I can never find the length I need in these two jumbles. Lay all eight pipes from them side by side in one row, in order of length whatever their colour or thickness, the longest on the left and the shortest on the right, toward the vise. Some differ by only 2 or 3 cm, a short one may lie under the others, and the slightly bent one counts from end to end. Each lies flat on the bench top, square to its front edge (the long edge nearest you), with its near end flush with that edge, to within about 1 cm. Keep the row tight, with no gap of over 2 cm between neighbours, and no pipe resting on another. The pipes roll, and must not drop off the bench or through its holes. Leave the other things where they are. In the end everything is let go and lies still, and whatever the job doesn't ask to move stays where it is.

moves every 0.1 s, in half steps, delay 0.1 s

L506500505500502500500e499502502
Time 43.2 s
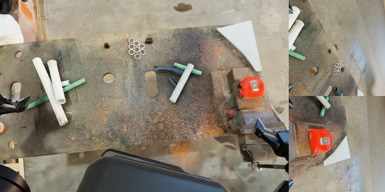C575 R598661278500560580600502499106e559653173 L405657302548556567581502441107e411646193

L521498515502510501500e496504514
L545498530507520502500e490508528
L568496544509532503500e486512544
L589496553512542505500e480514558
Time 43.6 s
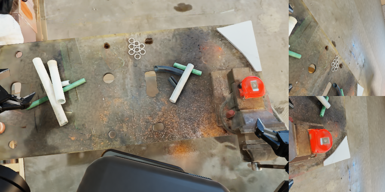C575 R598661278500560580600502499106e559653173 L413656307555555563572506431107e409647198

L607494558515548508500e478514571
L622496553514556512500e476512580
L632500544515564516500e473506590
L635506532517568522500e473500596
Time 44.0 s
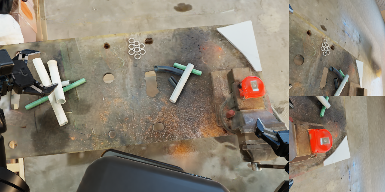C575 R598661278500560580600502499106e559653173 L436656317571555544540519410107e404649213

L630518517515572529500e473494598
L620530504515574535500e472486602
L598544491513574542500e472476600
L571558479510574547500e471468597
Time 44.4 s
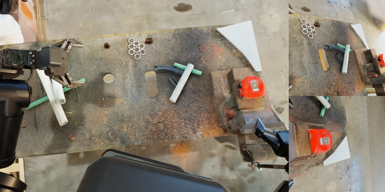C575 R598661278500560580600502499106e559653173 L459662318570570512484532407107e398646231

L538570474509572552500e471460590
L502578472509568558500e470454582
L467582474506564561500e472450573
L435578480502560562500e472448567
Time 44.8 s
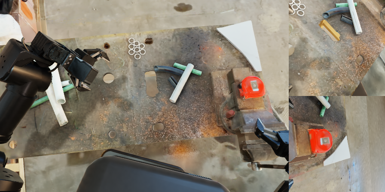C575 R598661278500560580600502499106e559653173 L461677312538592489432520430107e393638247

L409570488502552562500e473446556
L389558494499546561500e474446545
L379546495496540556500e476450537
L379532499497534551500e477454528
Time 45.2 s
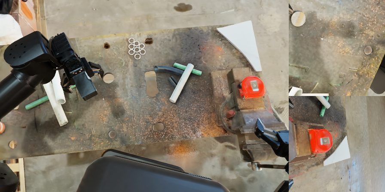C575 R598661278500560580600502499106e559653173 L440689310492598483411485458107e388628257

L385520499497526545500e481460520
L404510500496520537500e483466513
L425504502495514526500e488476510
L454500501496508516500e493486506
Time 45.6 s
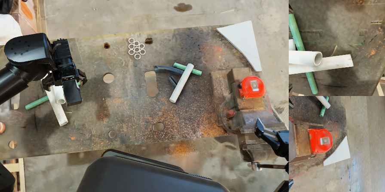C575 R598661278500560580600502499106e559653173 L421692310464592484412461473107e384622260

L480500502500502506500e497494503
L494500500
hold
hold
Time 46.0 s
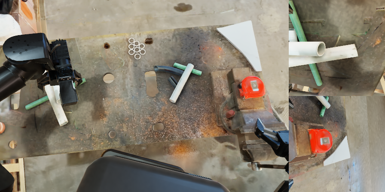C575 R598661278500560580600502499106e559653173 L418692310462591485413459474107e384620261

hold
hold
L495510497501500502460
L493520496501500502460
L491524492498500501460
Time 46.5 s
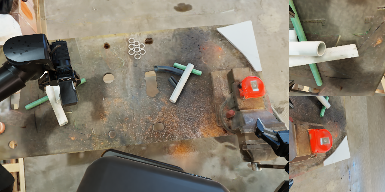C575 R598661278500560580600502499106e559653173 L417693310461591485413458473079e383620261

L491524492498502501471e495482510
L492526494500502500484e493480512
L487520498501502502492
L489522497
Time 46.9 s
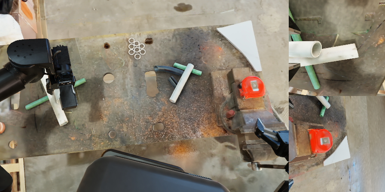C575 R598661278500560580600502499106e559653173 L416698309461591485413459474051e383619261

L488526495
L488528493
L492524494e500492506
L494518495e498490509
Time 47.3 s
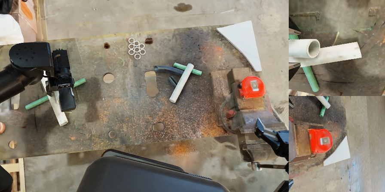C575 R598661278500560580600502499106e559653173 L414703308461591485413459474050e383618261

L494506500501500502472
L496502501501498502472
L498500501500500500480
L500500500500500500490
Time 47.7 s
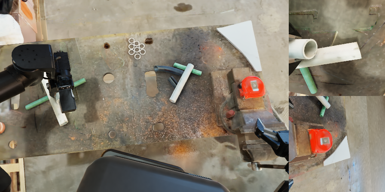C575 R598661278500560580600502499106e559653173 L413704308461591485413458474033e383618262

L500500500500500500490
L500500500500500500490
L505486503
L512474505
L510438505
L504410505
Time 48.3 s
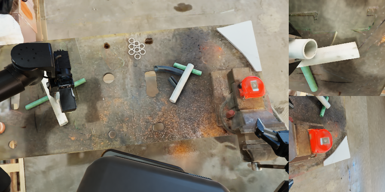C575 R598661278500560580600502499106e559653173 L415699307461591484413458475033e381615262

L498400509
L500406508e476444505
L500444506e487460506
L498478507
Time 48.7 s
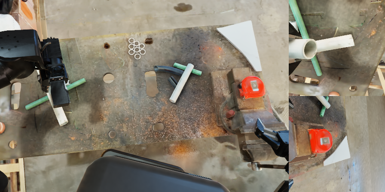C575 R598661278500560580600502499106e559653173 L414682308461591485413458474033e378608262

hold
hold
hold
L508504498e502504501
L528518489e509512508
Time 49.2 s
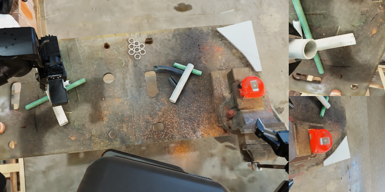C575 R598661278500560580600502499106e559653173 L415682308461591485413458474033e378607263

L557538481504504499490e519522513
L585552470505508496490e527532521
L609558459507510494490e537538524
L627558449510510491490e545542530
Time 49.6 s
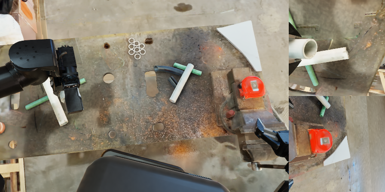C575 R598661278500560580600502499106e559653173 L429691303462592490412460474033e383612266

L640554437513514488490e552542533
L646544429516516485490e558538535
L645532421517518480490e561534536
L637518415516518476490e562528533
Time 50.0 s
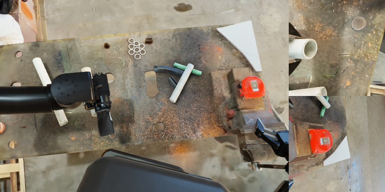C575 R598661278500560580600502499106e559653173 L457701291471596505406473478033e393620272

L622506413513518475490e560522532
L606498414511518474490e557516529
L585492422510516476490e551512524
L565488432506512479490e544508520
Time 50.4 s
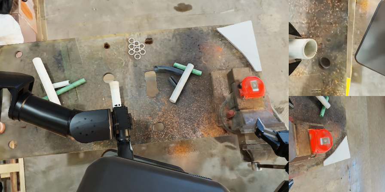C575 R598661278500560580600502499106e559653173 L479701275490598516401492486033e404624278

L545488447504510484490e534504515
L526492467503506491490e520502511
L511496486e510500505
L503498497
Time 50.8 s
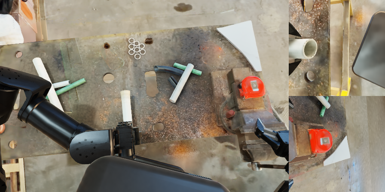C575 R598661278500560580600502499106e559653173 L485699268497598518401499490033e409625280

hold
hold
hold
L504512499
L506524498
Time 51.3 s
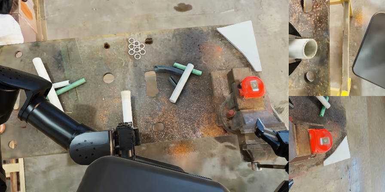C575 R598661278500560580600502499106e559653173 L485700268498598519401500490033e410625280

L503526497498502499490
L501526498
L498528499
L498532499
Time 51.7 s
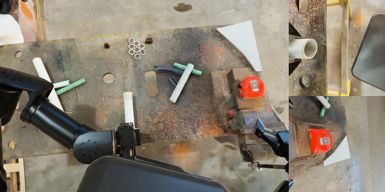C575 R598661278500560580600502499106e559653173 L486705268499598518400501490033e410626280

L499534496
L499534496
L497522497
L499514496
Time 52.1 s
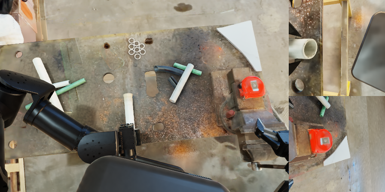C575 R598661278500560580600502499106e559653173 L486710268499598518400501490033e411628279

L499512498
L499510496501500502514
L499506496501500502506
L499502496
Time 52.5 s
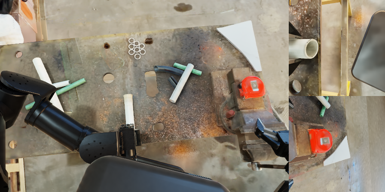C575 R598661278500560580600502499106e559653173 L486711268499598518400501491040e412629278

hold
hold
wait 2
L500486500
L500472500
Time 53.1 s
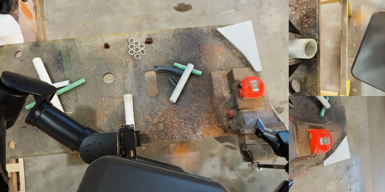C575 R598661278500560580600502499106e559653173 L486711267498598518400500491039e412628279

L503452503
L502438506
L482424518501500498512
L462416528501500498512
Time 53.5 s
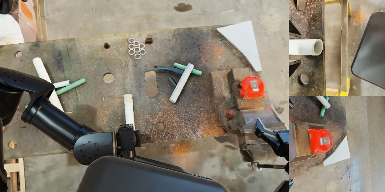C575 R598661278500560580600502499106e559653173 L484700267498598517400500491042e409625280

L471446523502498499508
L493478512e490478509
L501496504e502490508
L502498501
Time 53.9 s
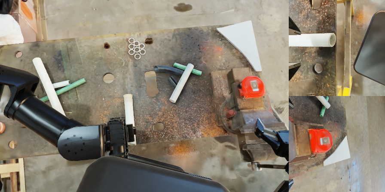C575 R598661278500560580600502499106e559653173 L480693270498598518401500490049e404619281

hold
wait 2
L504498501e498498501
L506500505e498502499
L509500510499500498500e496504495
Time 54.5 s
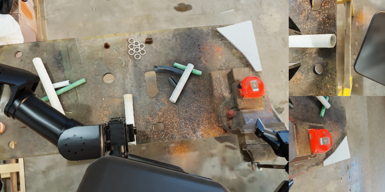C575 R598661278500560580600502499106e559653173 L481693270499598518400500490049e404619281

L511504516e493508490
L513504523499498496500e492512486
L513506529e488516483
L511504536499496496500e488518481
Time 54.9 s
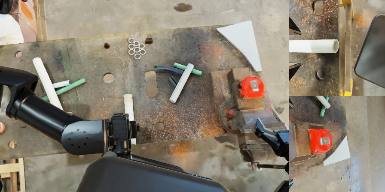C575 R598661278500560580600502499106e559653173 L484694274501598518400503491049e403621279

L508506541499494496500e487520477
L504506547499494498500e486522475
L499508551498494499500e487522471
L490510555496492499500e484522469
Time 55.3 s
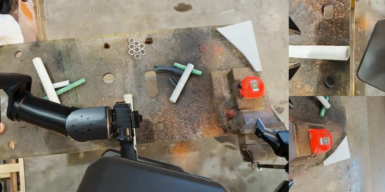C575 R598661278500560580600502499106e559653173 L486694283503599517401504489049e401625274

L479510561496490499500e481520466
L467512562496488499500e479518465
L454512564496488499500e476516461
L442514563494488500500e475514459
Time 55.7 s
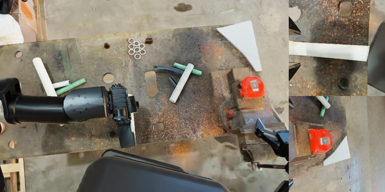C575 R598661278500560580600502499106e559653173 L481696295503599514401505484049e397629268

L429514561492486502500e473512460
L415516559492484502500e473508458
L405514552492484502500e470506457
L395514546492486502500e468502457
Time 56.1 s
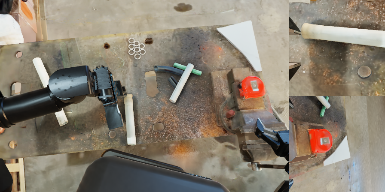C575 R598661278500560580600502499106e559653173 L467698306501600509403504476049e392631260

L389512540492486502500e468498457
L383508533492486502500e468496457
L378504526494486502500e469492459
L378502518494486502500e469490459
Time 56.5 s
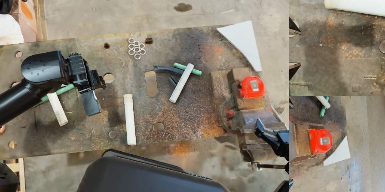C575 R598661278500560580600502499106e559653173 L445699313501600504405502468049e387630253

L380498511494488502500e472488462
L385494505496488501500e475488466
L390492502496488501500e476486468
L399490497496490501500e479486471
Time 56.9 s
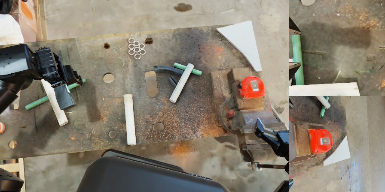C575 R598661278500560580600502499106e559653173 L424698314500600501408501462049e382628246

L407488497498492501500e480486475
L419488495498494501500e483486478
L431488494498494501500e486488481
L444490494e489490484
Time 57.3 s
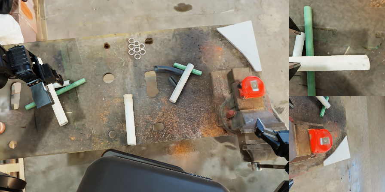C575 R598661278500560580600502499106e559653173 L408695313501600500409501458049e379626242

L458492494e490492488
L474496495e494494493
L487498498e497496497
L494500500
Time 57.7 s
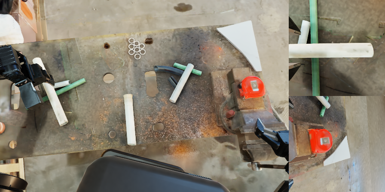C575 R598661278500560580600502499106e559653173 L403694313501600500409501457049e377625240

hold
hold
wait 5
L498512499500498500500
L498524499501496502500
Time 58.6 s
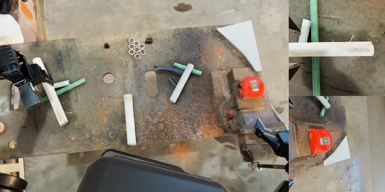C575 R598661278500560580600502499106e559653173 L402695313500600500410500457049e378625240

L499532496
L501532496498496501500
L499526496
L500526500
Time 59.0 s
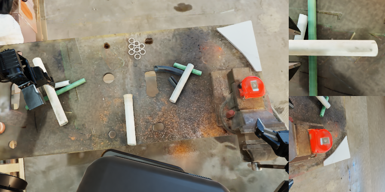C575 R598661278500560580600502499106e559653173 L402701312499600499411499455049e379627240

L500530500
L502532499
L504520499
L504512499
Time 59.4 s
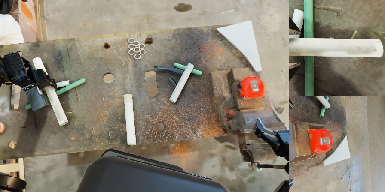C575 R598661278500560580600502499106e559653173 L402706312499600499411499455049e380628241

L502514499
L501512498499500498473
L502504499499498498473
L502500499500498500481
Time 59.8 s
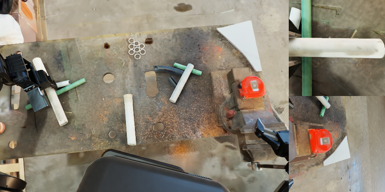C575 R598661278500560580600502499106e559653173 L402707312500600499411499455032e381629241

L502500499500500500490
L502500499500500500490
L500500500500500500490
L501486502
L500472500
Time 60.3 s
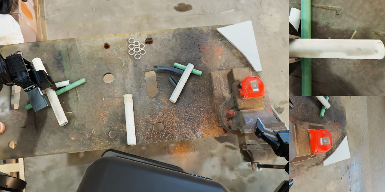C575 R598661278500560580600502499106e559653173 L402707312500600498411499454033e380628240

L499438502
L496412501
L520404496
L544408487
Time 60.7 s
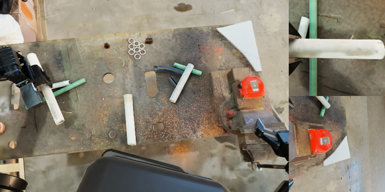C575 R598661278500560580600502499106e559653173 L403691312500600498411499454033e377625239

L536448487
L510482497e487480500
Le488482502
hold
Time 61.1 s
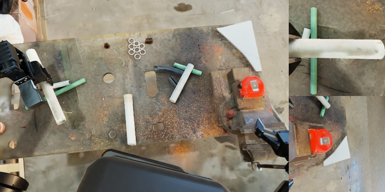C575 R598661278500560580600502499106e559653173 L408685311500600499411499454033e375623238

L501502498
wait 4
L508504498e502502499
L527518492498504499490e507512504
L552536484496508499490e517524509
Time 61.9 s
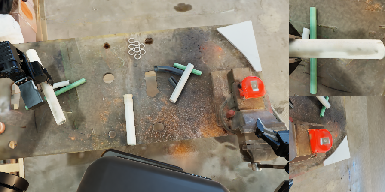C575 R598661278500560580600502499106e559653173 L410686310500600498411499455033e376623239

L579548478493512498490e527534515
L605554473493516496490e535542519
L622554469495520497490e541544525
L634548466497524497490e546544528
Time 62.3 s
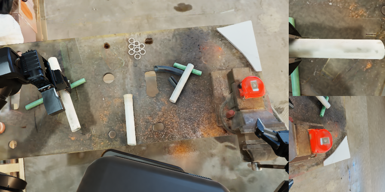C575 R598661278500560580600502499106e559653173 L428697304500600494407498464033e382630242

L637538463497526497490e550540533
L633530464499526496490e550536535
L621520466501526498490e548530534
L603512469504524499490e540522530
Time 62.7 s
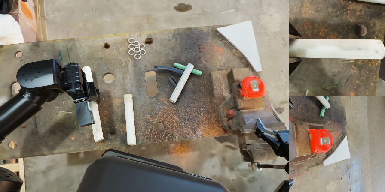C575 R598661278500560580600502499106e559653173 L453704297501600492402499481033e390637247

L579506476504520499490e532516524
L548504486502512499490e522510516
L520500496e509504508
L504500501
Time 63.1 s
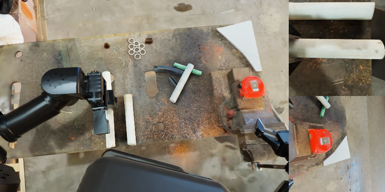C575 R598661278500560580600502499106e559653173 L464705293501600494400500490033e395639251

hold
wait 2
L501506504
L502510508
L502520506
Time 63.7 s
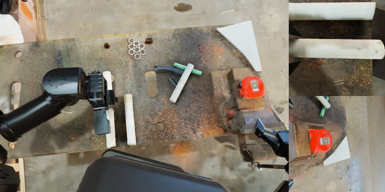C575 R598661278500560580600502499106e559653173 L464706294500600494400500490033e396639251

L501528502
L501530498e500496506
L501522498e498494509
L496514501
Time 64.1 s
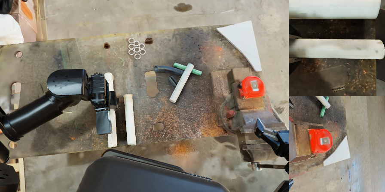C575 R598661278500560580600502499106e559653173 L465711294501600494400500490033e397640252

L497512503
L498508501500500500514
L500502500500500500506
hold
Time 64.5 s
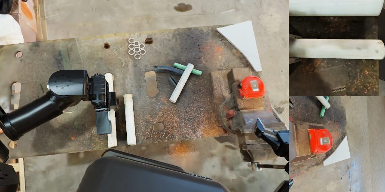C575 R598661278500560580600502499106e559653173 L464712294501600494400500490040e396639252

hold
hold
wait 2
L500486500
L500472500
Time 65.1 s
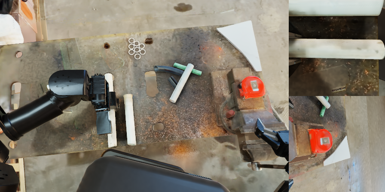C575 R598661278500560580600502499106e559653173 L464711294500600494400500490039e396639253

L499452502
L497442503
L476428509502500499494
L455418518502500499494e443436519
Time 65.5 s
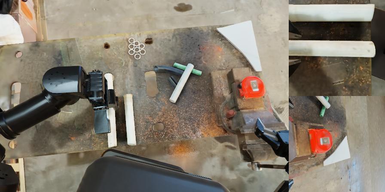C575 R598661278500560580600502499106e559653173 L463700294501600493400500491037e393636253

L461448516502498501495e457448517
L484482511
hold
hold
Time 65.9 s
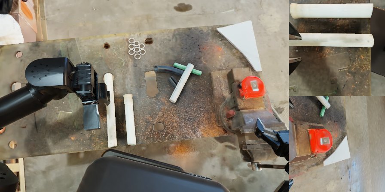C575 R598661278500560580600502499106e559653173 L459694296500600494401500490032e388630255

hold
L500500500e498498499
L499500504499492498500e499500496
L497502511499482498500e498502492
L493504519499472498500e497504490
L490506524499466496500e498506486
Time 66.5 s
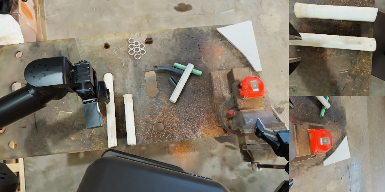C575 R598661278500560580600502499106e559653173 L458694298502600494402501478032e388630254

L485506527499458496500e497508482
L478508530497452497500e496508480
L472510531497446497500e496508478
L462512534498442499500e495508476
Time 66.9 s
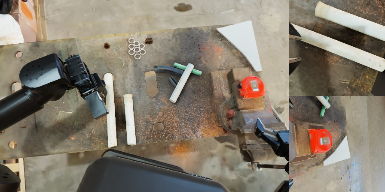C575 R598661278500560580600502499106e559653173 L454695305506600495415503447032e387632251

L453514533498438499500e496508472
L442514530498436499500e495508470
L433516527498434501500e493508469
L425518522498432501500e493506469
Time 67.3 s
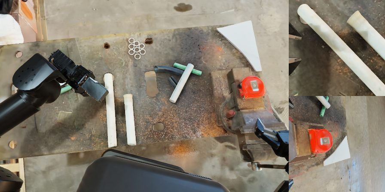C575 R598661278500560580600502499106e559653173 L443698311509600497448502415032e386633246

L419518514499434502500e493506469
L414516505497434503500e493504469
L412516499497436505500e493504471
L412514493497440505500e493502471
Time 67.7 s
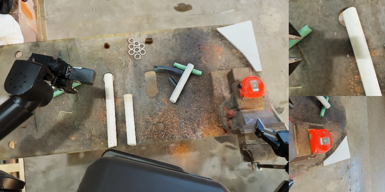C575 R598661278500560580600502499106e559653173 L426701314508600500493500400032e385634240

L416514486497444505500e494502473
L420512482500448506500e494500475
L429510478498452507500e495500476
L439508477497460505500e496500480
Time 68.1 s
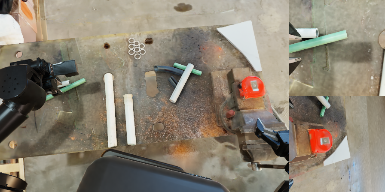C575 R598661278500560580600502499106e559653173 L410703311503600501531500405032e384634236

L451506481499468502500e497500482
L462504484499478502500e498500486
L478502488499486502500e498500492
L490502495501494502500e499500496
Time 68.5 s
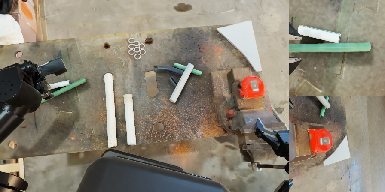C575 R598661278500560580600502499106e559653173 L403704308501600500546500411032e383634233

hold
hold
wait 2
L502512499
L504524499498500499500
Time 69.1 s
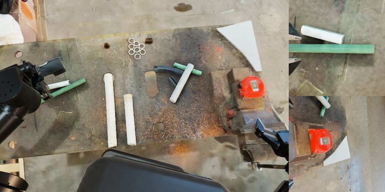C575 R598661278500560580600502499106e559653173 L402704308500600501547501412032e384635233

L504532499
L502522501
L502522499
L502528499
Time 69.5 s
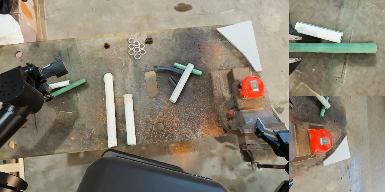C575 R598661278500560580600502499106e559653173 L403709308501600500547500412032e386636233

L502524499
L502516499
L501512502
L500510500500500500477
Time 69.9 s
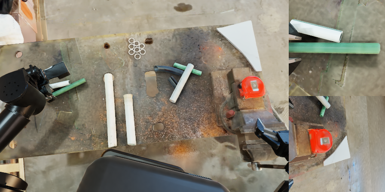C575 R598661278500560580600502499106e559653173 L403713308501600500547499412032e387638233

L500504500500500500477
L500502500500500500484
L500502500500500500491
L500502500500500500491
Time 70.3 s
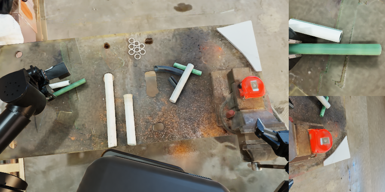C575 R598661278500560580600502499106e559653173 L403714308501600500547500412018e387638233

L500500500500500500491
L500486500
L500472500
L498436501
L496410501
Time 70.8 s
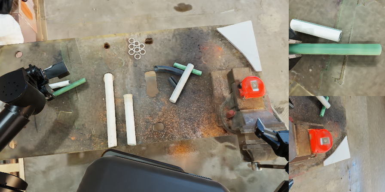C575 R598661278500560580600502499106e559653173 L404708307502600499547498412018e385636234

L521402500
L546406494
L539444497
L514480504e489482514
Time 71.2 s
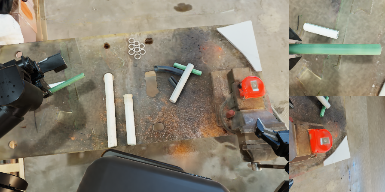C575 R598661278500560580600502499106e559653173 L409691306501600500547499412018e381630236

L500498500e493490506
L498496501
hold
hold
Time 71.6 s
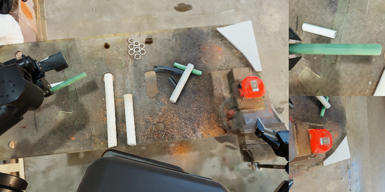C575 R598661278500560580600502499106e559653173 L409691306501600500547500412018e380629238

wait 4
L504500501500504500490e501500502
L516502506499510498490e504502505
L533506511499522498490e505504511
L549510517499532498490e510508518
L564512518502540499490e513510523
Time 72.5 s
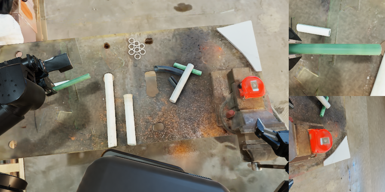C575 R598661278500560580600502499106e559653173 L415692308502600499534499406018e381629240

L579512520504548499490e516510526
L591514517501556498490e518510532
L598512514501562498490e521508535
L605512510503566497490e522506537
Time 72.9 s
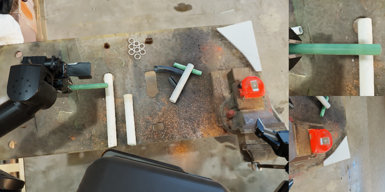C575 R598661278500560580600502499106e559653173 L431695311502600500495500400018e384631246

L609510503506570498490e522504539
L608510492504574499490e523502541
L604508485504574499490e523500543
L598508479504574499490e523498543
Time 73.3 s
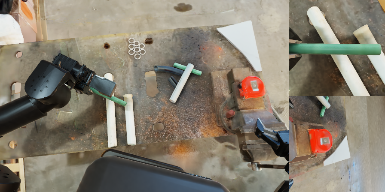C575 R598661278500560580600502499106e559653173 L452697309504600500446502416018e388631253

L588508472504572501490e523496541
L575508465502568501490e520492540
L563508460501566502490e520490538
L551508462501560502490e517490535
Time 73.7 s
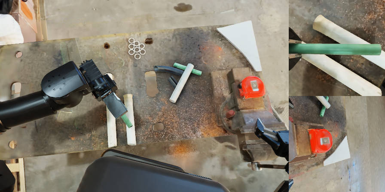C575 R598661278500560580600502499106e559653173 L467699302503600500412502452018e392630261

L539508463501554502490e516490531
L528508467501546502490e512490528
L517506474501536502490e511492522
L511506482501526502490e509494516
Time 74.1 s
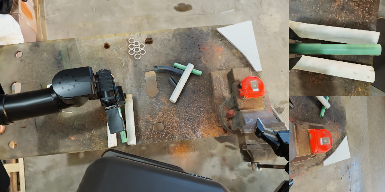C575 R598661278500560580600502499106e559653173 L473700295501600499401501483018e394628265

L507504489501516502490e507498510
L505502496500506500490e506500507
L504500499
hold
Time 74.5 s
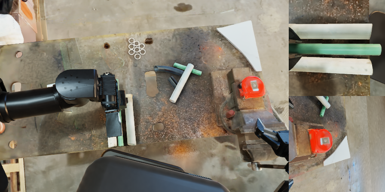C575 R598661278500560580600502499106e559653173 L474701294500600499401500489018e395628267

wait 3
L504512501498502501490
L504524501
L504526501
L502526499
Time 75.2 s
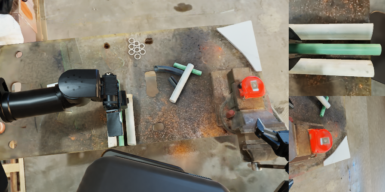C575 R598661278500560580600502499106e559653173 L474704294500600499401500490018e396629267

L501530498
L499532496
L499532496
L499532496
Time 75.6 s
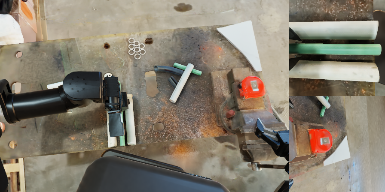C575 R598661278500560580600502499106e559653173 L475709294500600499401500490018e397630267

L499522496
L499516496
L499512498
L499508498500502500514
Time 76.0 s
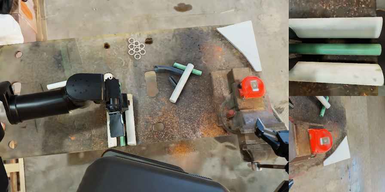C575 R598661278500560580600502499106e559653173 L474713294500600499401500490018e398631267

L501504498500502500506
hold
hold
hold
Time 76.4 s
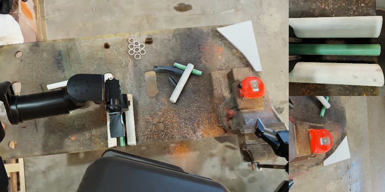C575 R598661278500560580600502499106e559653173 L475713294500600499400500491024e398631267

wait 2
L500488500
L500474500
L499450502
L497436505
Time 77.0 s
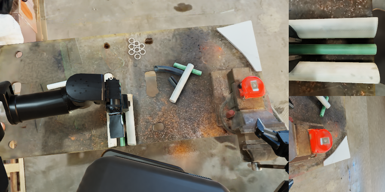C575 R598661278500560580600502499106e559653173 L474709293500600498400499491024e397629267

L477422515502498499513
L457416523502498499513
L465446523502500499510
L487480512
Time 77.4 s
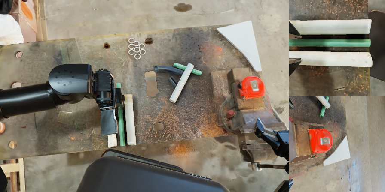C575 R598661278500560580600502499106e559653173 L469695296500600498400500491037e392624267

L499496502
L499498502
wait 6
L500498506502494499500e499502498
L499498523502482499500e500508494
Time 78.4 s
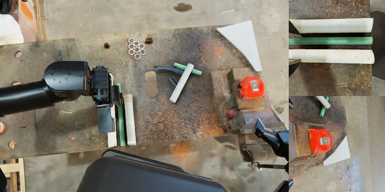C575 R598661278500560580600502499106e559653173 L469695296501600499401500489037e391624267

L492500542503466497500e502516485
L483502562503448495500e501524477
L466506573502434493500e499528469
L444510577500422494500e499532461
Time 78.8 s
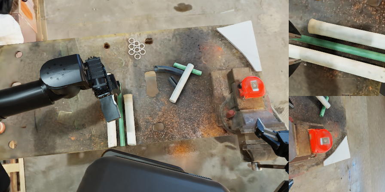C575 R598661278500560580600502499106e559653173 L465694309504600502410504457037e391627263

L416514573499412496500e496532453
L389520563497406497500e495532447
L368526546495406497500e492528444
L351530524493406498500e491524442
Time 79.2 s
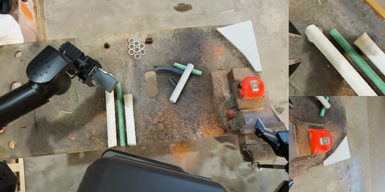C575 R598661278500560580600502499106e559653173 L445697323505600505455506411037e390632254

L346532502492410500500e491520442
L353530484490420503500e491516448
L373526474490432503500e493512456
L400520472492448502500e493508464
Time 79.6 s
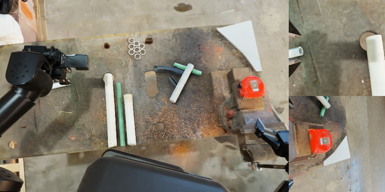C575 R598661278500560580600502499106e559653173 L416702322502600502511501401037e388635245

L439514479496470501500e497504476
L475508487498488501500e498502488
L496506493
L501504496
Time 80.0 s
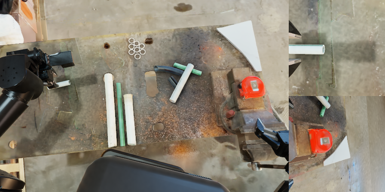C575 R598661278500560580600502499106e559653173 L408703320501600500524500403037e387636241

L501504498
L501504498
L501504498
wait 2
L501512498
L501524498
L501532498
L502528499
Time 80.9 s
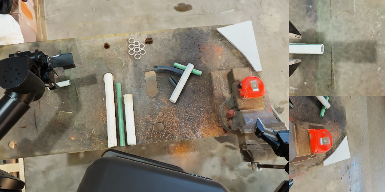C575 R598661278500560580600502499106e559653173 L408707319501600500524500403037e388637241

L502526499
L502528501
L502518499
L504512499
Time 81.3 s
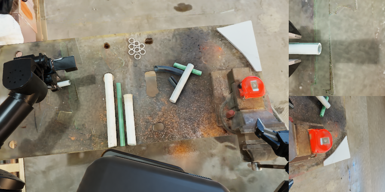C575 R598661278500560580600502499106e559653173 L408712319501600500524500403037e390639241

L502512501
L502508501500502500473
L502502501500502500473
L502498501500500500481
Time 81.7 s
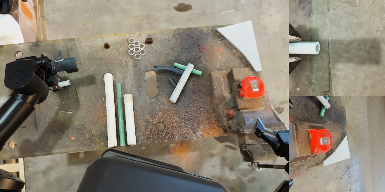C575 R598661278500560580600502499106e559653173 L408714319501600500524500403021e391639241

L501498502500500500490
L501498502500500500490
L500500500500500500490
L500486500
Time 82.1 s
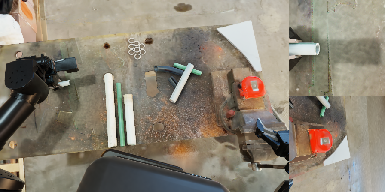C575 R598661278500560580600502499106e559653173 L408714319501600500524500403021e390639241

L500472500
L499438502
L496412501
L519402494e462458512
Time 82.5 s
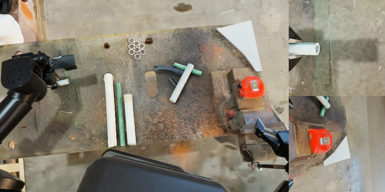C575 R598661278500560580600502499106e559653173 L409703319501600499524499403021e387636242

L543406483e466456519
L536446487
L513482500
hold
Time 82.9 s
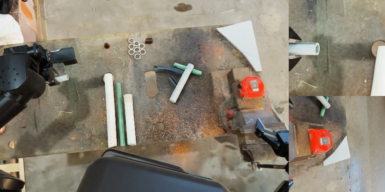C575 R598661278500560580600502499106e559653173 L414691317501600500524500403021e383631244

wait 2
L504500499500502500490e501500502
L523506499499504496490e506504505
L548514500498510492490e514512511
L577520500499516490490e524518516
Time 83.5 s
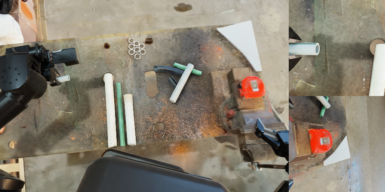C575 R598661278500560580600502499106e559653173 L418692317503600499521498402021e385632245

L601524497498520486490e532522522
L626524495497524482490e538526530
L644520494499530482490e546526536
L664514488501536481490e553524543
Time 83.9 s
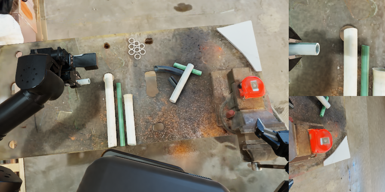C575 R598661278500560580600502499106e559653173 L441697316513599496504496400021e392636251

L678508480500540479490e561522549
L688498473502544479490e567518555
L693490463504548480490e572512560
L692482451506552484490e576504565
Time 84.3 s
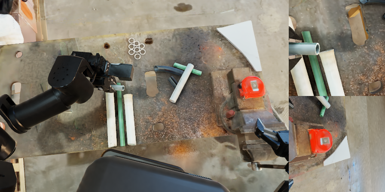C575 R598661278500560580600502499106e559653173 L477698310525596491474498403021e404639261

L684478438506554486490e581494568
L671474430509556487490e581486568
L650476421512558490490e580476566
L629482415513558496490e580468564
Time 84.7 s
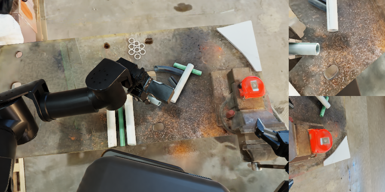C575 R598661278500560580600502499106e559653173 L511694296529594485440506420021e419637273

L604490416515556500490e579460562
L580498419516554504490e576454557
L551508428517552507490e569448550
L530516439517548509490e564446546
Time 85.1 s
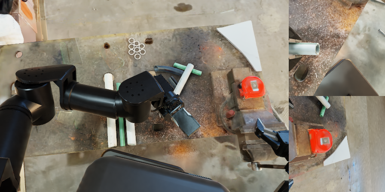C575 R598661278500560580600502499106e559653173 L528694279522596485415511449021e433629284

L510522455518544511490e558444539
L495526468517540514490e554444534
L484528482517534516490e548446527
L477526494517528514490e542450523
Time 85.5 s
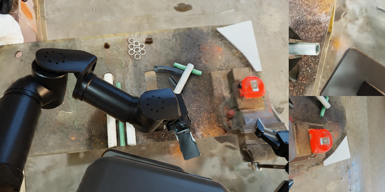C575 R598661278500560580600502499106e559653173 L528699272510599491403507475021e444619290

L475524501514524512490e534456517
L475520507512518511490e527464513
L481514508509514510490e519474509
L489506505504508505490e512484505
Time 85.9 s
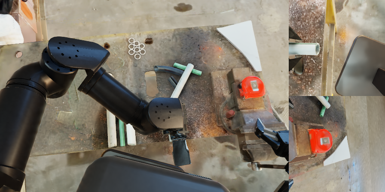C575 R598661278500560580600502499106e559653173 L523703272501600499401501489021e449612293

L496502501e505494503
hold
hold
hold
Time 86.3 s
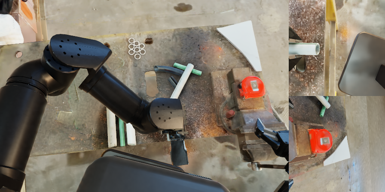C575 R598661278500560580600502499106e559653173 L522703273500600499401500490021e450611294

hold
L502506499
L503512497
L503522495
L503528495
L501532496e495536485
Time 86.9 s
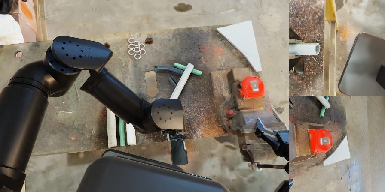C575 R598661278500560580600502499106e559653173 L523707273500600499401500490021e451613293

L501532496e493540483
L498528492
L499518496
L502514499
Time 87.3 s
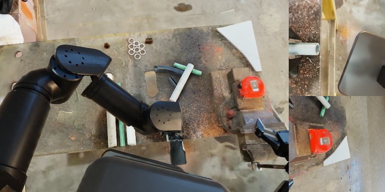C575 R598661278500560580600502499106e559653173 L523712273500600499401500490021e450618291

L501508498502502499514e497518490
L501504496502502499506e496514493
L500502494
hold
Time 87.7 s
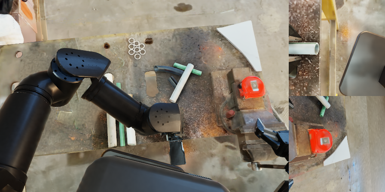C575 R598661278500560580600502499106e559653173 L523713273500600500400500491027e450619290

hold
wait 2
L499486498
L499472498
L501450502
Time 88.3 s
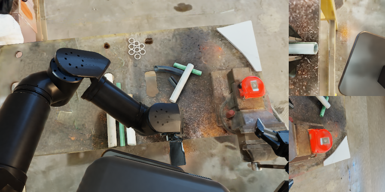C575 R598661278500560580600502499106e559653173 L523711272500600499400500491026e448618290

L501438504
L480424510e461478516
L456416513e437470519
L468448512
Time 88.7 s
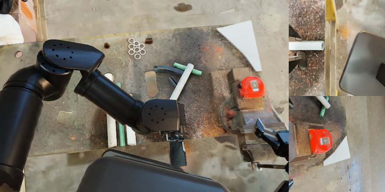C575 R598661278500560580600502499106e559653173 L518697273500600499400500491026e444614293

L492478507
hold
hold
hold
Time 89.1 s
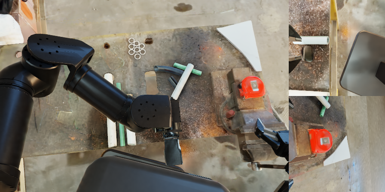C575 R598661278500560580600502499106e559653173 L517694274501600499400501491026e439612294

hold
L497500505e498500501
L487502512499500502500e487498500
L472504525497500503500e469496501
L457508538495498504500e452494502
L444508548495498504500e437490500
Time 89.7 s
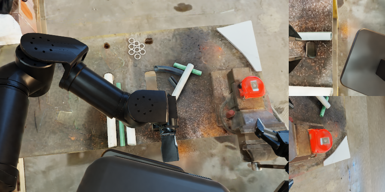C575 R598661278500560580600502499106e559653173 L512695277499600497400498491026e434611294

L429508557494500502500e425488495
L416506561492500502500e414484491
L401502561492498502500e406482485
L390498558492498500500e401478478
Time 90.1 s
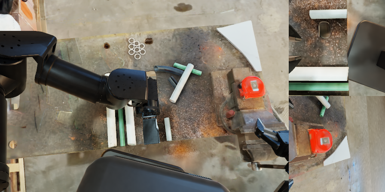C575 R598661278500560580600502499106e559653173 L496696288497600492400496493026e418608292

L380494553490498501500e398474468
L373490549490496501500e401472461
L368484540489496499500e402470452
L365478530491496498500e406468445
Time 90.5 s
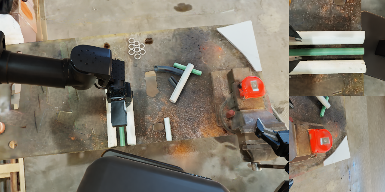C575 R598661278500560580600502499106e559653173 L471694296497599483400496493026e399603285

L365474522491496498500e413468441
L369470510493496496500e420468436
L377468501493496496500e430468433
L385468493493496496500e439470437
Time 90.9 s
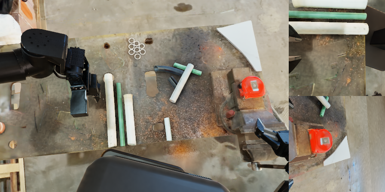C575 R598661278500560580600502499106e559653173 L444689298499597477400497492026e383597273

L398470489495496497500e451472440
L412472487497498497500e459476446
L433474485497498497500e470482455
L450480488e479486466
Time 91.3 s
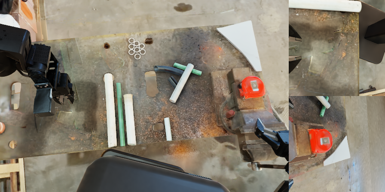C575 R598661278500560580600502499106e559653173 L427683295502597474400499491026e374592263

L470490490e488492481
L488496495e496498493
hold
hold
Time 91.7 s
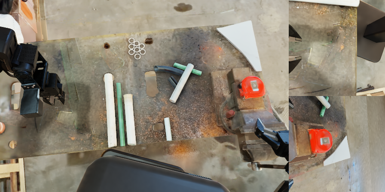C575 R598661278500560580600502499106e559653173 L423681294502597474400500490026e372591259

hold
hold
R496492514503494495500e510500505
R483470547506476479500e534500517
R461448585508452458500e569496534
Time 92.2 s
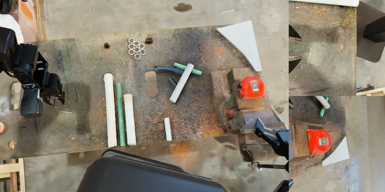C575 R597659282498559581600496505106e563653175 L423681294502596474400499490026e372591259

R430436607509432439500e596488548
R406444604503420426500e609478557
R396472579496416416500e613466558
R405502552488418412500e608454553
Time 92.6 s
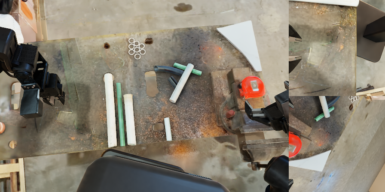C575 R580648301486561578570450551106e580649183 L423681294502596474400499490026e372591259

R429530521481430416500e595450545
R461538503481448430500e574454536
R484528496487468456500e546468522
R496512499494486481500e520486511
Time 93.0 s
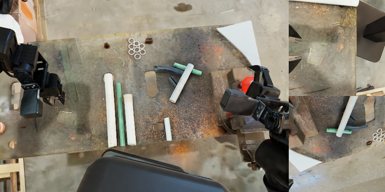C575 R570654303492576565517437576106e594642190 L423681294502596474400499490026e372591259

hold
hold
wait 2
R495506504498498499500e498502507
R477522515495490497500e494506523
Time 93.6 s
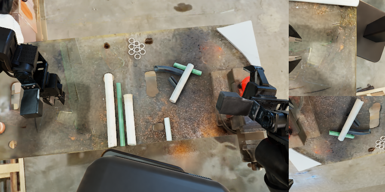C575 R570655303492577564514437577106e596641193 L423681294502596474400499490026e372591259

R450540530491478497500e490510543
R425556541486466494500e486512565
R406566549484454488500e482510587
R392572551482446482500e479502603
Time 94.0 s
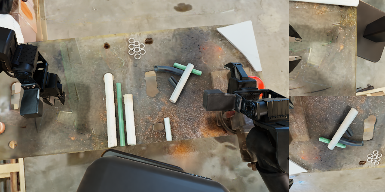C575 R557666310483583553491445583106e594642203 L423681294502596474400499490026e372591259

R391574547480440477500e476494616
R397570539481436470500e476482620
R418564533481438464500e476470620
R442556528483440459500e474460614
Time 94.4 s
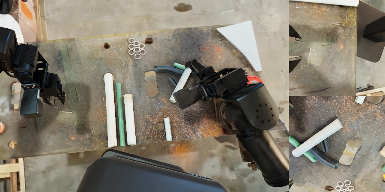C575 R537683315483594531446465576106e589639223 L423681294502596474400499490026e372591259

R470546526485444458500e475452606
R496534522487450458500e477450590
R515520523488460462500e481452575
R521510521493472471500e483460555
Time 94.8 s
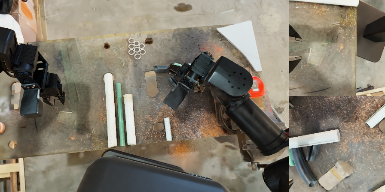C575 R535692318502598517416493553106e585632240 L423681294502596474400499490026e372591259

R515502516497484482500e491474532
R504498507500494492500e496488514
R497496503
R496498501
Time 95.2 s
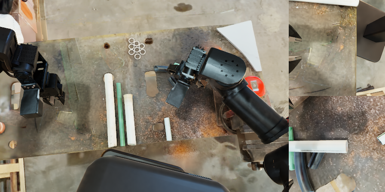C575 R537693320509598516412500548106e584628246 L423681294502596474400499490026e372591259

hold
hold
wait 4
R498510501500500500460
R496520501498500501460
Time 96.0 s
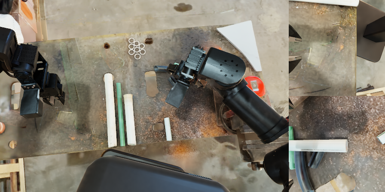C575 R536693320509598517412500548099e583628246 L423681294502596474400499490026e372591259

R498526499498500501460
R498526499500500500463
R499526498500500500476
R498528499498500501487
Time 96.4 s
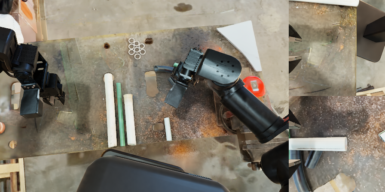C575 R536697321508598517412499548045e582629246 L423681294502596474400499490026e372591259

R499530498
R499532496
R501524496
R501520496
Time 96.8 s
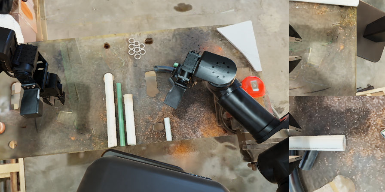C575 R536702321508598516412500548043e580629247 L423681294502596474400499491026e372591259

R499518498
R499512496500500500471
R499506496500500500471
R501504498500500500480
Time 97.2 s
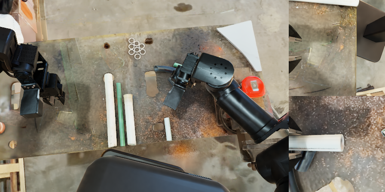C575 R535704321508598516412499547026e580630247 L423681294502596474400499491026e372591259

R503504497500500500489
R503504497500500500489
R503504497500500500489
R503490497
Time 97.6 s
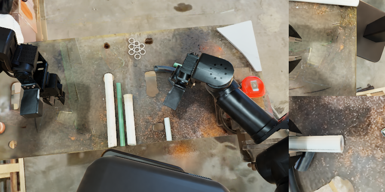C575 R535704321508598517412499547026e580630246 L423681294502596474400499491026e372591259

R503474497
R501436502
R500408506
R482396495
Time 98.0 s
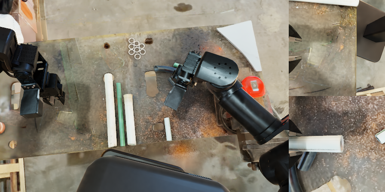C575 R536695319508599515412500547026e582629246 L423681294502596474400499491026e372591259

R465400475
R469440480
R488480495e507492502
Re506492505
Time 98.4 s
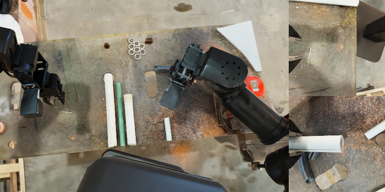C575 R531683316508598516412499548026e585628245 L423681294502596474400499491026e372591259

R503496503
R501494502
R499496502
R501496502
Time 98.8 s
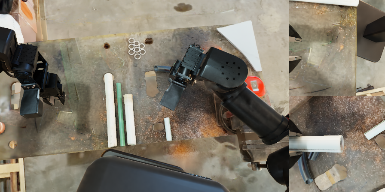C575 R531682316508598516412499547026e585627246 L423681294502596474400499491026e372591259

hold
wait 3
R478518484499490498490e491510497
R425560437499464496490e471536486
R357604372497436497490e445566469
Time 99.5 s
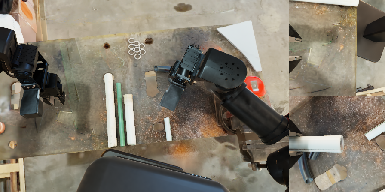C575 R527686313509598519408501539026e582630244 L423681294502596474400499491026e372591259

R319618323496422499490e430582454
R326594318497426503490e433574449
R377556364495450506490e451550461
R442522432497478505490e477524480
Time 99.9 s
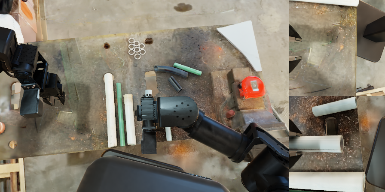C575 R497703282500598520400501492026e573641238 L423681294502596474400499491026e372591259

R484506482
R497502497
R499502496
R499502496
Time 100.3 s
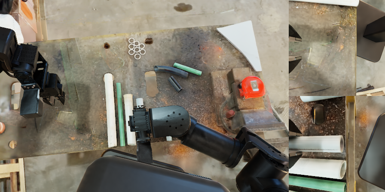C575 R495704280498598520400500490026e571643236 L423681294502596474400499491026e372591259

R499502496
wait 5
R498506501
R498512501
R498522499
R496528499
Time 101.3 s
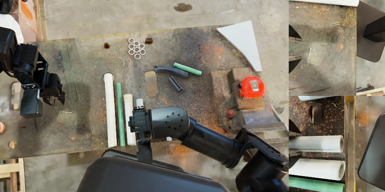C575 R495706280498598520400500490026e571643236 L423681294502596474400499491026e372591259

R498530499
R498520499
R498512499e498494509
R498510501e499494511
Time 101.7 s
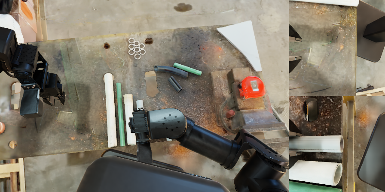C575 R494711280498598520400500490026e570644236 L423681294502596474400499491026e372591259

R501508502498500501514
R502506501498500499506
hold
hold
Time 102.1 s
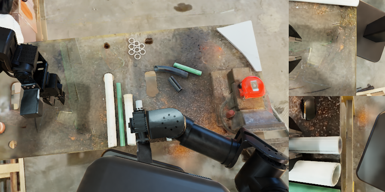C575 R494712280498598519401500490032e570643237 L423681294502596474400499491026e372591259

hold
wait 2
R501486502
R500472500
R501452502
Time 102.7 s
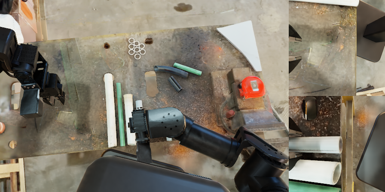C575 R494709280498598518401500490032e570642237 L423681294502596474400499491026e372591259

R503440503
R518426524502502501511
R534416542502502501511
R528446538502502501508e527468527
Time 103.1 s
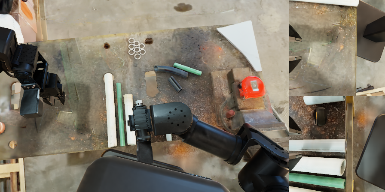C575 R497696282498598518401500490040e573640239 L423681294502596474400499491026e372591259

R513480521e513480517
R505500503
hold
hold
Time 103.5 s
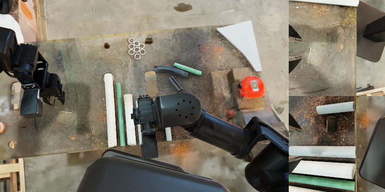C575 R498693285498598519400499490042e575637242 L423681294502596474400499491026e372591259

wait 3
R499502504502498499500e499498504
R496506514504494501500e500490513
R494512529507488502500e499480523
R496518541511480501500e500470534
R501522552512476498500e500460542
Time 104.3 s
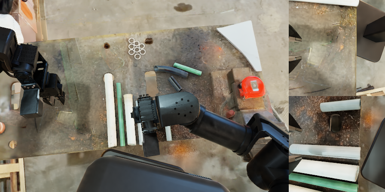C575 R497696289494597523402498482042e576633246 L423681294502596474400499491026e372591259

R512524559511472497500e500450548
R524524566511470495500e500442550
R542524569508470493500e500436550
R559520570505472490500e502430548
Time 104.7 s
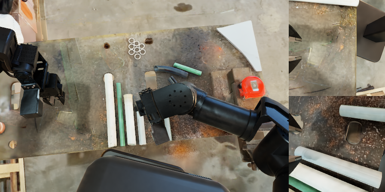C575 R500702300489596526408500461042e576623254 L423681294502596474400499491026e372591259

R576512573502474485500e499428544
R588502572501476483500e497430539
R594492568499482484500e499432532
R593486558497486484500e499438525
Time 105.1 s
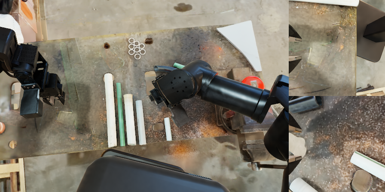C575 R516705311493597523416507446042e576611261 L423681294502596474400499491026e372591259

R582482550498490486500e498446521
R564482539498494488500e498460515
R541486525500498492500e498476509
R514492512e499488504
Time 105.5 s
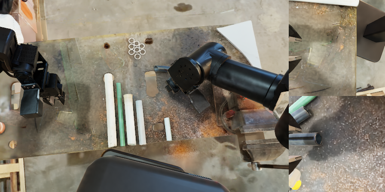C575 R529702319499598522419512442042e576603264 L423681294502596474400499491026e372591259

R503498503
hold
hold
hold
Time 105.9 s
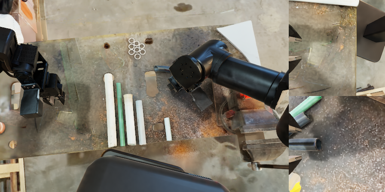C575 R530702319499598522419512442042e576602265 L423681294502596474400499491026e372591259

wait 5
R500510500
R502522501
R504532501500498500500
R503528497
R503528497
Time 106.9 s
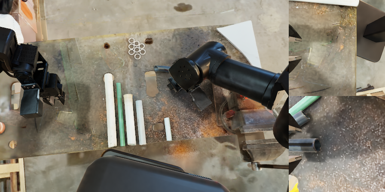C575 R530706320499598522420512442042e574604265 L423681294502596474400499491026e372591259

R503530497
R503526495
R501520496
R502518499
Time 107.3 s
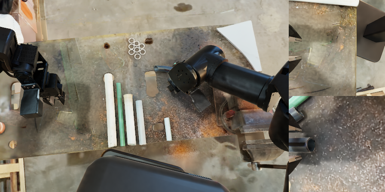C575 R531710320499598522420512442042e573606264 L423681294502596474400499491026e372591259

R501512498500500500472
R501508496500500500472e503514495
R499504496500500500481
R501504496498500501489
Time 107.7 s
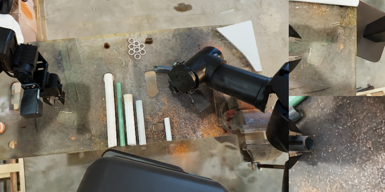C575 R531711321499597523420513441027e573607264 L423681294502596474400499491026e372591259

R501504496498500501489
R501504496498500501489
R501490496
R498476494
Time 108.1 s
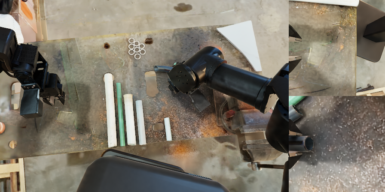C575 R531711320499598521420512441027e574606264 L423681294502596474400499491026e372591259

R498436501
R500404508
R502392491
R504398465
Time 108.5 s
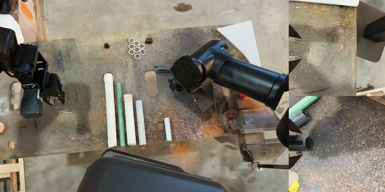C575 R530697317499598521420512442027e578602264 L423681294502596474400499491026e372591259

R503438474
R503474497
R501492504
R499494504
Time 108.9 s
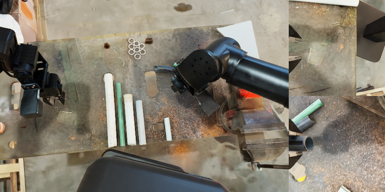C575 R531690313499598521420511441027e584598262 L423681294502596474400499491026e372591259

R500494506
R500494506
R501496504
hold
hold
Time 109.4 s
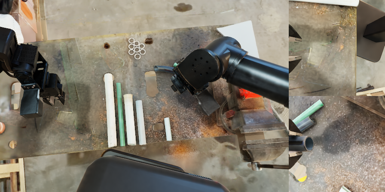C575 R531689313499598522420512441027e585598261 L423681294502596474400499491026e372591259

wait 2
R499504496502502499490e503504497
R495516485503506503490e514512490
R490534461503512510490e527524477
R491550436502518512490e540534465
R495556414499524511490e547540455
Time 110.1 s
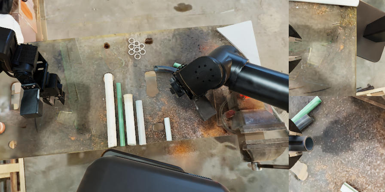C575 R529693309495596526415510449027e589601257 L423681294502596474400499491026e372591259

R498554396497530511490e551542447
R502548380493534511490e553540440
R509542370488538508490e550536437
R514532373487538506490e544530439
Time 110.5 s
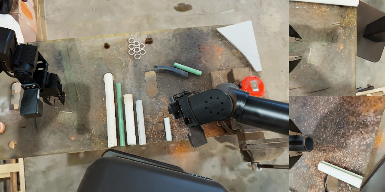C575 R529701289495597526404503471027e598608248 L423681294502596474400499491026e372591259

R515524383484532503490e538524445
R513516404485526500490e527518456
R509510439490516501490e517512472
R505506467494506502490e508506485
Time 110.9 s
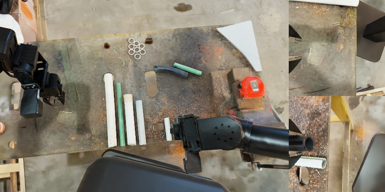C575 R531703272498598519401500489027e604611239 L423681294502596474400499491026e372591259

R503504489
R500504494
R501504496
R501504496
R501504496
R499502496
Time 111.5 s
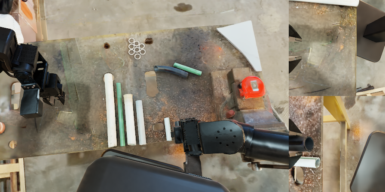C575 R531704270498598518401499490027e605612238 L423681294502596474400499491026e372591259

hold
hold
R499506498
R499512498499500498490
R498522499
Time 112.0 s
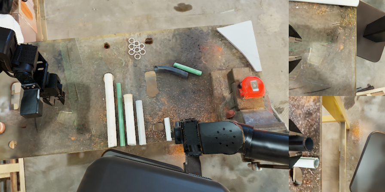C575 R532705270498598518400500490027e605612238 L423681294502596474400499491026e372591259

R498528499
R497530497
R498522499
R498514499
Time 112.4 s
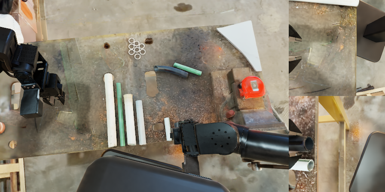C575 R532710270499598518400500490027e603614238 L423681294502596474400499491026e372591259

R498512501
R498508499500500500514
R498504499500500500506
hold
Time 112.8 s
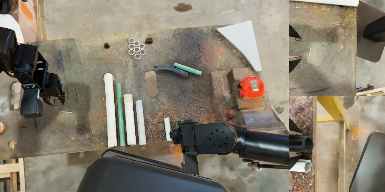C575 R532712270499598518400501490035e603615238 L423681294502596474400499491026e372591259

hold
hold
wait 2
R500486500
R500472500
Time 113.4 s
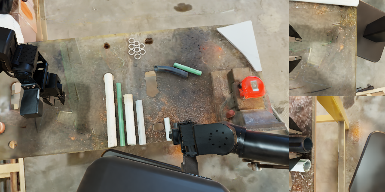C575 R531711269499598517400500490033e603614238 L423681294502596474400499491026e372591259

R501450504
R502436508
R500422534502500499507
R498414557502500499507
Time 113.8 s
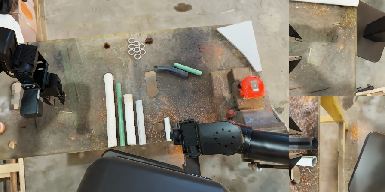C575 R531701270499599515400500490034e605611239 L423681294502596474400499491026e372591259

R499440551504500501505
R499474525
R501496504
hold
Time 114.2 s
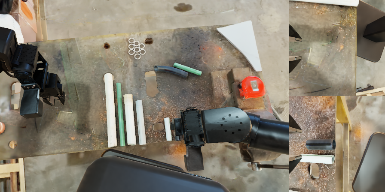C575 R531693276499598517400500490039e605607241 L423681294502596474400499491026e372591259

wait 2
R498498509501504502500e498500501
R490500530500518506500e492506509
R477502563497534511500e479512519
R465502592495548518500e467518529
R460500618494564523500e458522534
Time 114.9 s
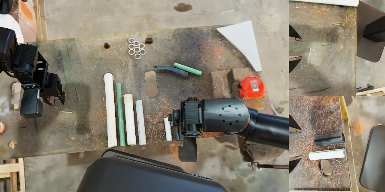C575 R527693287494599516401492513039e601608244 L423681294502596474400499491026e372591259

R462498637494576527500e448526536
R465496646492584530500e441530539
R475498647488590531500e436530536
R487502636485594532500e431530533
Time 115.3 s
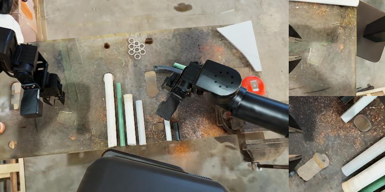C575 R521692316483597516429477567039e591613251 L423681294502596474400499491026e372591259

R497510616480594531500e431530529
R503522587475590528500e432528525
R505530559472584525500e435524520
R505536532471572523500e442522515
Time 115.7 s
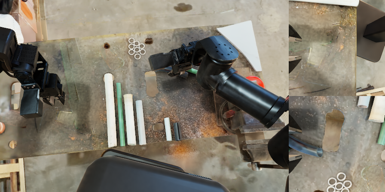C575 R523696336474595514490483598039e578618256 L423681294502596474400499491026e372591259

R502534512472560519500e451518511
R500530500477544513500e462514507
R493520496486524508500e476508503
R496510495495510504500e490504501
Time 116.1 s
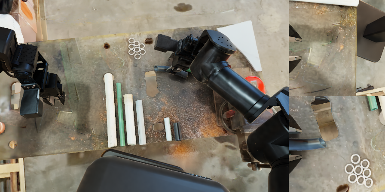C575 R524701337467594509523499597039e571620258 L423681294502596474400499491026e372591259

R497504497
hold
hold
hold
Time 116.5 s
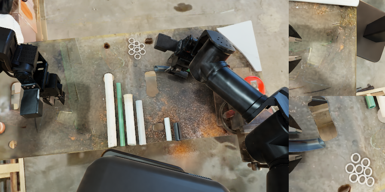C575 R523701337467594509524499597039e570621258 L423681294502596474400499491026e372591259

R500514494
R502524491
R501532489496500501500
R499528490
R498528492
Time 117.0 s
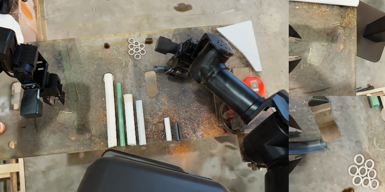C575 R524706336467594508525501597039e569622258 L423681294502596474400499491026e372591259

R497530497
R497526497
R497520497
R497516497
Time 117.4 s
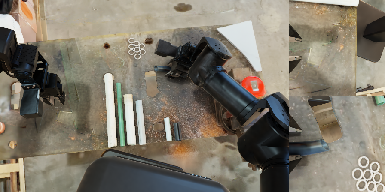C575 R524710336466594508525501597039e566624258 L423681294502596474400499491026e372591259

R499512496500498500475
R497506497500498500475
R498502499499500498482
R499502498499500498490
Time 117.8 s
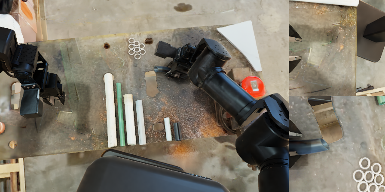C575 R524711336466594508525501597025e565624258 L423681294502596474400499491026e372591259

R499502498500498500490
R500502500500498500490
R502488499
R502474499
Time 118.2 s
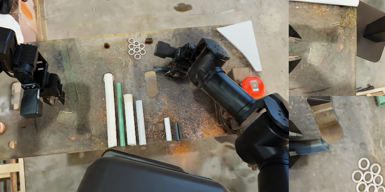C575 R524711335467594507524501597025e567623258 L423681294502596474400499491026e372591259

R501436502
R501408504
R493394485
R486398460
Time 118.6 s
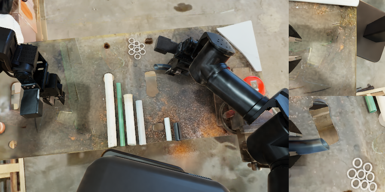C575 R523697333467594507525502597025e573620257 L423681294502596474400499491026e372591259

R489438470
R496476493e517484501
R502496501e506488505
R504496505
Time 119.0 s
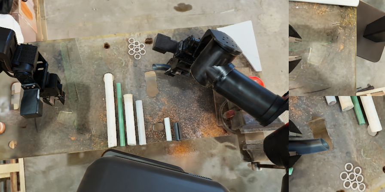C575 R521690329466594507524501597025e579618256 L423681294502596474400499491026e372591259

R503496503
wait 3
R498498501e500500500
R490500501502494501490e498500501
R477498499505486503490e498500501
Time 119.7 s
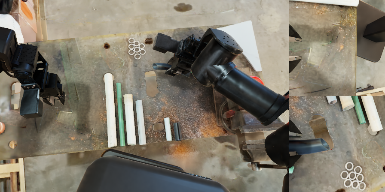C575 R521689330466594508523500597025e579617257 L423681294502596474400499491026e372591259

R467500493505478503490e494502502
R455500490507470504490e492502502
R447502485508464506490e490502503
R444504475507460504490e490502503
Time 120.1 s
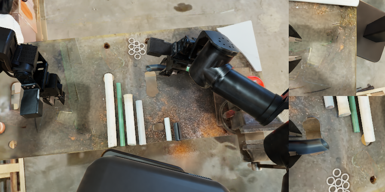C575 R513689328462592505503496600025e578617257 L423681294502596474400499491026e372591259

R442504467507454504490e487502504
R439506458507448504490e487502504
R445510448507444502490e487502504
R450512438504442501490e485504505
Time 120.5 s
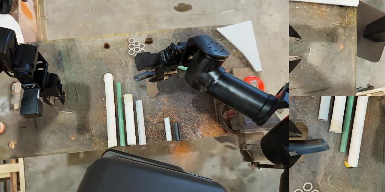C575 R501690320459591496467490594025e577618258 L423681294502596474400499491026e372591259

R458514429504440499490e485504505
R466518422503438497490e487502504
R477520417503436495490e487502504
R490522417503436495490e487502504
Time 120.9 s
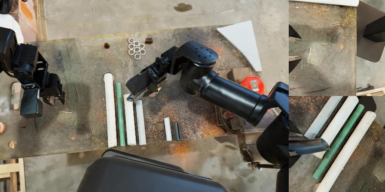C575 R494693304466592481429488570025e574618258 L423681294502596474400499491026e372591259

R500524418502438493490e487502504
R512524421502438491490e487502504
R520522427502440491490e487504504
R527522436500446492490e489502503
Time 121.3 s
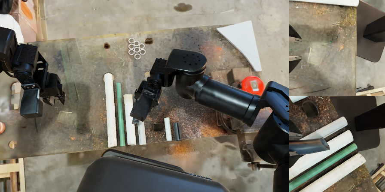C575 R496697288482594470406492532025e572619259 L423681294502596474400499491026e372591259

R529520443499452490490e489502503
R531518451499456490490e490502503
R528514460500462494490e492502502
R525512472500470494490e494502502
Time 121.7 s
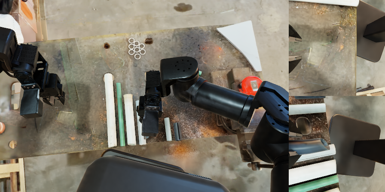C575 R503700278497594466400498501025e570619259 L423681294502596474400499491026e372591259

R519508480501478496490e494502502
R509504487499486498490e494500502
R502502493499494498490e496500501
hold
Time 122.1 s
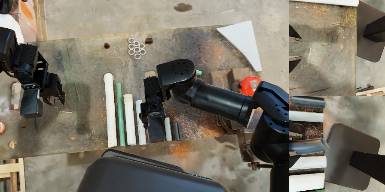C575 R506701275503594466400500491025e570619259 L423681294502596474400499491026e372591259

hold
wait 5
R500506500
R500512500
R499522498
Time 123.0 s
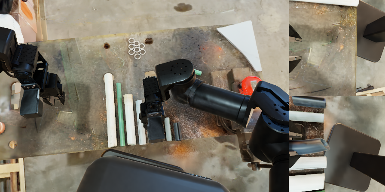C575 R505702275504594467400501490025e569620259 L423681294502596474400499491026e372591259

R499528496
R498532494
R498532494
R499530496
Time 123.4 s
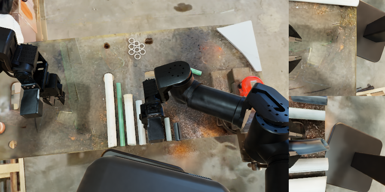C575 R505708275504594467400501490025e567622259 L423681294502596474400499491026e372591259

R499522496
R499516496e489518491
R499508496498498501514e493516492
R494504495497500503506
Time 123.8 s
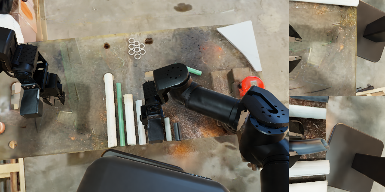C575 R506711275504594467401501490026e565624258 L423681294502596474400499491026e372591259

R496500499
hold
hold
hold
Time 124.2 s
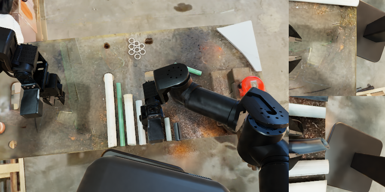C575 R505711275504594466401500490030e565624258 L423681294502596474400499491026e372591259

hold
R499486498
R499472498
R503452503
R504440505
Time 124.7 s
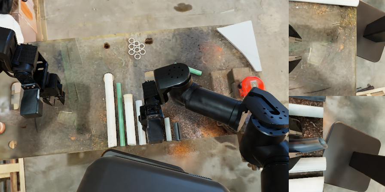C575 R505706274503594465401500490030e567623258 L423681294502596474400499491026e372591259

R516426526
R529418548
R523446541
R510480520
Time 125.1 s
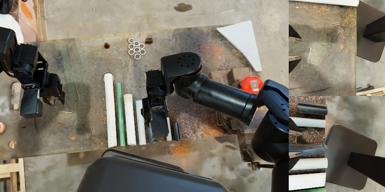C575 R508693279503594466401499490030e571618260 L423681294502596474400499491026e372591259

R505498503
R505500503
R505500503
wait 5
R499500502500502500500e500500500
R495500510502510499500e500500500
R488500522502520501500e500502500
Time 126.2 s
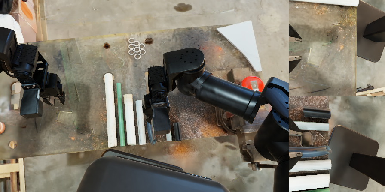C575 R508693281503594466400501493030e572617260 L423681294502596474400499491026e372591259

R481500535503528503500e498502499
R479502548502538501500e496504499
R479502556501546504500e496506499
R478502565503552503500e496506499
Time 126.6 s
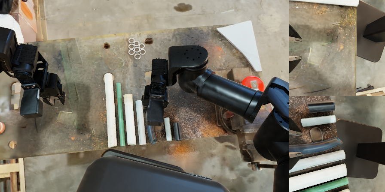C575 R505693290493595469402499518030e572617260 L423681294502596474400499491026e372591259

R485502575503556503500e495506497
R492502584503560503500e495506497
R502504591503566503500e495506497
R513504592504570501500e497508497
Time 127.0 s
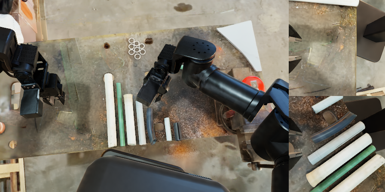C575 R505694308480595477419497559030e571618260 L423681294502596474400499491026e372591259

R526506592504570501500e497508497
R539508587502570501500e495508497
R551512581501570498500e495508497
R562514573501568496500e493506498
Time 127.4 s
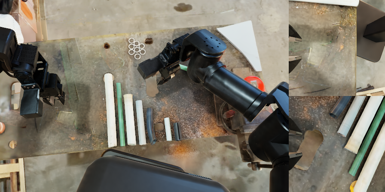C575 R514696326474596492458496591030e570619259 L423681294502596474400499491026e372591259

R567514561499564496500e493506498
R571514550499562496500e495506497
R572516537499558496500e497506497
R570518523496552495500e497506497
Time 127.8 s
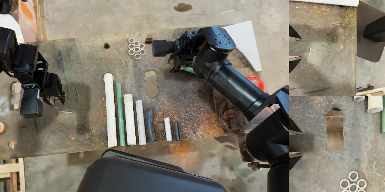C575 R529698338477597503501497600030e570620259 L423681294502596474400499491026e372591259

R567518515494546493500e495506497
R557516508496540495500e496506499
R542512502497532497500e498504499
R532510497497522497500e499504498
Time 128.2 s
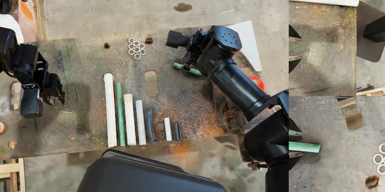C575 R542701340482598506530500595030e569620259 L423681294502596474400499491026e372591259

R521508500498514499500e498502499
R506504500e498502499
hold
R493502498
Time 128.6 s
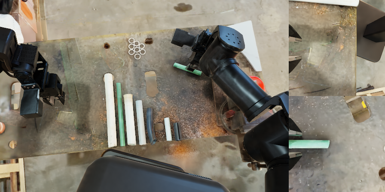C575 R545702340484598506536500593030e569621259 L423681294502596474400499491026e372591259

R495502497
R496502499
hold
hold
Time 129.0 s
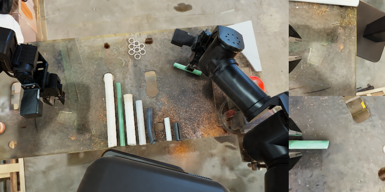C575 R544702340483598506536500593030e569621259 L423681294502596474400499491026e372591259

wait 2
R498512501
R498524501501498498500
R499532498
R499532496
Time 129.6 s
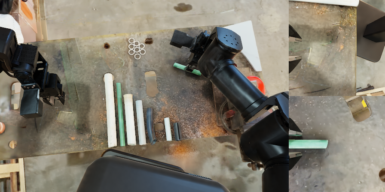C575 R544706340484598507535499594030e567622259 L423681294502596474400499491026e372591259

R499522496
R499520498
R500524500
R501524498
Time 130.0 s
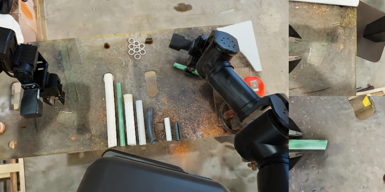C575 R544710340484599507535499594030e564622259 L423681294502596474400499491026e372591259

R499520496
R499510498500500500478
R499504498500500500478
R500502500500500500485
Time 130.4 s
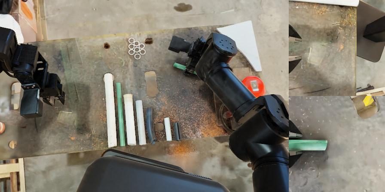C575 R544712340484599506535499594018e562623259 L423681294502596474400499491026e372591259

R502502499500500500490
R502502499500500500490
R502502499500500500490
R502488499
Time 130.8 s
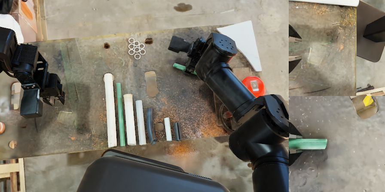C575 R544712340484598507535499594018e563623259 L423681294502596474400499491026e372591259

R502474499
R502438501
R505408503
R493396485e575466494
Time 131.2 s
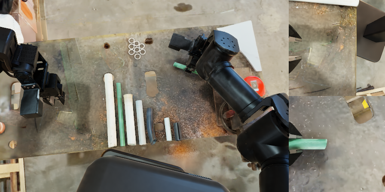C575 R543702338484599505535501594018e569621258 L423681294502596474400499491026e372591259

R483402463e574468488
R490440474
R498478494
R504498501
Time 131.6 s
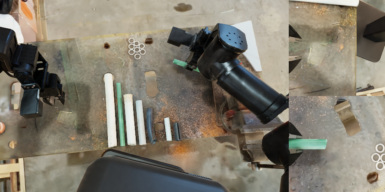C575 R541690334484598507534499594018e578617257 L423681294502596474400499491026e372591259

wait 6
R498500501e500500500
R492500500502492499490e500500500
R480498502504482499490e502500499
R470498503508472500490e502498499
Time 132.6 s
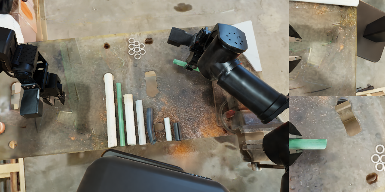C575 R539690334484598507529498596018e579617257 L423681294502596474400499491026e372591259

R461498501510464499490e504498499
R455500495510458499490e502498499
R446500487510452497490e502498499
R441504478510446497490e502498499
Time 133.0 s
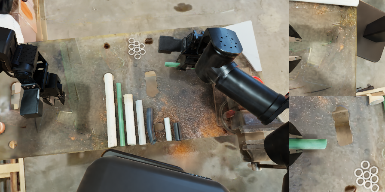C575 R530690333482598509500491600018e579617257 L423681294502596474400499491026e372591259

R435506465508440498490e502498499
R440510453507436496490e504498499
R443512442505434494490e504496499
R447518428503432495490e504496499
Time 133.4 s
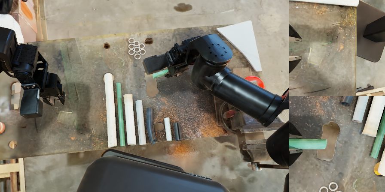C575 R517691324481598505455487589018e580616257 L423681294502596474400499491026e372591259

R454520418502430493490e506496498
R467522410500430492490e506498498
R476524405498432492490e506498498
R488524403496436493490e506498498
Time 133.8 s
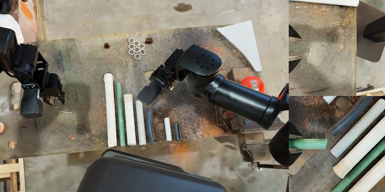C575 R508696306485599496418490556018e581616257 L423681294502596474400499491026e372591259

R498524402494438493490e506496498
R508522408494442493490e506496498
R516518416495446491490e504498499
R519516425495452491490e504498499
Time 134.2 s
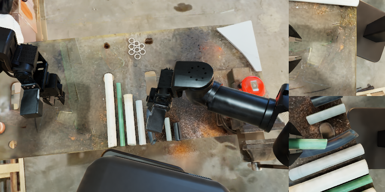C575 R509700287494599488401496517018e582615256 L423681294502596474400499491026e372591259

R518514436494460493490e502498499
R520510450494468495490e502498499
R516506464497476497490e504498499
R511504480499486498490e502500499
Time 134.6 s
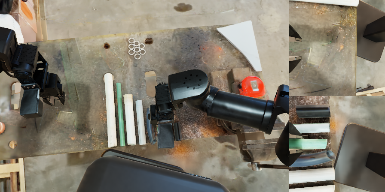C575 R513702276501599483400500493018e582615256 L423681294502596474400499491026e372591259

R504502493499494498490e500500500
hold
hold
R496498499
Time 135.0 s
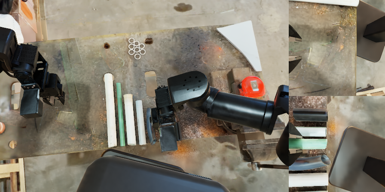C575 R514703275502599483400501491018e582615256 L423681294502596474400499491026e372591259

R496500499
R498500499
hold
hold
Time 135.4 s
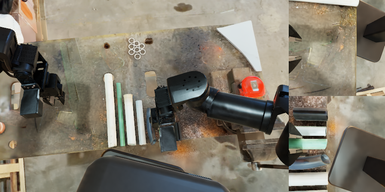C575 R514702275502599483400501490018e582615256 L423681294502596474400499491026e372591259

hold
R498506501
R498512499499500502490
R497522497
R499530498
R499532496
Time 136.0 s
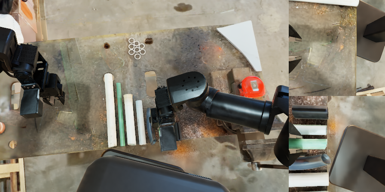C575 R513706276501599483400500490018e581617256 L423681294502596474400499491026e372591259

R499532496
R499530496
R499522496
R499516496
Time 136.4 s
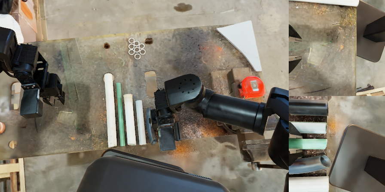C575 R514711276501599483400500490018e579618256 L423681294502596474400499491026e372591259

R499508496500500500514
R499504496500500500506
hold
hold
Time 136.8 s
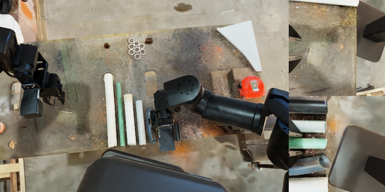C575 R513712275501599483400500490024e579619256 L423681294502596474400499491026e372591259

hold
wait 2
R502486499
R502472499
R501450504
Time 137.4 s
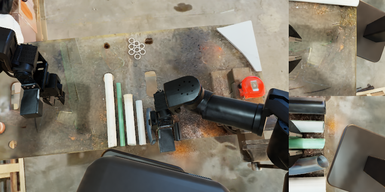C575 R513710274502598482400500490024e580618256 L423681294502596474400499491026e372591259

R500438506
R516424526
R534414542
R527444540
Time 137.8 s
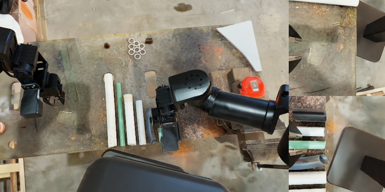C575 R516697277501598482401500490024e584613256 L423681294502596474400499491026e372591259

R511478522
R501496504
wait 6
R550484570510520499500e524484491
R661442688530558497500e567454472
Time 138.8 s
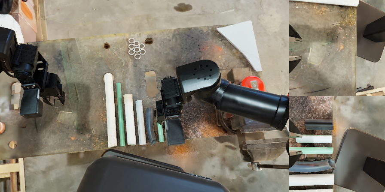C575 R520693283501599484400500494024e588609256 L423681294502596474400499491026e372591259

R642448660526550496500e558460476
R631444623522542497500e547464477
R562474554511520501500e521484487
R541484532506512498500
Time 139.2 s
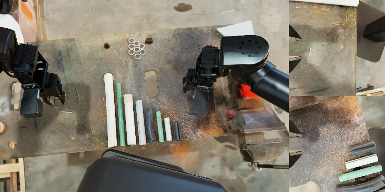C575 R546683310500600501403500525024e595603252 L423681294502596474400499491026e372591259

hold
hold
hold
hold
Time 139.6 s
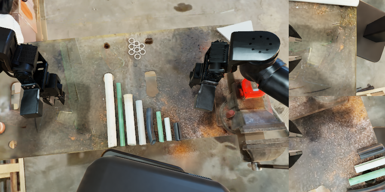C575 R546683310500600501403500525024e597602252 L423681294502596474400499491026e372591259

hold
hold
hold
hold
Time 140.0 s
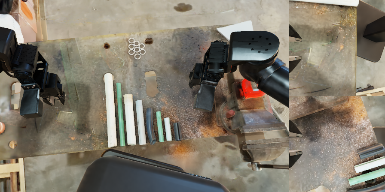C575 R546683310500600500403500525024e596602252 L423681294502596474400499491026e372591259

hold
hold
hold
hold
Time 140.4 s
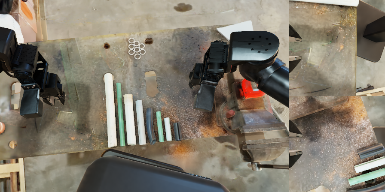C575 R546683310500600500403500524024e596602252 L423681294502596474400499491026e372591259

done
